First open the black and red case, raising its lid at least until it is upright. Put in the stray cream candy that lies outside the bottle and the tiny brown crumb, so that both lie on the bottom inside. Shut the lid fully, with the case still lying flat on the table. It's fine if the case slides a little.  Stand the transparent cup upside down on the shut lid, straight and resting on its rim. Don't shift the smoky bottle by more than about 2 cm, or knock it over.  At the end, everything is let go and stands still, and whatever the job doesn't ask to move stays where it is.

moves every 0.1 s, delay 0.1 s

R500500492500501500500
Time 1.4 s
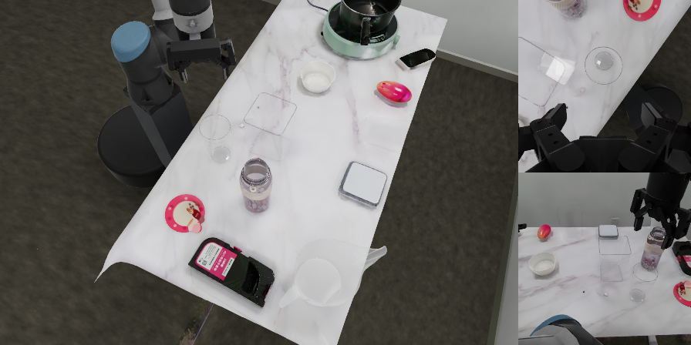C563 R468652391499600501401499488084

R499500484499502500500
R498500462498506500500
R496501447497508501500
R496501430497511501500
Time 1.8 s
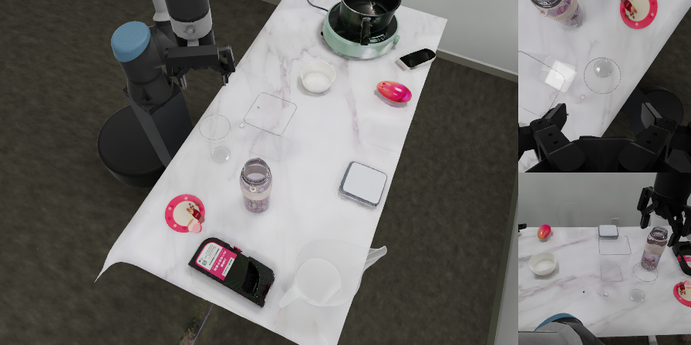C563 R467652382499600500400499492084

R495502427497511501500
R499511425496512501500
R502520427496513501500
R509537436496513501500
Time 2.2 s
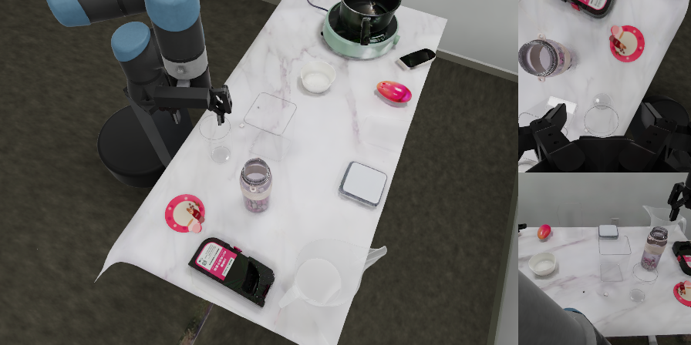C563 R467654356498600495400498506084

R513547444496513500500
R518559455496512501500
R520563460497512501500
R522566464498512501500
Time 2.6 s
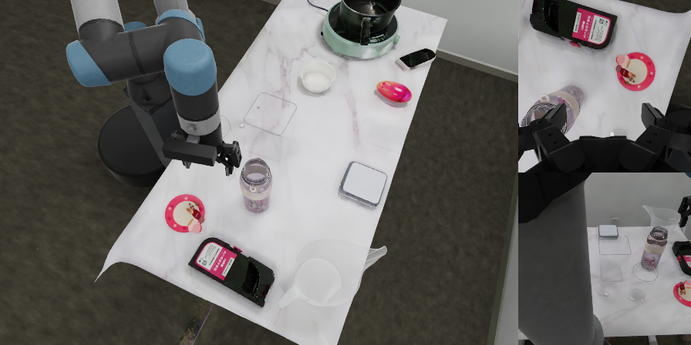C563 R472670336496599489402499522084

R522566465497511501500
R522567465497511501500
R521566465497511501500
R520562466498511501500
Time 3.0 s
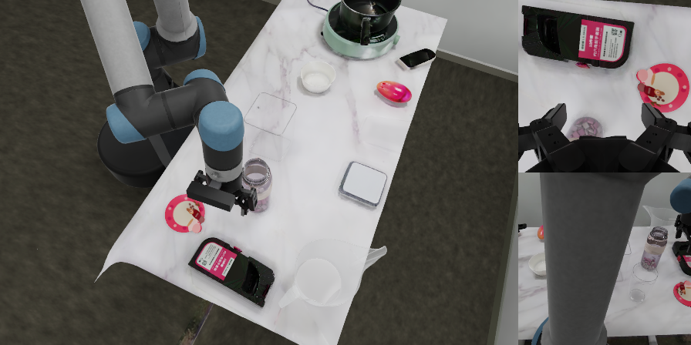C563 R480693322494599486407499536084

R519558469497510501500
R515543477498507501500
R510530485499505500500
R504514494
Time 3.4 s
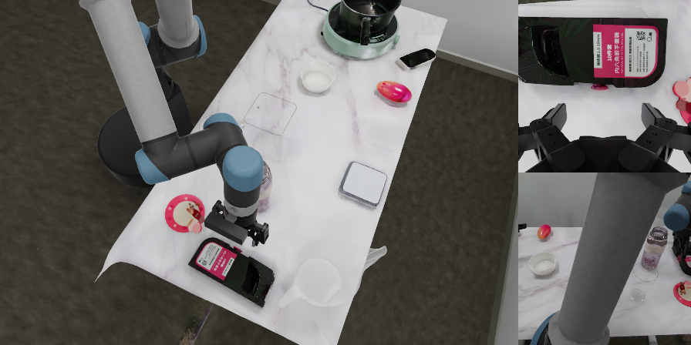C563 R486711312491598483411500546084

R502507499
R500502502
R500502502
R500502502
R500502502
R500502502
R500502501
R500502501
hold
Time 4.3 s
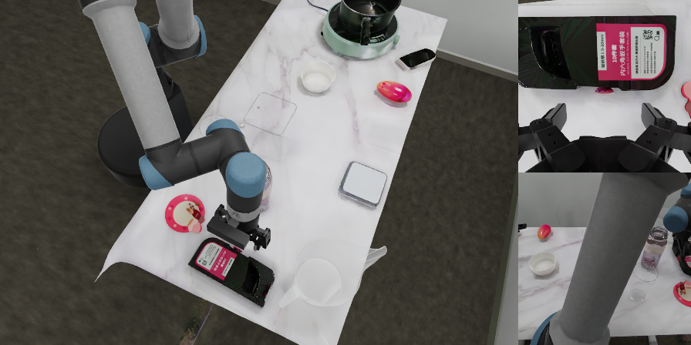C563 R487713311491598483412500547084

hold
hold
R499506499500500500460
R498512498500500500460
R497517496500500500460
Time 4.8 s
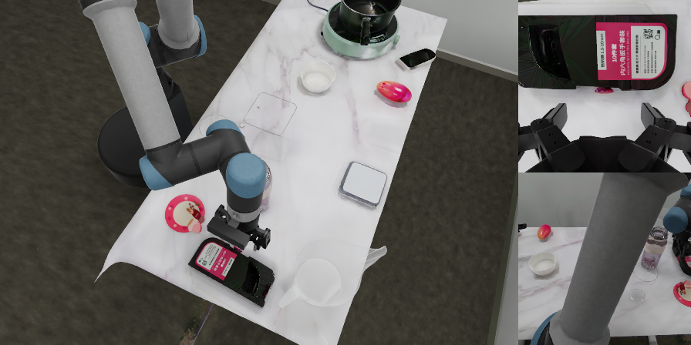C563 R487714310491598483412500547076

R497517495500500500473
R497514495500500500489
R497510497
R497505498500501500460
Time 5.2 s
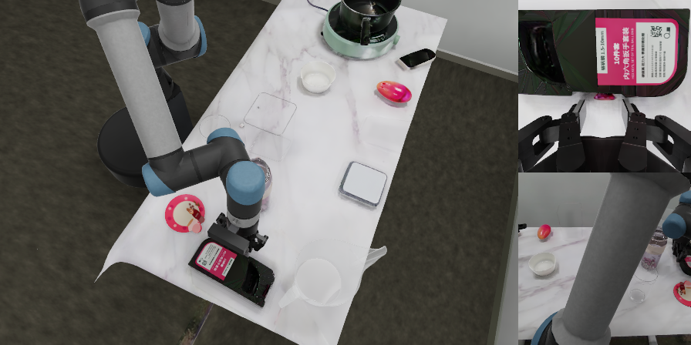C563 R487720309491598483412500547041

R498502498500501500460
R498500498500500500460
R499500498500500500474
R498500499500500500475
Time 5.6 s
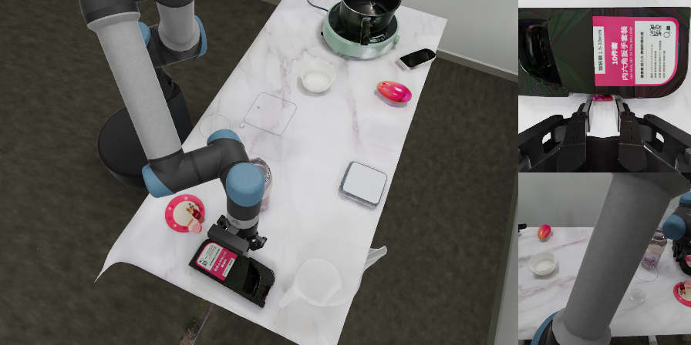C563 R486721309491598484412500547024

R499500499500501500475
hold
hold
hold
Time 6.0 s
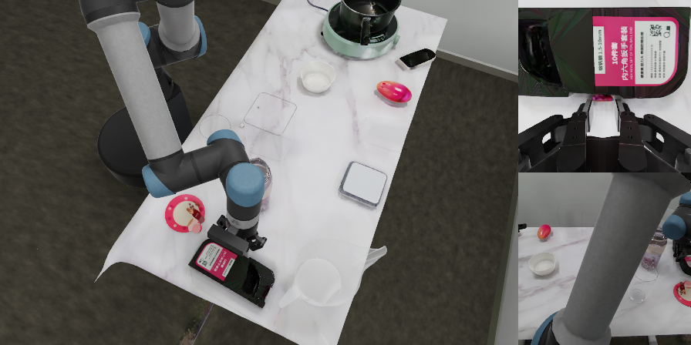C563 R486721309491598484412500548024

hold
R499495499504500498490
R498491498508500496490
R497480496517500490490
R496473494523500487490
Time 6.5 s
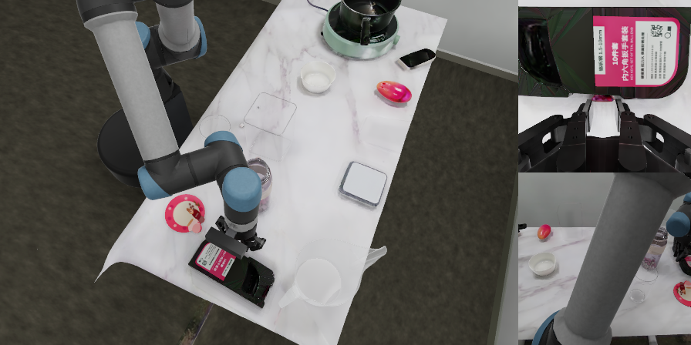C563 R486719309494599491412499547024

R495466489528500484490
R494467487528500484490
R492469483528501484490
R491472482528501484490
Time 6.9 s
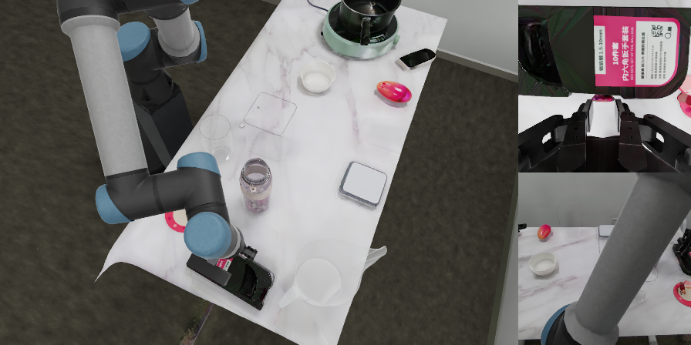C563 R485709307513596525412499547024

R490475479528500484490
R489478478528500484490
R490484481521500488490
R492489485515501491490
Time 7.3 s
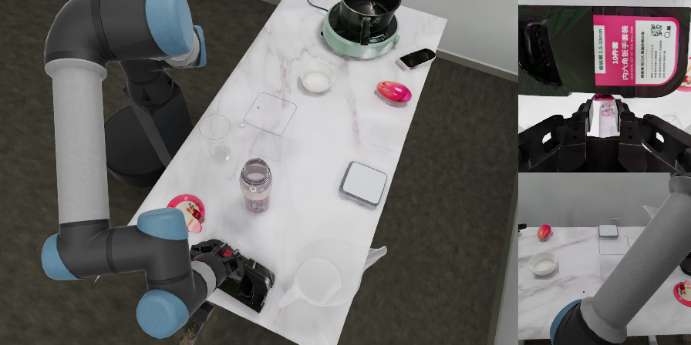C563 R481700300530577557412500547024

R495496492506500496517
R497498495503500498517
R500501500496500502517
R501501502492500504511
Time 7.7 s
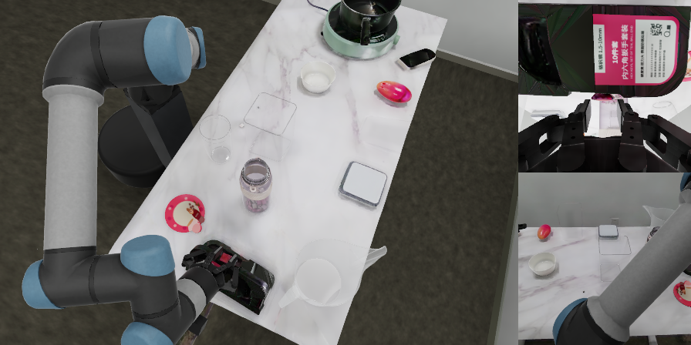C563 R480699298534569564412500547036

R503501506486500507500
R504499508484500508500
R504502507483500509500
R503505505483500509500
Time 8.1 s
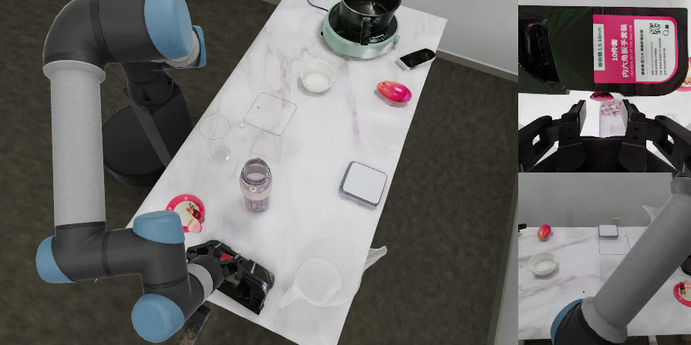C563 R481700300528581552412500547041

R502508503483500509500
R502509503483500509500
R501508501485500508500
R501507500486500507500
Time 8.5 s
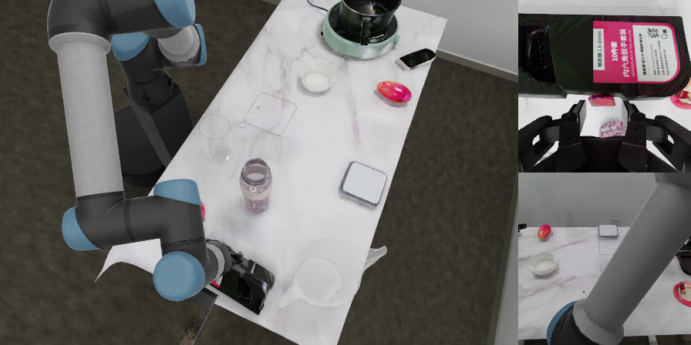C563 R482705301518592534412500547041

R497499494489500505500
R494493488491500505500
R490487481489500506500
R488486477486500508500
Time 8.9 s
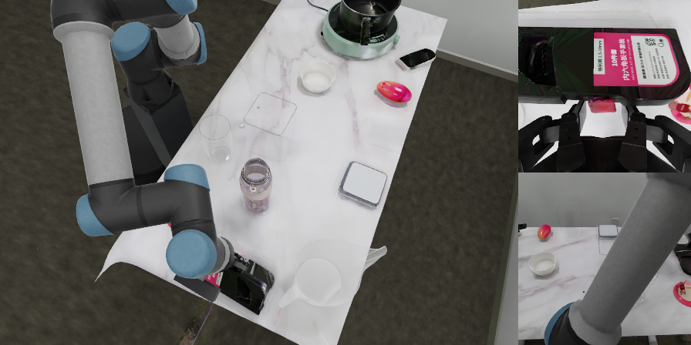C563 R480705298510597521412499547041

R487486475484500508500
R487487475485500507500
R488490476489500505500
R488492476493500503500
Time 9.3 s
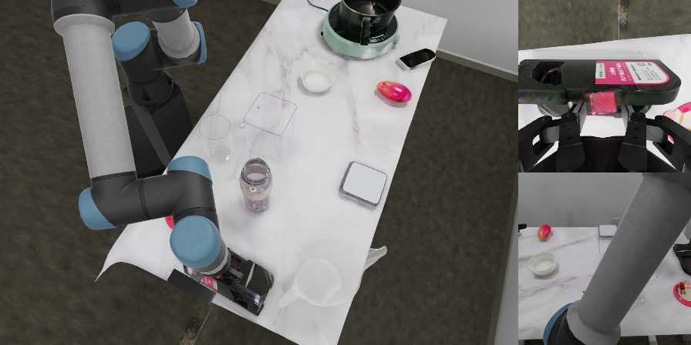C563 R476702291502600505412500547041

R491495481497500501500
R492496486
R496497493
R497498495
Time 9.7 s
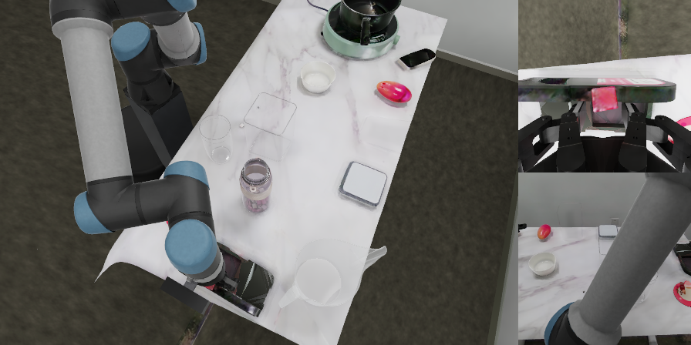C563 R473701285500600501412500547041

R499498497
R499498497
R499498498
R499498498
R499499498
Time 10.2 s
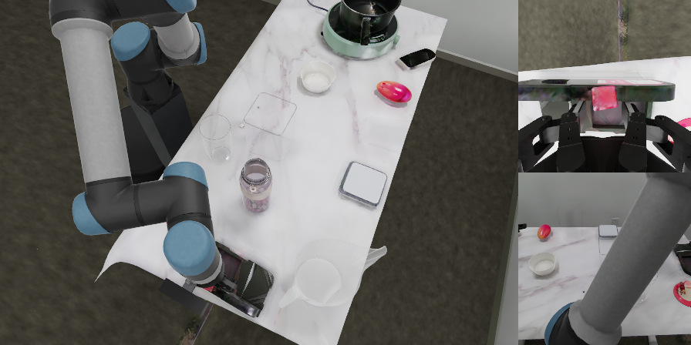C563 R473701284500600501412500547041

hold
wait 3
R503496507
R507493513
R509480516500501500500
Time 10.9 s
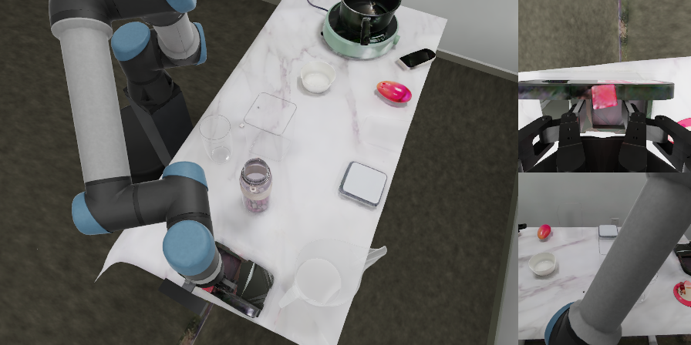C563 R473700286500600500412500548041

R508469514
R505447510500503500500
R503433506499503500500
R504430511499504500500
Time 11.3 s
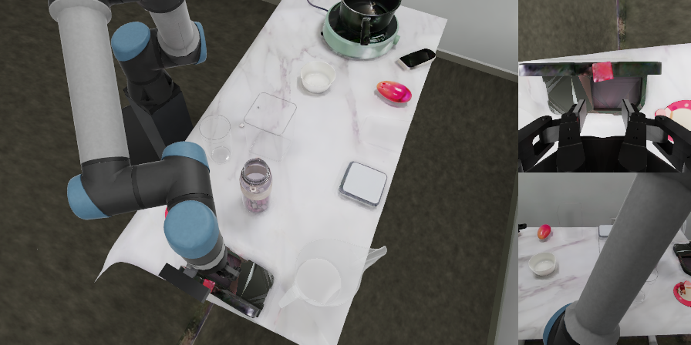C563 R475685289500600501414500550041

R506439521499504500500
R509457541500504500500
R511469554500504500500
R513485570500504500500
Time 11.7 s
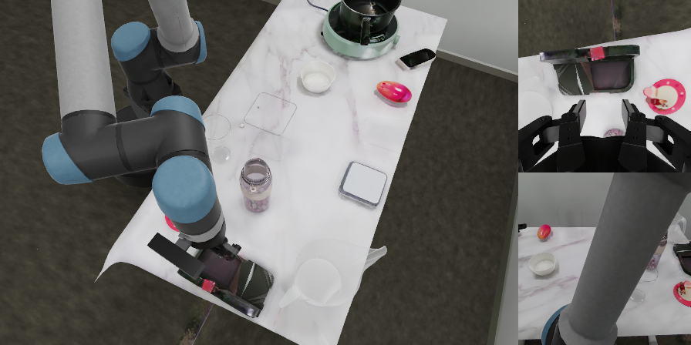C563 R476669298500600500416500554041

R514493575499504500500
R514498580499504500500
R514498579500504500500
R514498580500504500500
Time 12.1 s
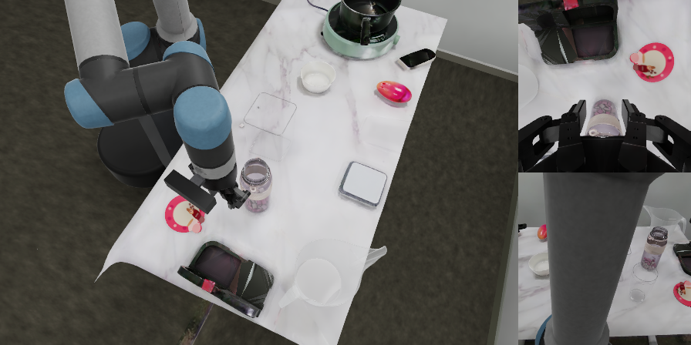C563 R481667324500600500419500558041

R514499580500504500500
R514499580500504500500
R514500579500504500500
R514500579500504500500
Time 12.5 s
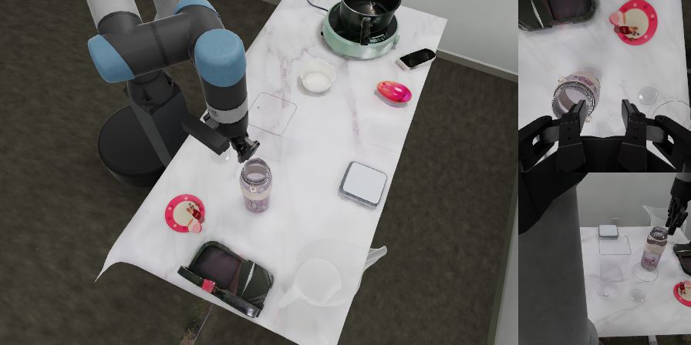C563 R485666352500600500422500563041

R513500580500504500500
R513500580500504500500
R513500580500504500500
R513501580500504500500
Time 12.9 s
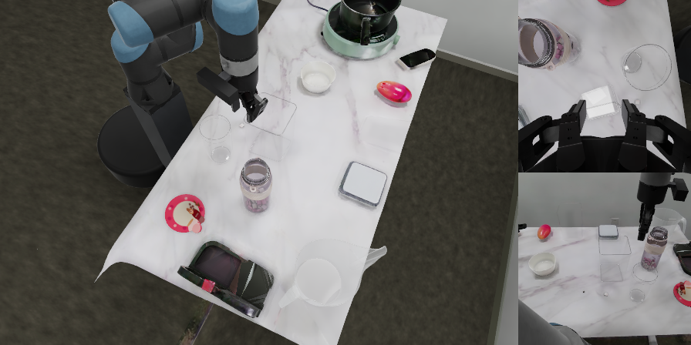C563 R490666380500600500426500567041

R512500580500504500500
R512502580500504500500
R511504578500504500500
R509517567500504500500
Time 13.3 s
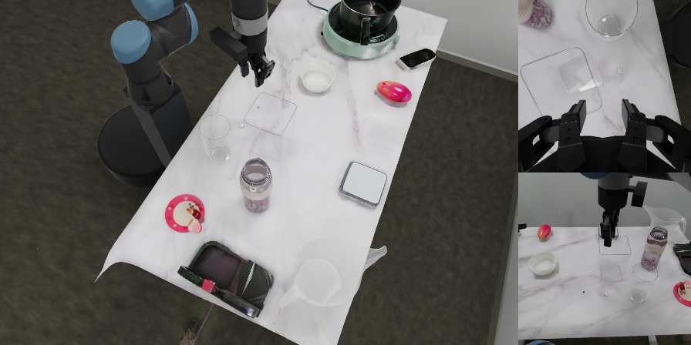C563 R496666411500600500430500571041

R507528556500504500500
R504549536500504500500
R502562524501504500500
R500575511501504501500
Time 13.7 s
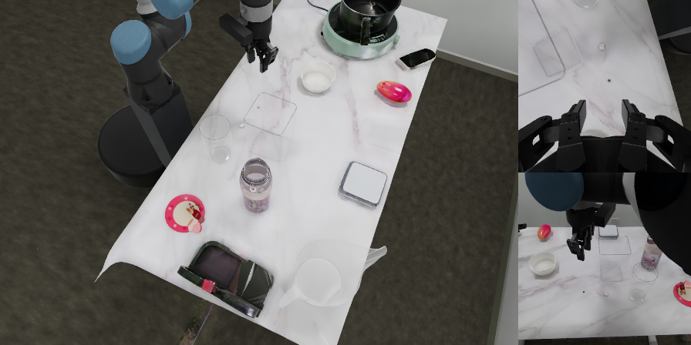C563 R498678425501600499433501574041

R499577506501504501500
R499575503500504501500
R498571503500504500500
R498553503500503500500
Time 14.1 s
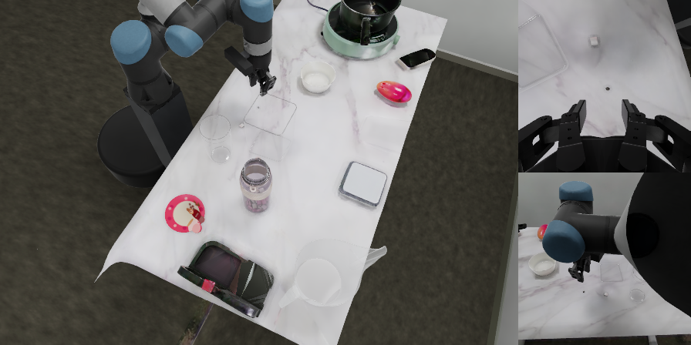C563 R498704427500600500437500578041

R497537503
R498516502
R498508502
R498501502
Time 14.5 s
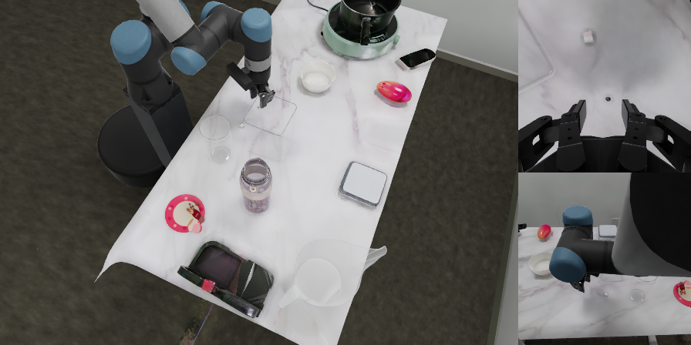C563 R498716427501600499439501579041

R498501502
R498501502
hold
hold
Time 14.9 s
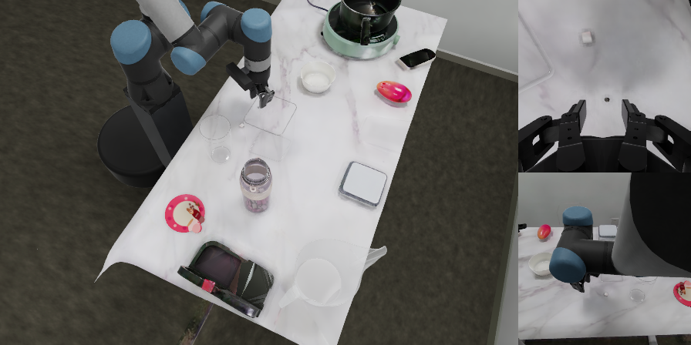C563 R498716427500600500439500579041

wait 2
R500505501
R499510502
R499516503
R499518503
R499516502
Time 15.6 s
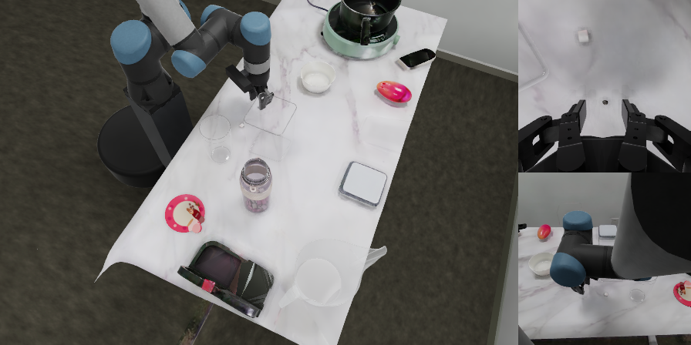C563 R498720428500600500439500579041

R499512501
R500508501
R500506500
R500503500
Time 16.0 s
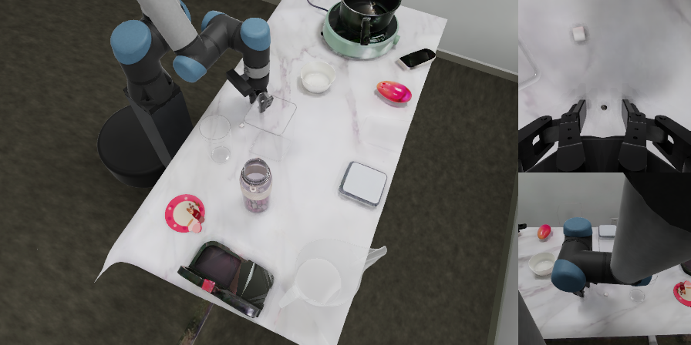C563 R497724428500600500439500579041

hold
hold
hold
R500502500
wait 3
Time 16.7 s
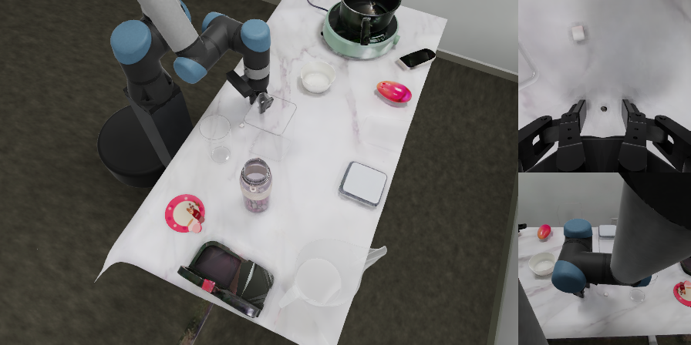C563 R497725428500600500439500579041

hold
hold
R500500500500500500460
R500500500500500500460
R500500500500500500460
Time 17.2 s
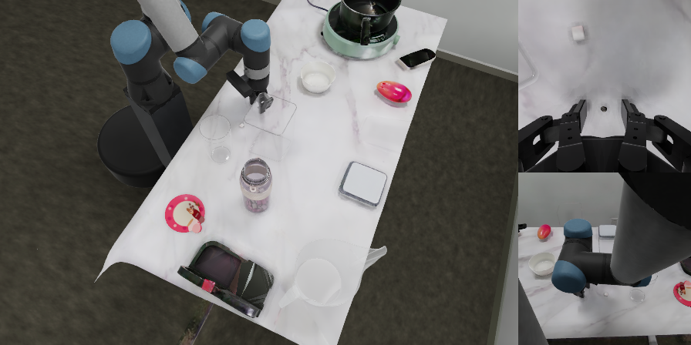C563 R497725428500600500439500579032

R500500500500500500475
R500500500500500500490
R500500500500500500493
R500500500500500500493
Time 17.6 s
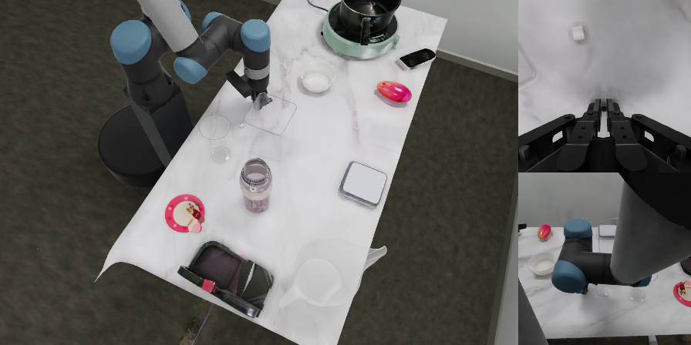C563 R497725428500600500439500579006

R500500500500500500493
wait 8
R500492500
R500483500
R501460500
R501443500500498500493
R502426499500497499493
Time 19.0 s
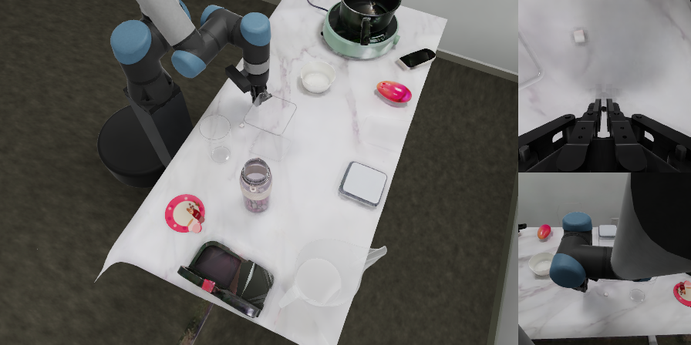C563 R497717428499600500439499579006

R502422499500496499493
R502419498499496499493
R502418499499496499493
R500424491499496499493
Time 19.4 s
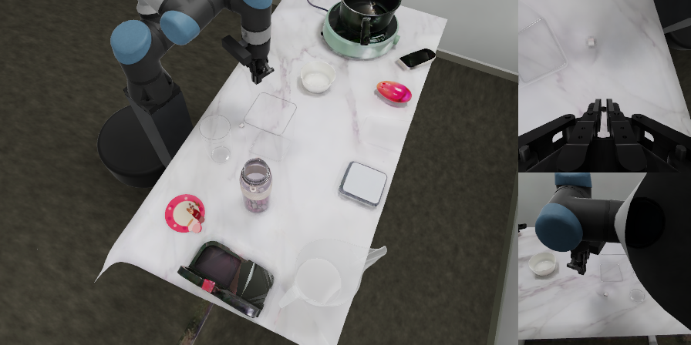C563 R497690428499600501435499576006

R498430485500496499493
R494448466500495500493
R491460453499495500493
R487480435499496499493
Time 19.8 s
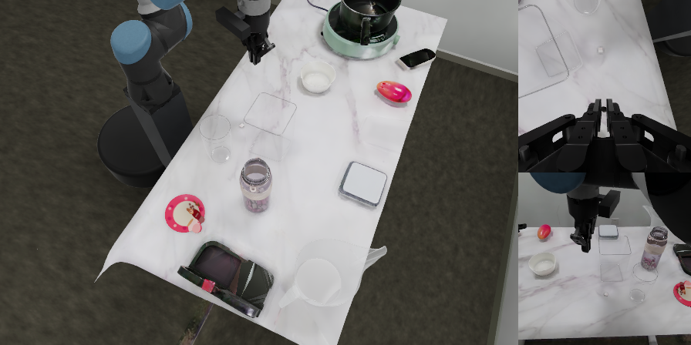C563 R496667421499600501431499572006

R484489428499496499493
R483497422500496499493
R484497422500496500493
R484498421500496500493
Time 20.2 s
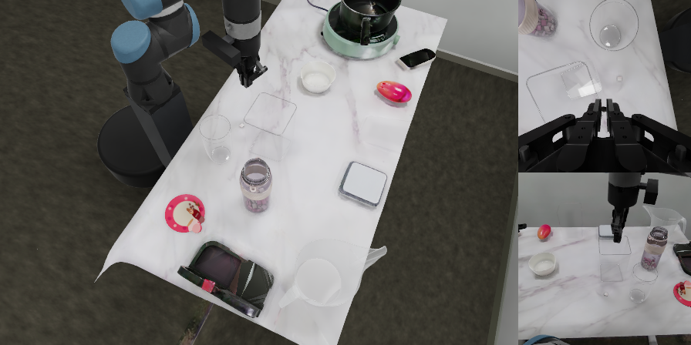C563 R490664396500600501427500568006

R483498421499496500493
R483498421499496500493
R483498421499496500493
R483498421500496500493
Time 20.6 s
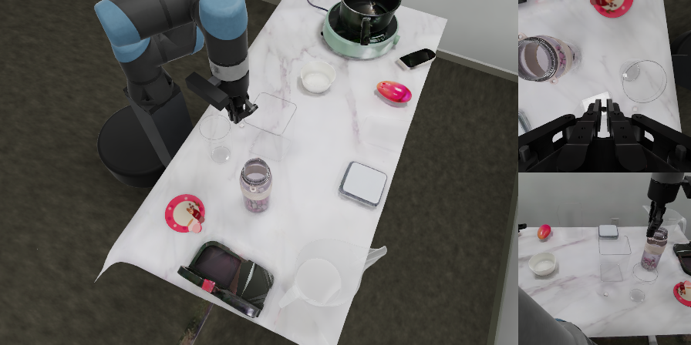C563 R484664368500600500424500564006

R483498421499496500493
R483498421499496500493
R483498421499496500493
R482500422500496500493
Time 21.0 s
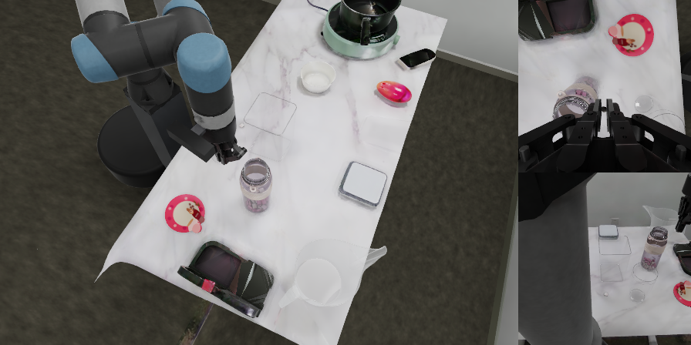C563 R478664337500600500420500560006

R482501422500496500493
R484513433500496500493
R487524443500496500493
R492546464500496500493
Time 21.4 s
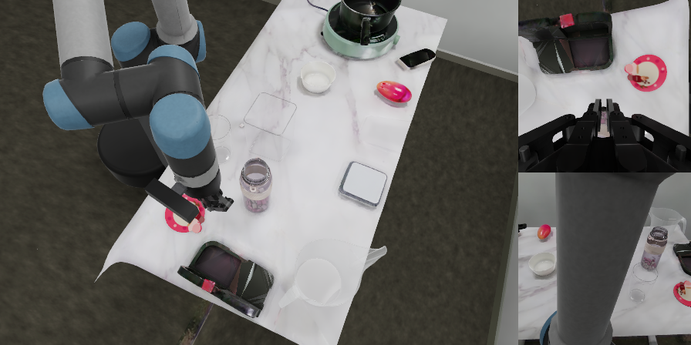C563 R473667314500600500417500556006

R495558475499496500493
R497572490499496500493
R498576495500496500493
R498575499500496500493
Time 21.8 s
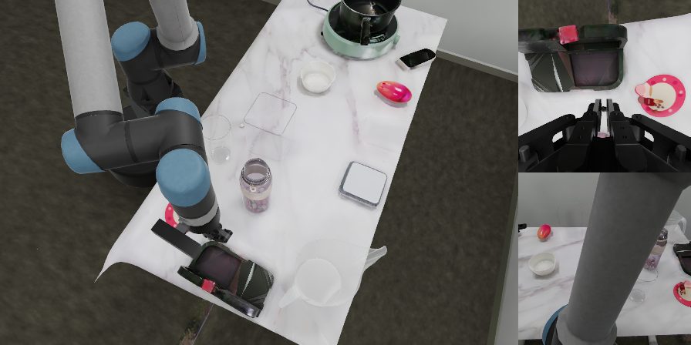C563 R471688306500600500414500552006

R499571499500497500493
R499552500500498500493
R499536500
R499516500
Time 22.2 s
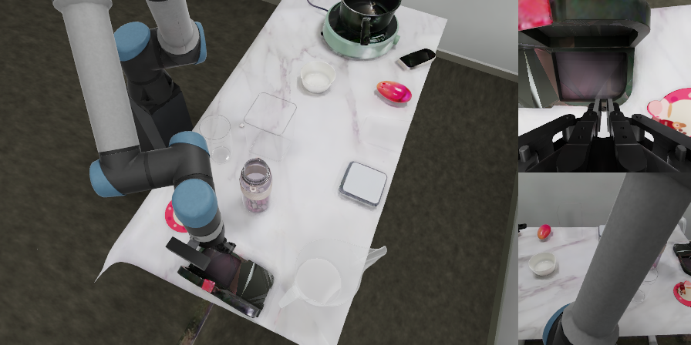C563 R471711306500600500413500548006

R499508500
hold
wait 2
R498504497
R496508493
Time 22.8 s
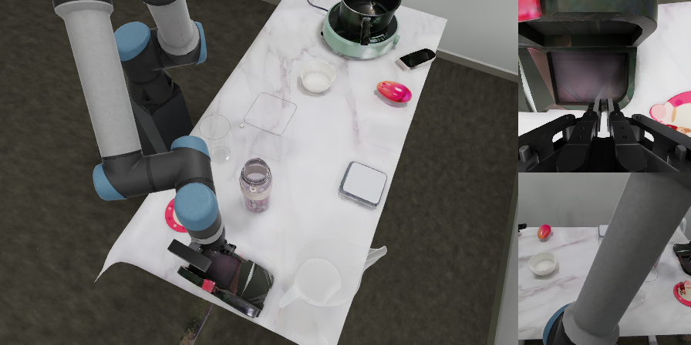C563 R471714306500600500412500548006

R494514489
R494516487
R496516490
R497515493
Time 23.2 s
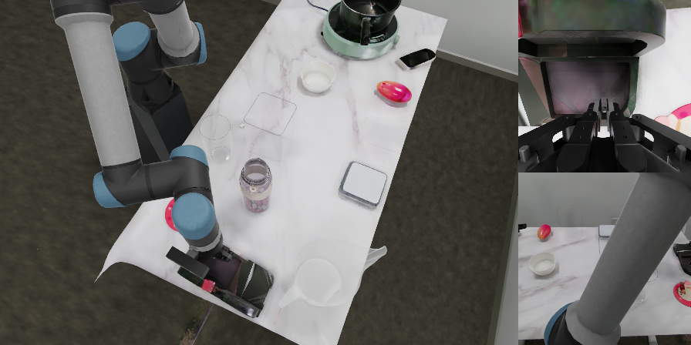C563 R469719303500600500412500548006

R499511496
R499508497
R500503499500499500514
R500501499500499500511
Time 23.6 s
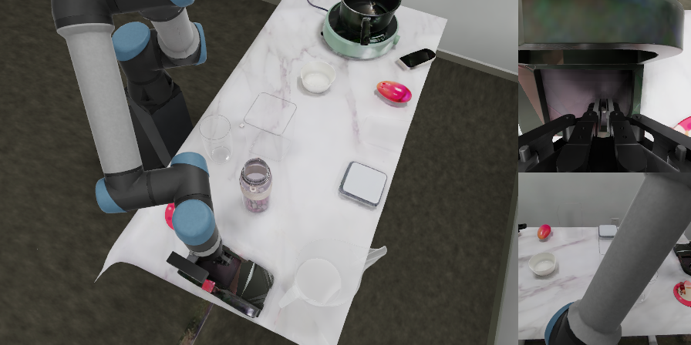C563 R469723302500600500412500548006

R500500499500499500511
hold
hold
hold
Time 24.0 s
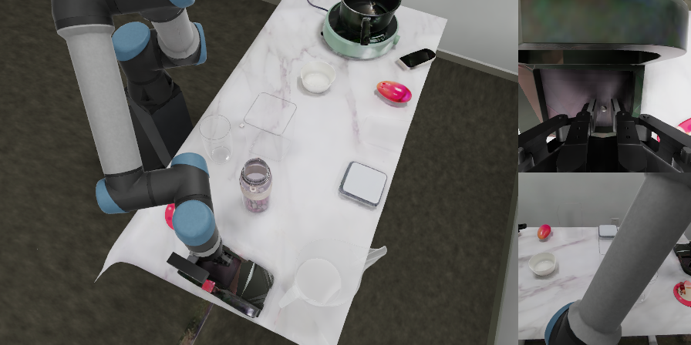C563 R469723302500600500412500547017

hold
R500492500
R501484501
R503470511500504500500
R505461520499507500500
R507454538499515500506
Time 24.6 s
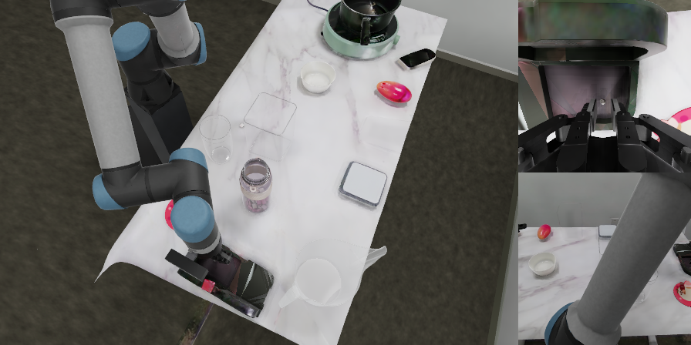C563 R469717304500600501413500550017

R509454550499519500506
R510453560500524500511
R510452562500523500505
R510452563500524500509
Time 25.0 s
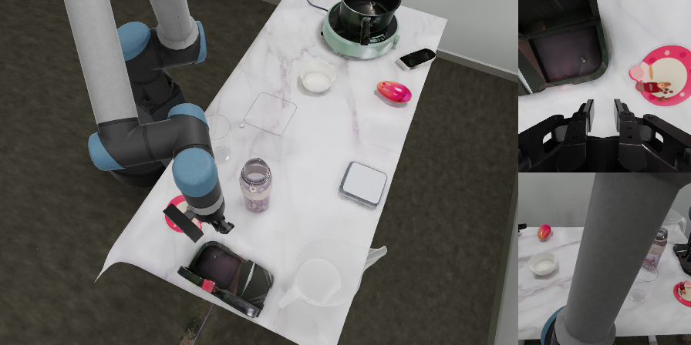C563 R472701321500600500428500569026

R510452563499524500500
R510455564499524500509
R510457565499524500505
R510465569500524500507
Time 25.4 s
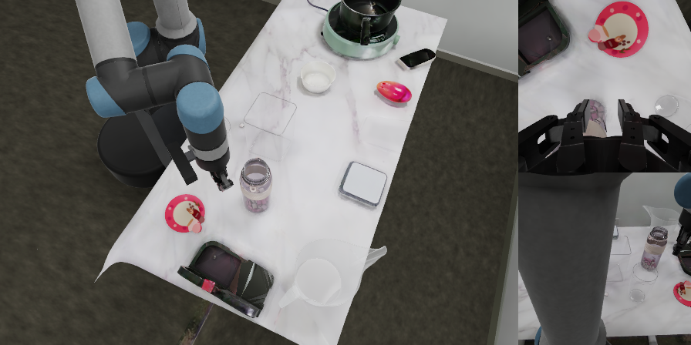C563 R475684343500600500452500588035

R511471572500525500500
R511483576500524500500
R511490577500524500500
R511497578500524500500
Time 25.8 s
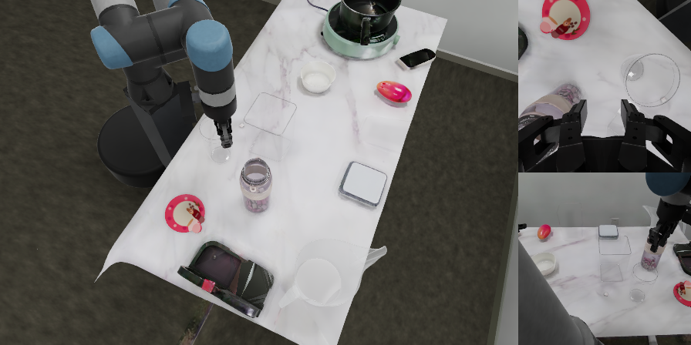C563 R479675369500600500481500598039

R511499578500524500500
R511506574499524500500
R509512570500525500500
R507529554500525500500
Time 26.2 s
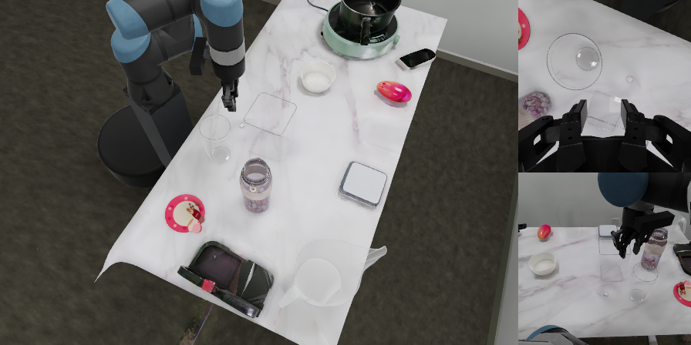C563 R482676395500600500512500599039

R505541541500525500500
R503560521499524500500
R501569512500525500500
R499573503500523500500
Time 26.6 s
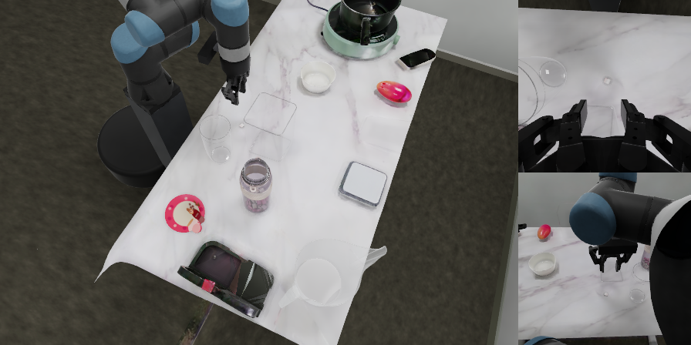C563 R484692408500600500542500591039

R499568503500522500500
R499550502500515500500
R499534502500510500500
R499515502500504500500
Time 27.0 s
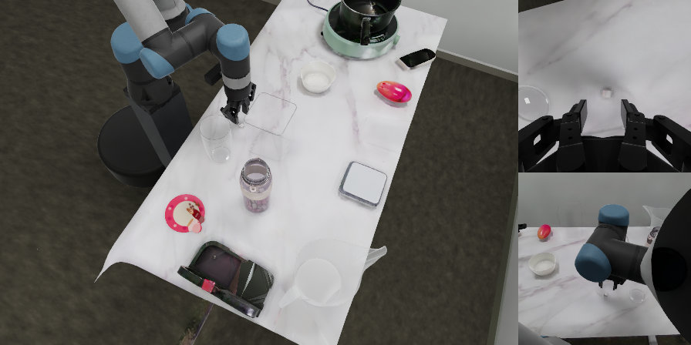C563 R484714409500600500563500578039

R499507502
hold
hold
hold
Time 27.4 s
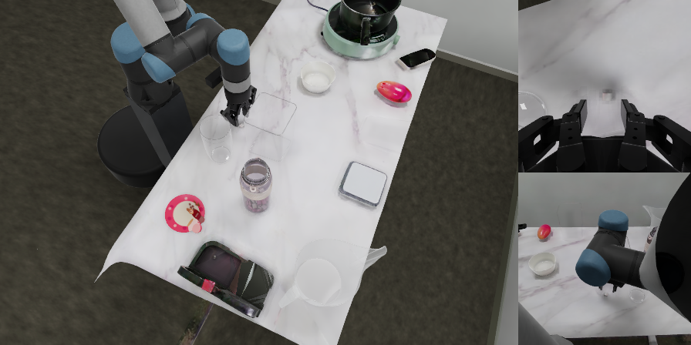C563 R484716409500600500565500576039

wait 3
R500504501500504500500
R500509502500507500500
R500515502500509500500
R501517502500507500500
R500516502500504500500
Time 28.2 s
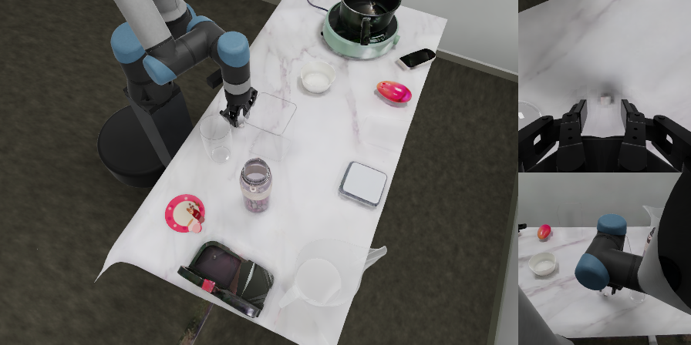C563 R484720410501600500571500571039

R500513501
R499508501
R500506500
R500503500501500501460
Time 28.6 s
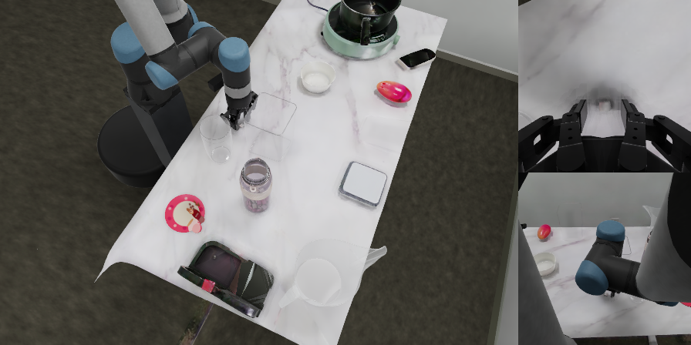C563 R484724410501600499572500569039

R500502500501500501460
R500501500500500500461
R500501500500500500477
R500501499500500500488
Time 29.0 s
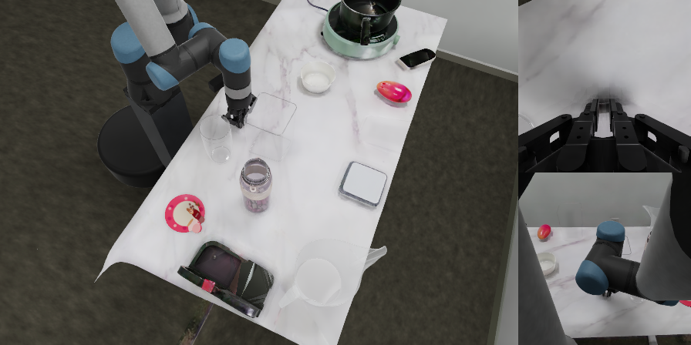C563 R484724410500600500572500569012

R500499500500500500488
R500500500500500500488
R500500500
R500500500
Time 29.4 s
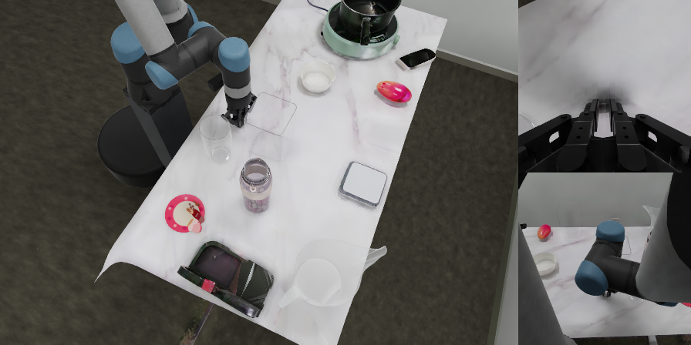C563 R484724410500600500572500569012

hold
hold
hold
hold
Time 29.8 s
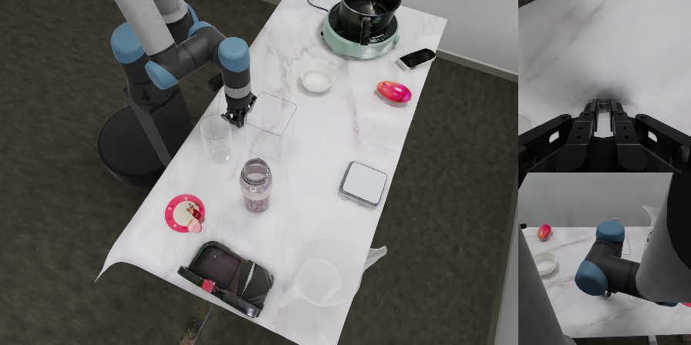C563 R484724410500600500572500569012

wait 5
R500492500
R500483500
R500461497500494500490
R501445495500489500490
R501428492499482499490
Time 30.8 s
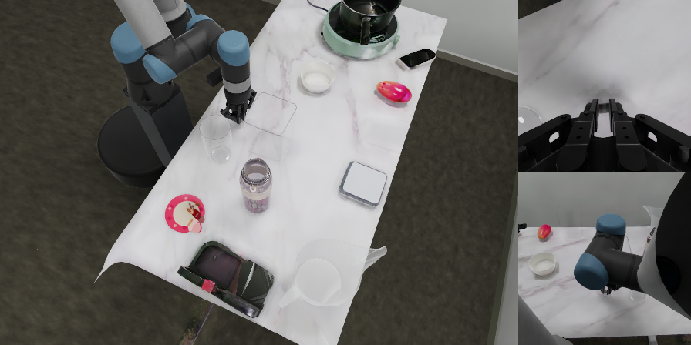C563 R484716410500600500570500572012

R501424491499480499490
R500421490499477499490
R501421490500477500490
R500426484500477500490
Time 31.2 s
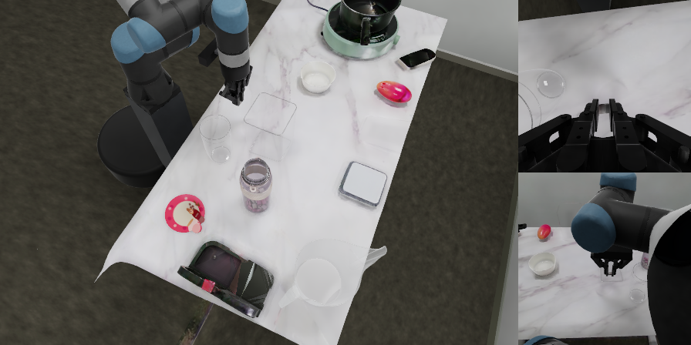C563 R484689408500600500549500587012

R500431477500477500490
R498449460499476499490
R498462448499475499490
R497482432499476499490
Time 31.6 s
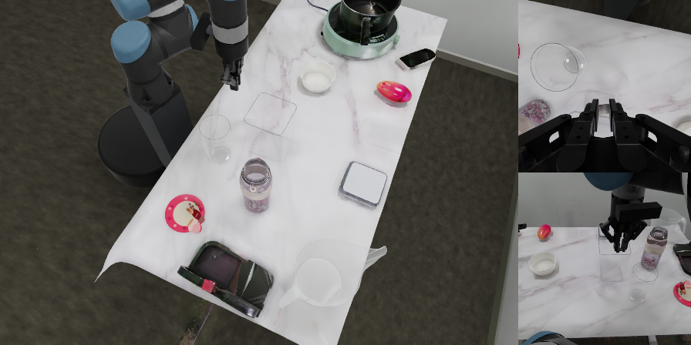C563 R484667398500600500521500598012

R497491426500477500490
R497498421500478500490
R497499421500478500490
R497499421500477500490
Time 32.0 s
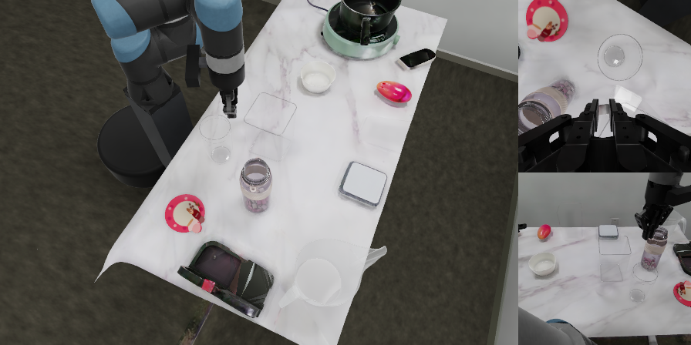C563 R483663372500600500492500600012

R496500421500477500490
R496507422500476500490
R496515423500476500490
R497531430500476500490
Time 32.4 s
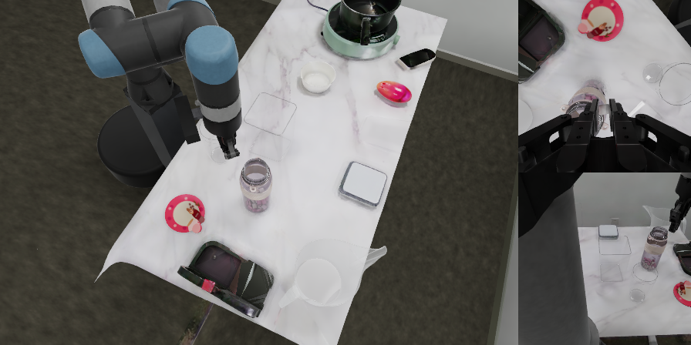C563 R482665344500600500464500593012

R497542436500476499490
R497556446500476499490
R497561451499477500490
R498565456499478500490
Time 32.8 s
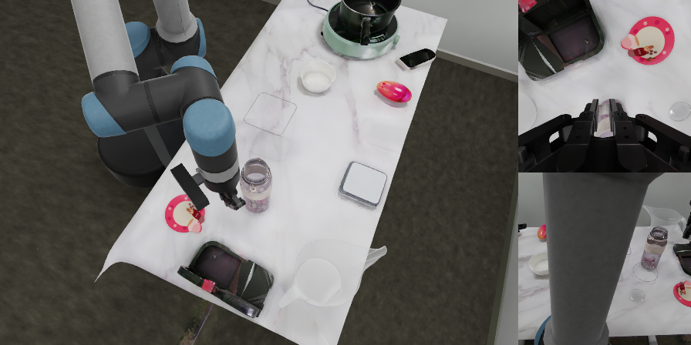C563 R481681323500600500437500578012

R497565456500478500490
R497562459500478500490
R497558460500479500490
R498543471500485500490
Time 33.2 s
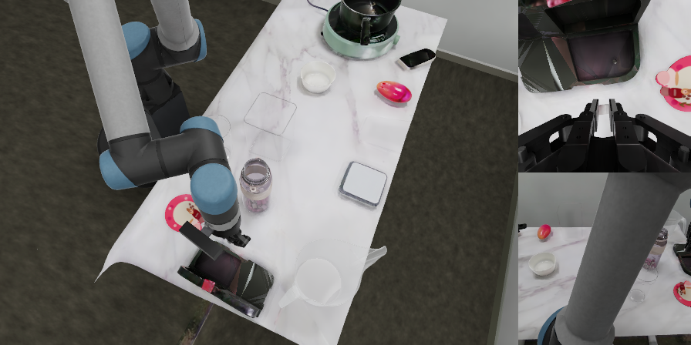C563 R480706306500600500416500555012

R498529479500490500490
R499512490500496500490
R499506494
R499500498
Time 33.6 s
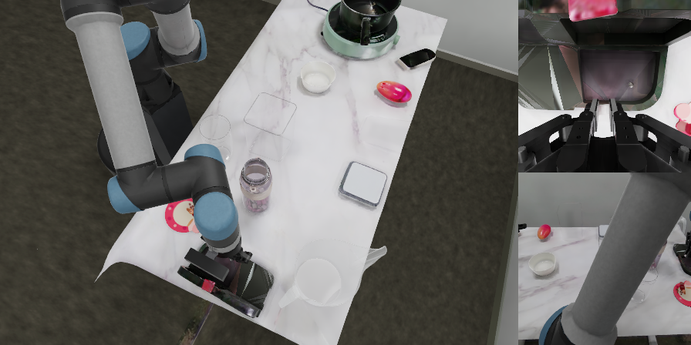C563 R480713301500600500412500547012

R499501498
R499500498
R499500498
hold
hold
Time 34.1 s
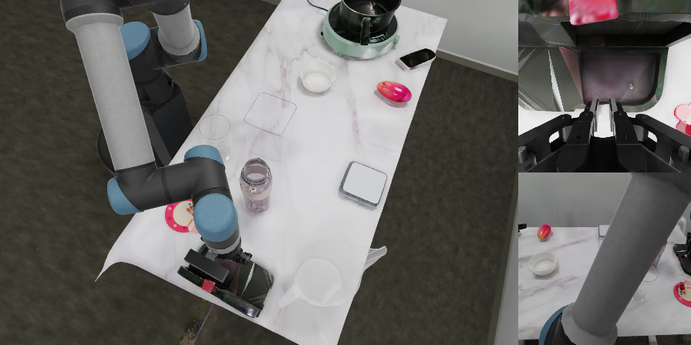C563 R480713301500600500412500547012

hold
R497506495
R494513490
R493520488
R494521489
R497518494
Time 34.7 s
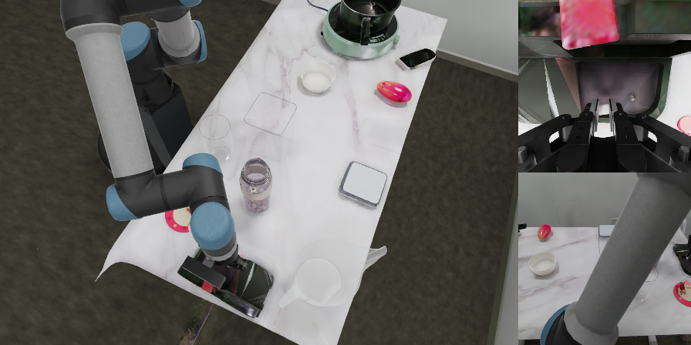C563 R478718298500600500412500547012

R498514497
R500508500500500500514
R500505500500500500511
R500502501500500500511
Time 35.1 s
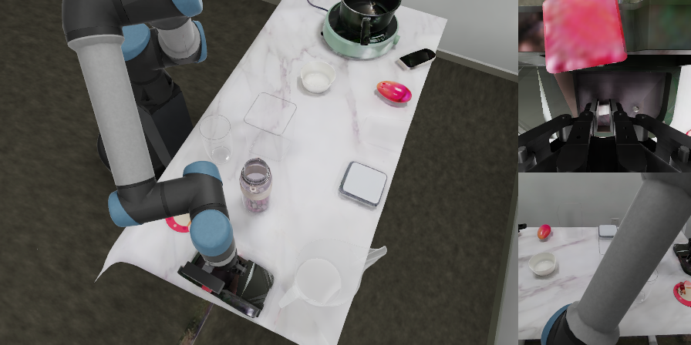C563 R477722296500600500412500547016

R500502501
R500502502
R500502502
hold
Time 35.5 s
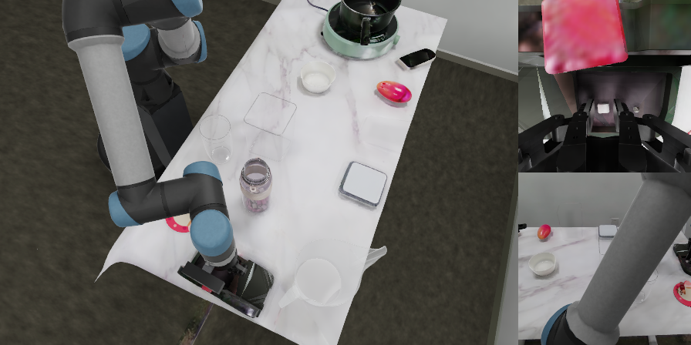C563 R477722296500600500412500547023

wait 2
R500492501
R501483502
R500460498
R499442493
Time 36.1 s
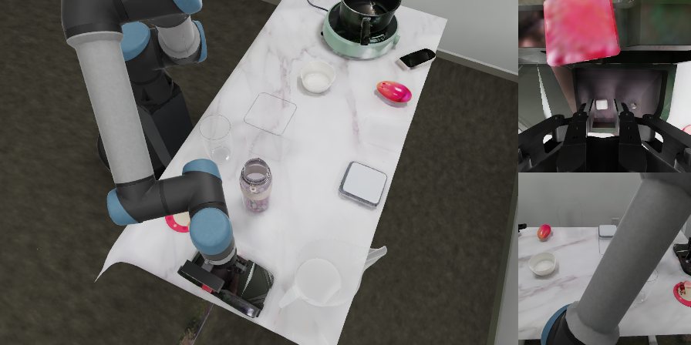C563 R477719297500600500412500547023

R497428486
R495427482
R492442473
R490457467
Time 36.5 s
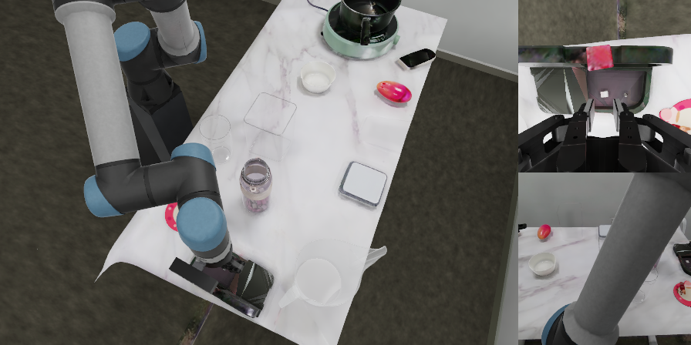C563 R476697293500600501412499547023

R486481455
R483495447
R485514454
R489523467
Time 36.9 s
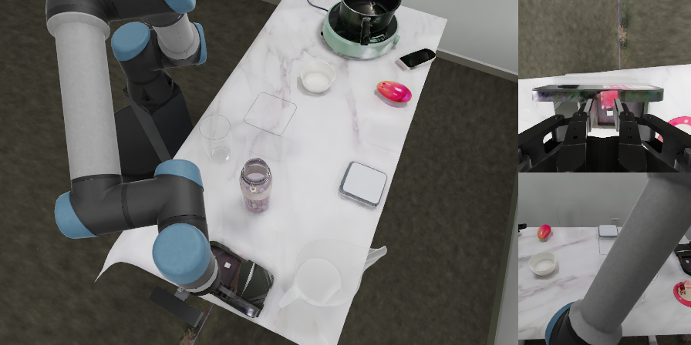C563 R471691277500600500412500547023

R495527486
R498523493
R500513499
R500506499
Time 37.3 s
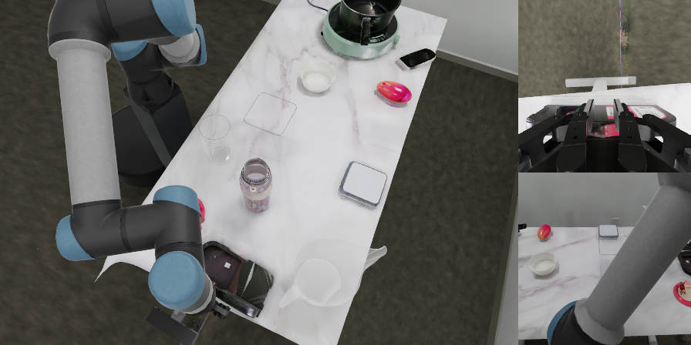C563 R470699271500600500412500547023

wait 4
R504500506
R507499512
R512497522
R515493526
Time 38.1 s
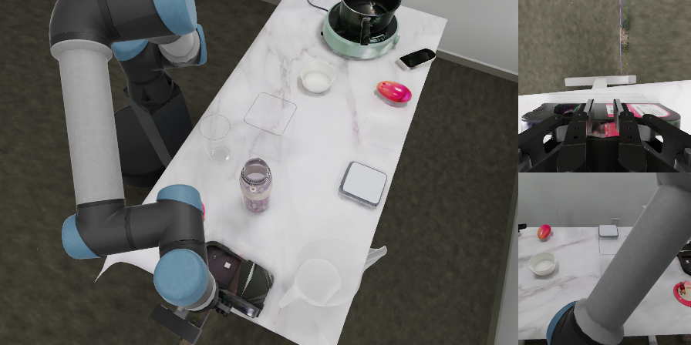C563 R471701275500600500412500548023

R517495530
R517497530
R517503529
R517506528
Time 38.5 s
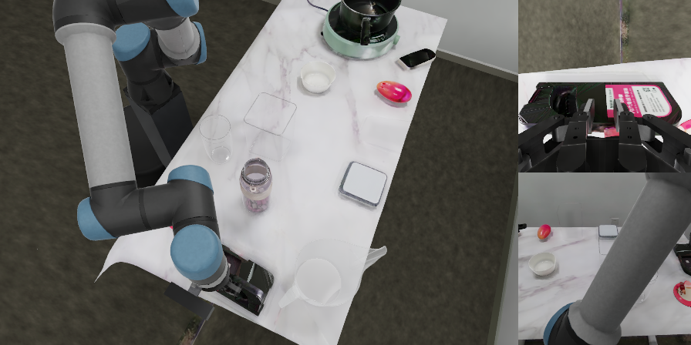C563 R477701285500600500412500548023

R516512526
R515515525
R512516521
R510516517
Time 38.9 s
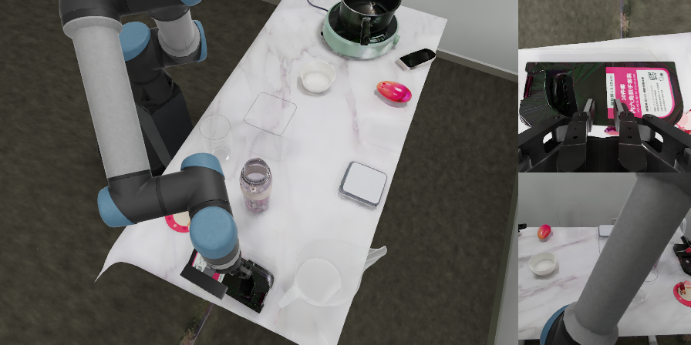C563 R482708294500600500412500548023

R507513511
R505511508
R504509506
R503510506
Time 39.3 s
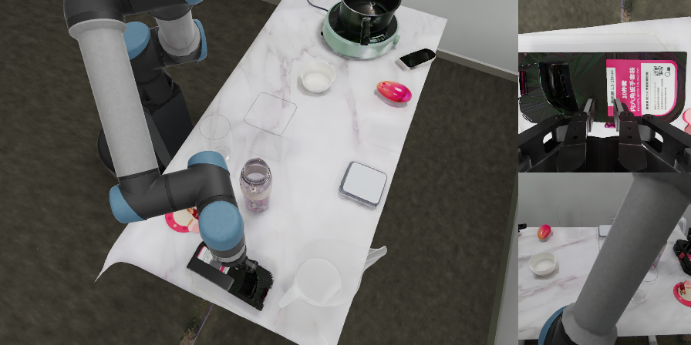C563 R483712296500600500412500548023

R503509505
R502508504
R502505503
R502503502
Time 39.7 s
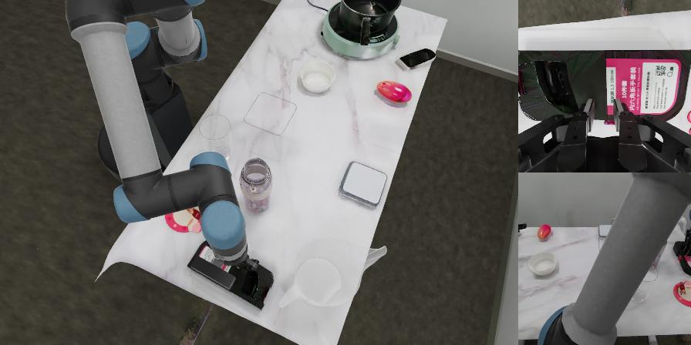C563 R484714297500600500412500548023

R502501502
R502501502
R501500502
R501500502
hold
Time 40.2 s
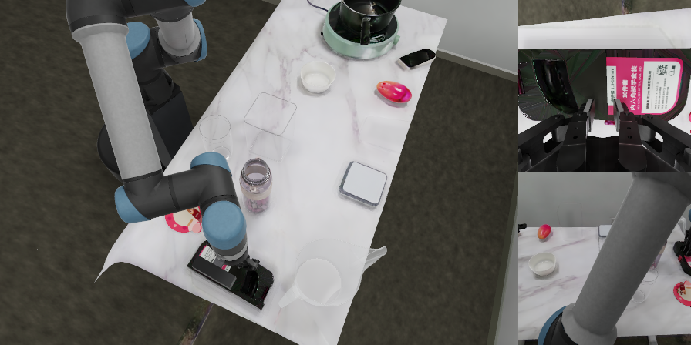C563 R484715298500600500412500548023

hold
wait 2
R497492501
R493485501500502500500
R484480511503509498500
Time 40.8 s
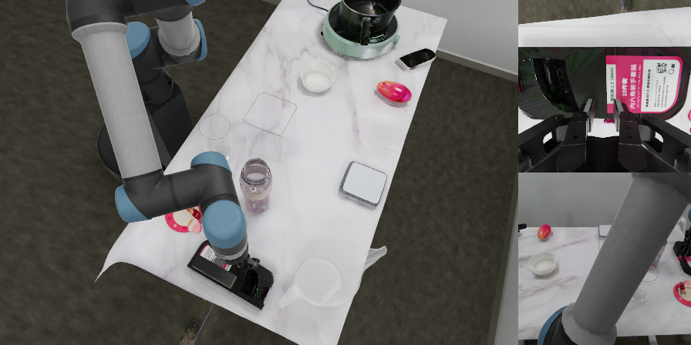C563 R484714298500600500412500548023

R477481520506517497500
R469483542515529497520
R466486556521537498520
R467487568527543500535
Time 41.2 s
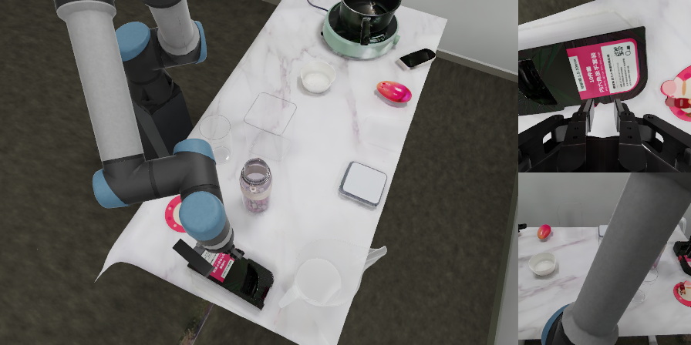C563 R476708308504599511426495567030

R471487568528544502523
R477484565530543505529
R480483561531543506519
R484480556531541509521
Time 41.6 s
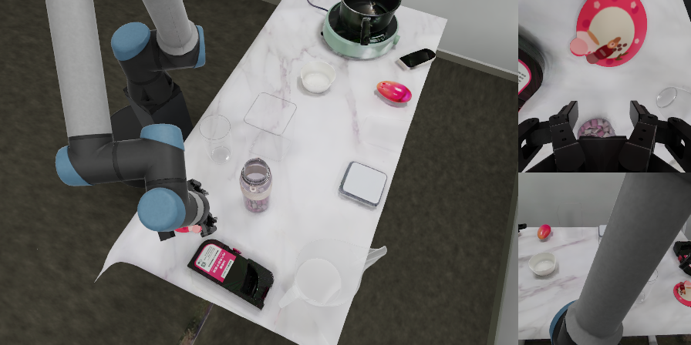C563 R466704333515590542471464589064

R486479552532541510512
R490476546533539513512
R491476542534539513505
R493476535535537515500
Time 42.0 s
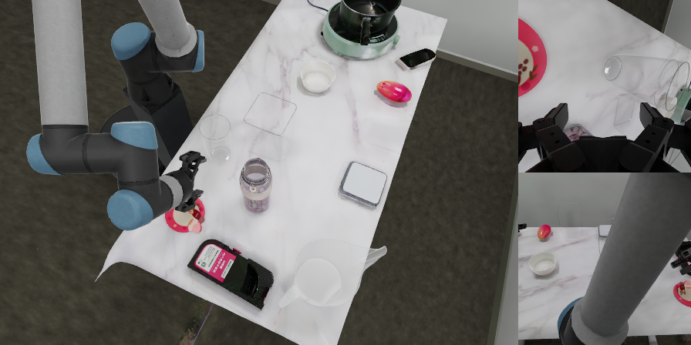C563 R462696352531571564520430568082

R494476531535536515500
R495477524537534517500
R496478520538532517500
R495482513539531518500
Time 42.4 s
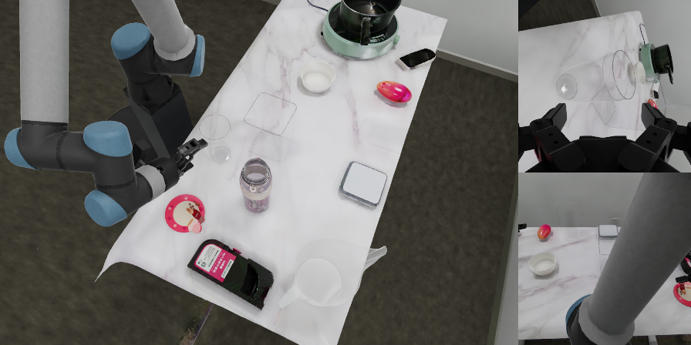C563 R460687364552544573558419507084

R495484510540530517500
R493492505541528518500
R493497502542527518500
R491510500540524518500
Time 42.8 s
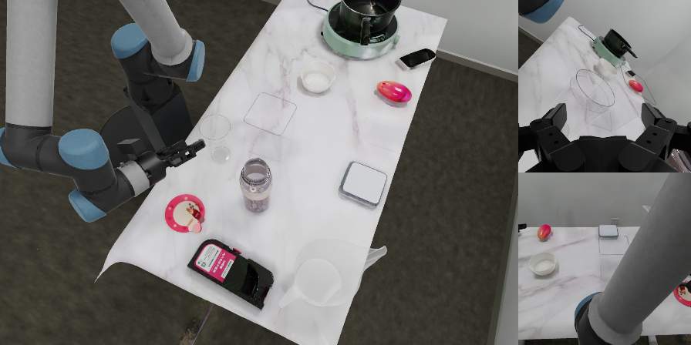C563 R458683367568525569567440455084

R490519499538523517500
R489538502532518516500
R490552506528515516500
R496562513518509512500
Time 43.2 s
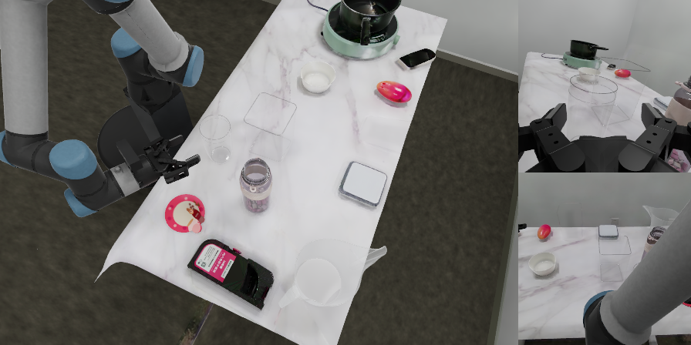C563 R455691367581513557558483421084

R501562516512505507500
R505547515505501502500
R504532511
R502513505
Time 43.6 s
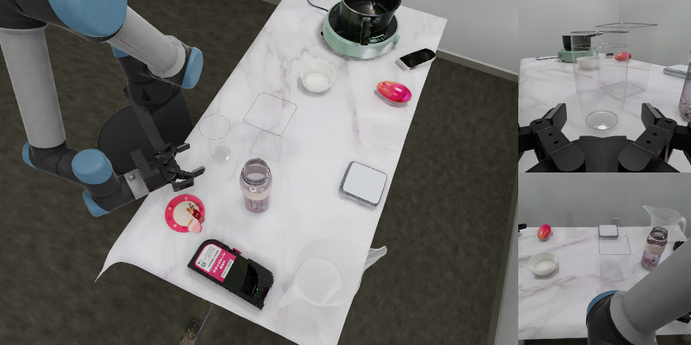C563 R456711372583512554554500416084

R501506502
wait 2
R505501503
R510502507
R518503514
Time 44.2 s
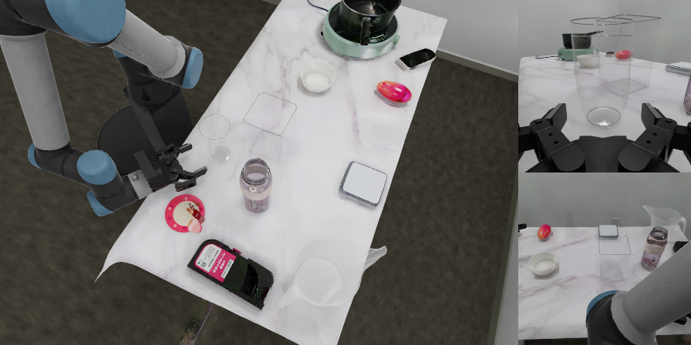C563 R457713374583512554554500416084

R523503517
R524503517
R522503514
R517502511
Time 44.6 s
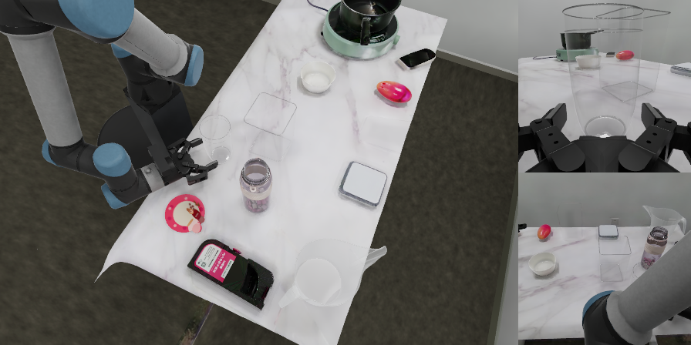C563 R465715380583512554554500416084

R516502509
R514501508
R514502508
R510501507
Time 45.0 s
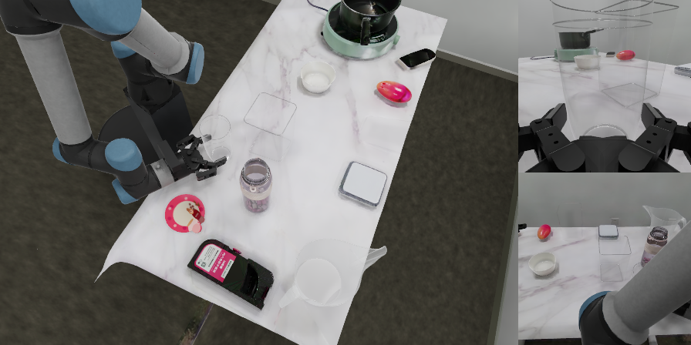C563 R471715384583512554554500416084

R507501504
R504500502
R502500500
R500499500499500500460
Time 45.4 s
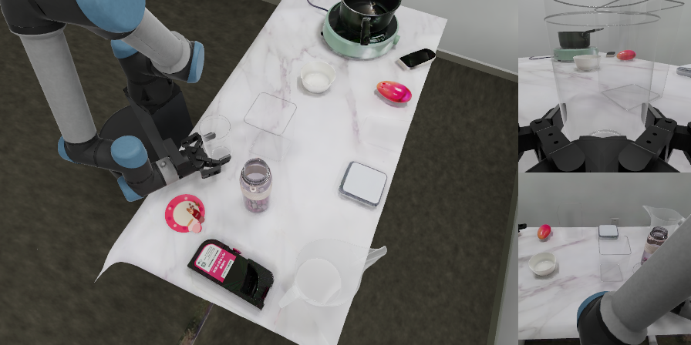C563 R473716385583512554554500416084

R500500499499500500460
R500500499499500500460
R500500499500500501460
R499500499500500500460
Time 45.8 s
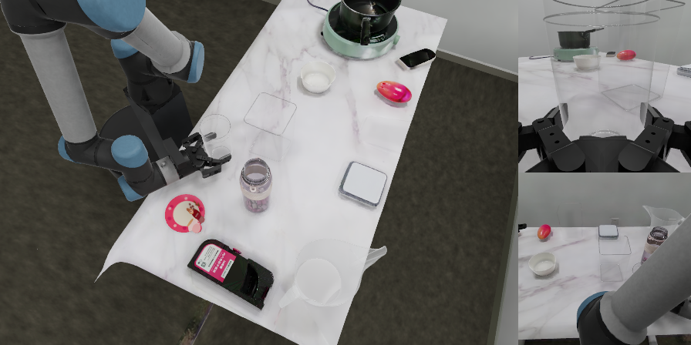C563 R473716385583512554554500416081

R499500499500500500460
hold
hold
hold
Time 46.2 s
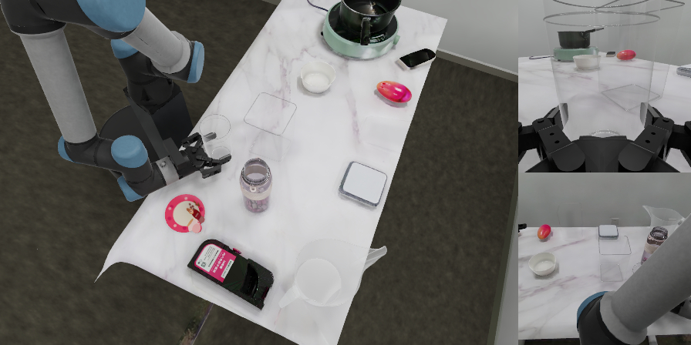C563 R473716385583512554554500416081

R499494495
R499488491
R499475474496500497490
R499467460493500493490
R500461446479500482490
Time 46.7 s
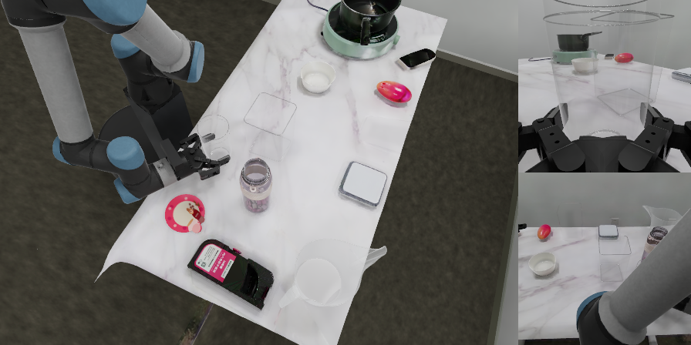C563 R472710380584511554554497416081

R501461444468499474490
R503466447459499469490
R503470451458499469490
R503475456458500470490
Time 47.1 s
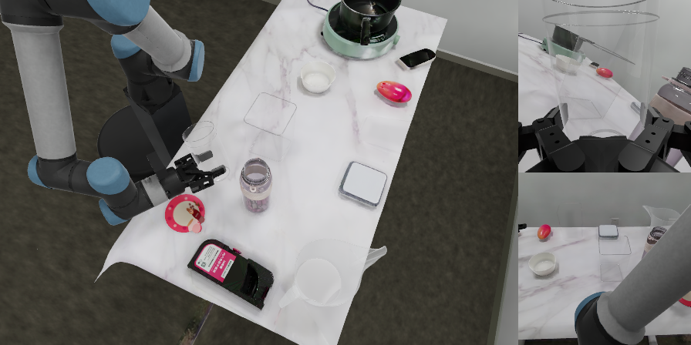C563 R473697360586505551547450427081

R502477457458501470490
R502479459458502471490
R502481459457503472490
R503482459457504473490
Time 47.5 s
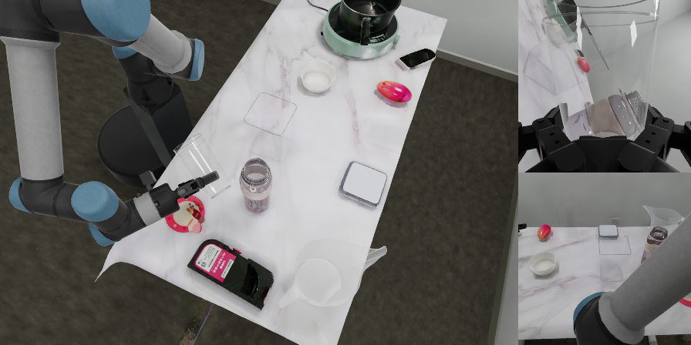C563 R473688345587500549518407467081

R503484459457504473490
R503485460456504473490
R503486461456505473490
R503488461456506474490
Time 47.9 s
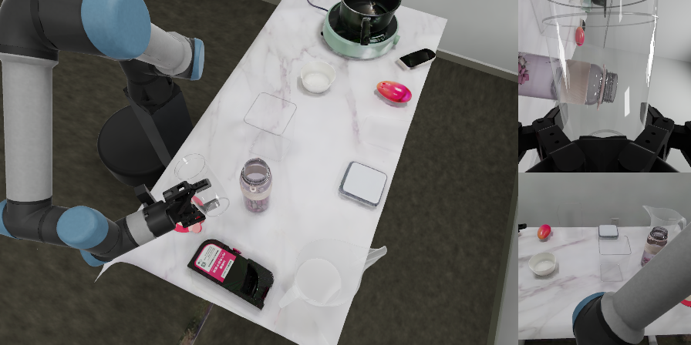C563 R474681328589495545481406528081

R503490460456506475490
R503492460455507476490
R504494460455507476490
R504498461456507477490
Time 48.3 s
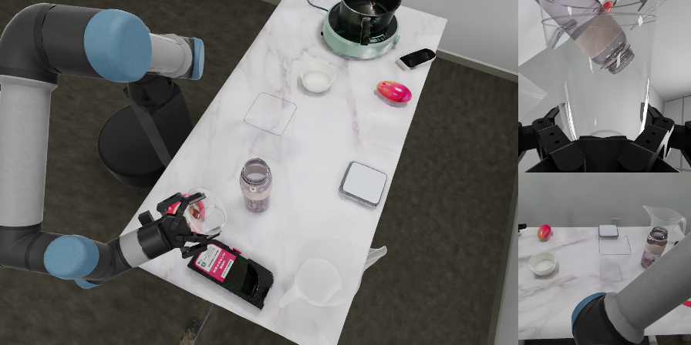C563 R475677314591491541461446574081

R504502461457507478490
R503510467466506483490
R504517472474505487490
R503521484487503493490
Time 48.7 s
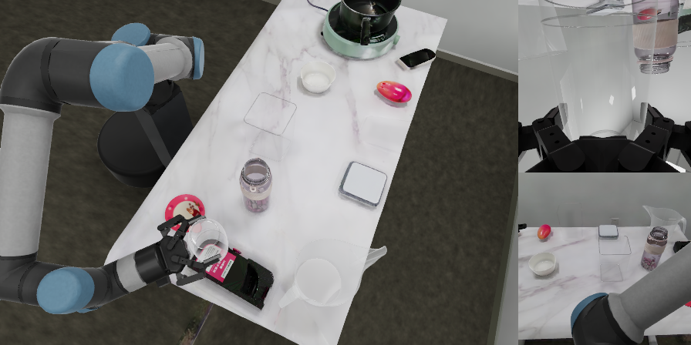C563 R476678302591489539460490591081

R503522492494501497490
R502515499
R502508500
R501502501
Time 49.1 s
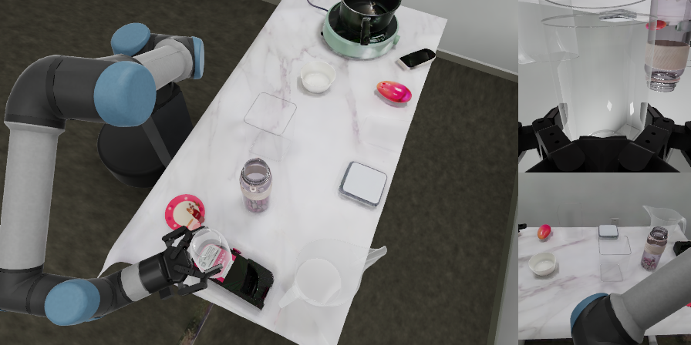C563 R476684299591489539461500592081

R501502501
R501502501
R501502500
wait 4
R501505501501500500490
R501510501
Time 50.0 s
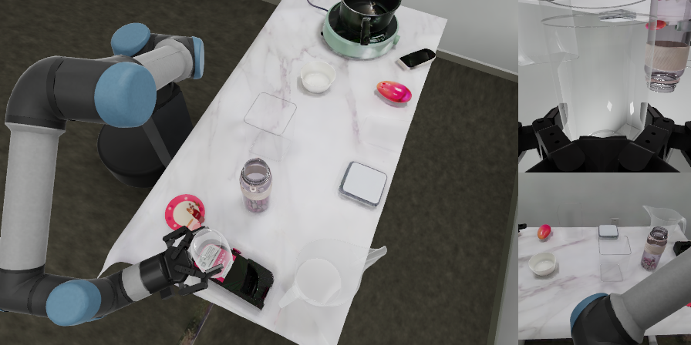C563 R476685299591488539461500592081

R500512501502500501490
R500511500
R500509500
R500507500
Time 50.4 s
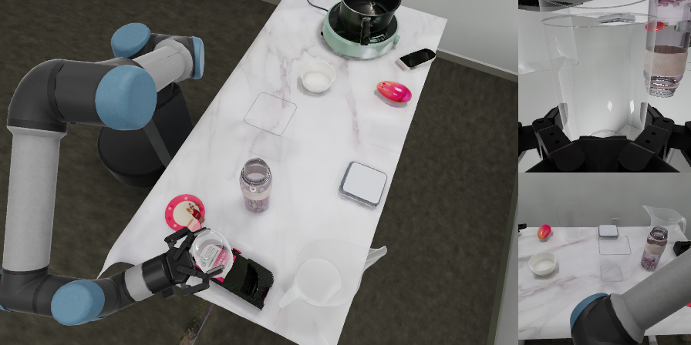C563 R477688300591488539461498592081

R500504500
R500502500
R499501500500500500514
hold
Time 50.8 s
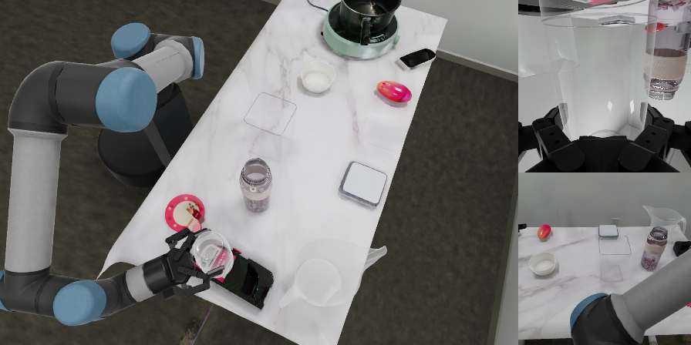C563 R477689300591488539461498592081

hold
hold
hold
hold
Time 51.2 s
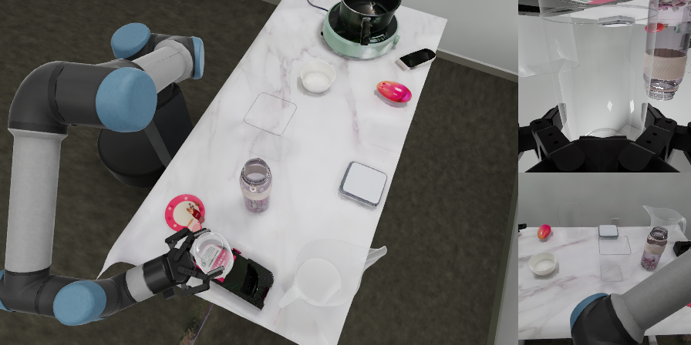C563 R477690300591489539461498592084

R495498498
R490496495
R483493493
R480491491
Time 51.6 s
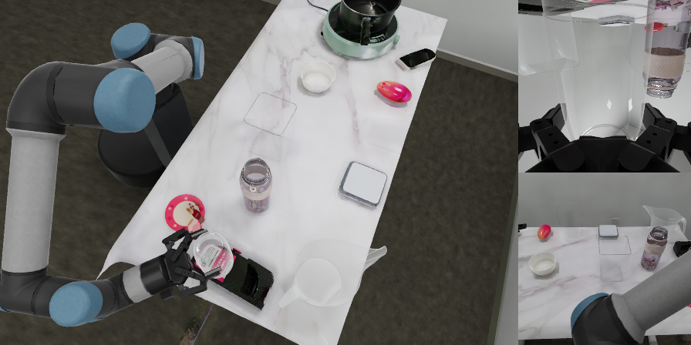C563 R475689299591488539461498592084

R472485488
R467479485
R470480487
R478485490
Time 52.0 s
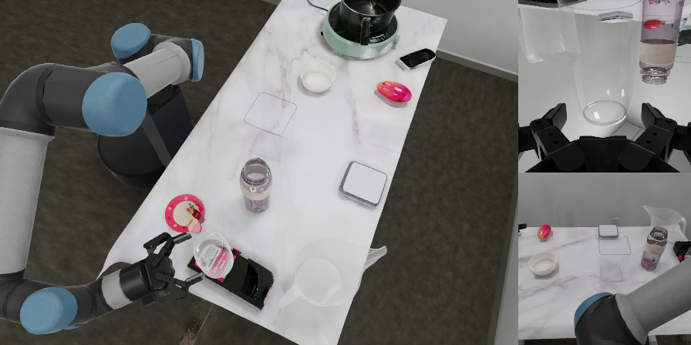C563 R465683295591488539461498592084

R489493495
R495496498
hold
hold
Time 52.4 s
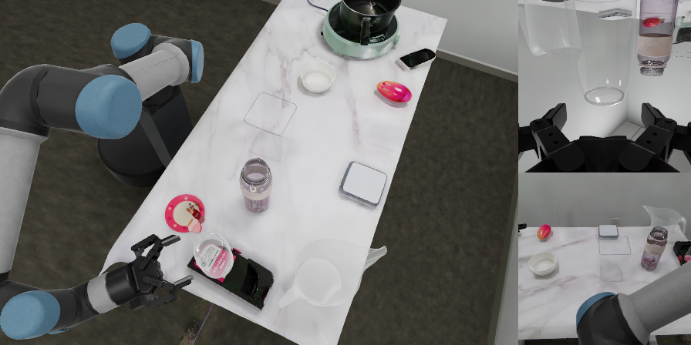C563 R461681293591488539461498592084

R499498499
R499498499
hold
hold
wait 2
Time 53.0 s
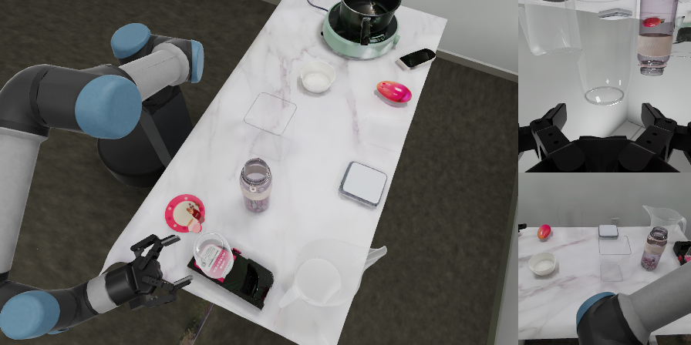C563 R461681293591488539461498592084

hold
hold
hold
hold
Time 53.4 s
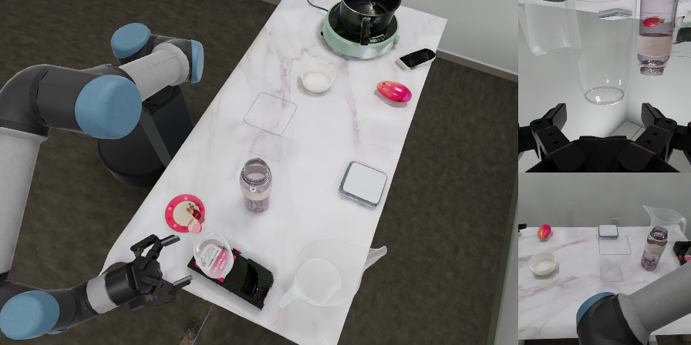C563 R461681293591488539461498592084

hold
hold
hold
hold
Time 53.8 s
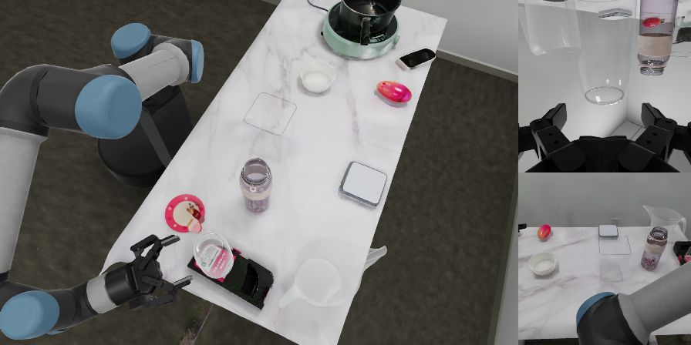C563 R461681293591488539461498592084

done
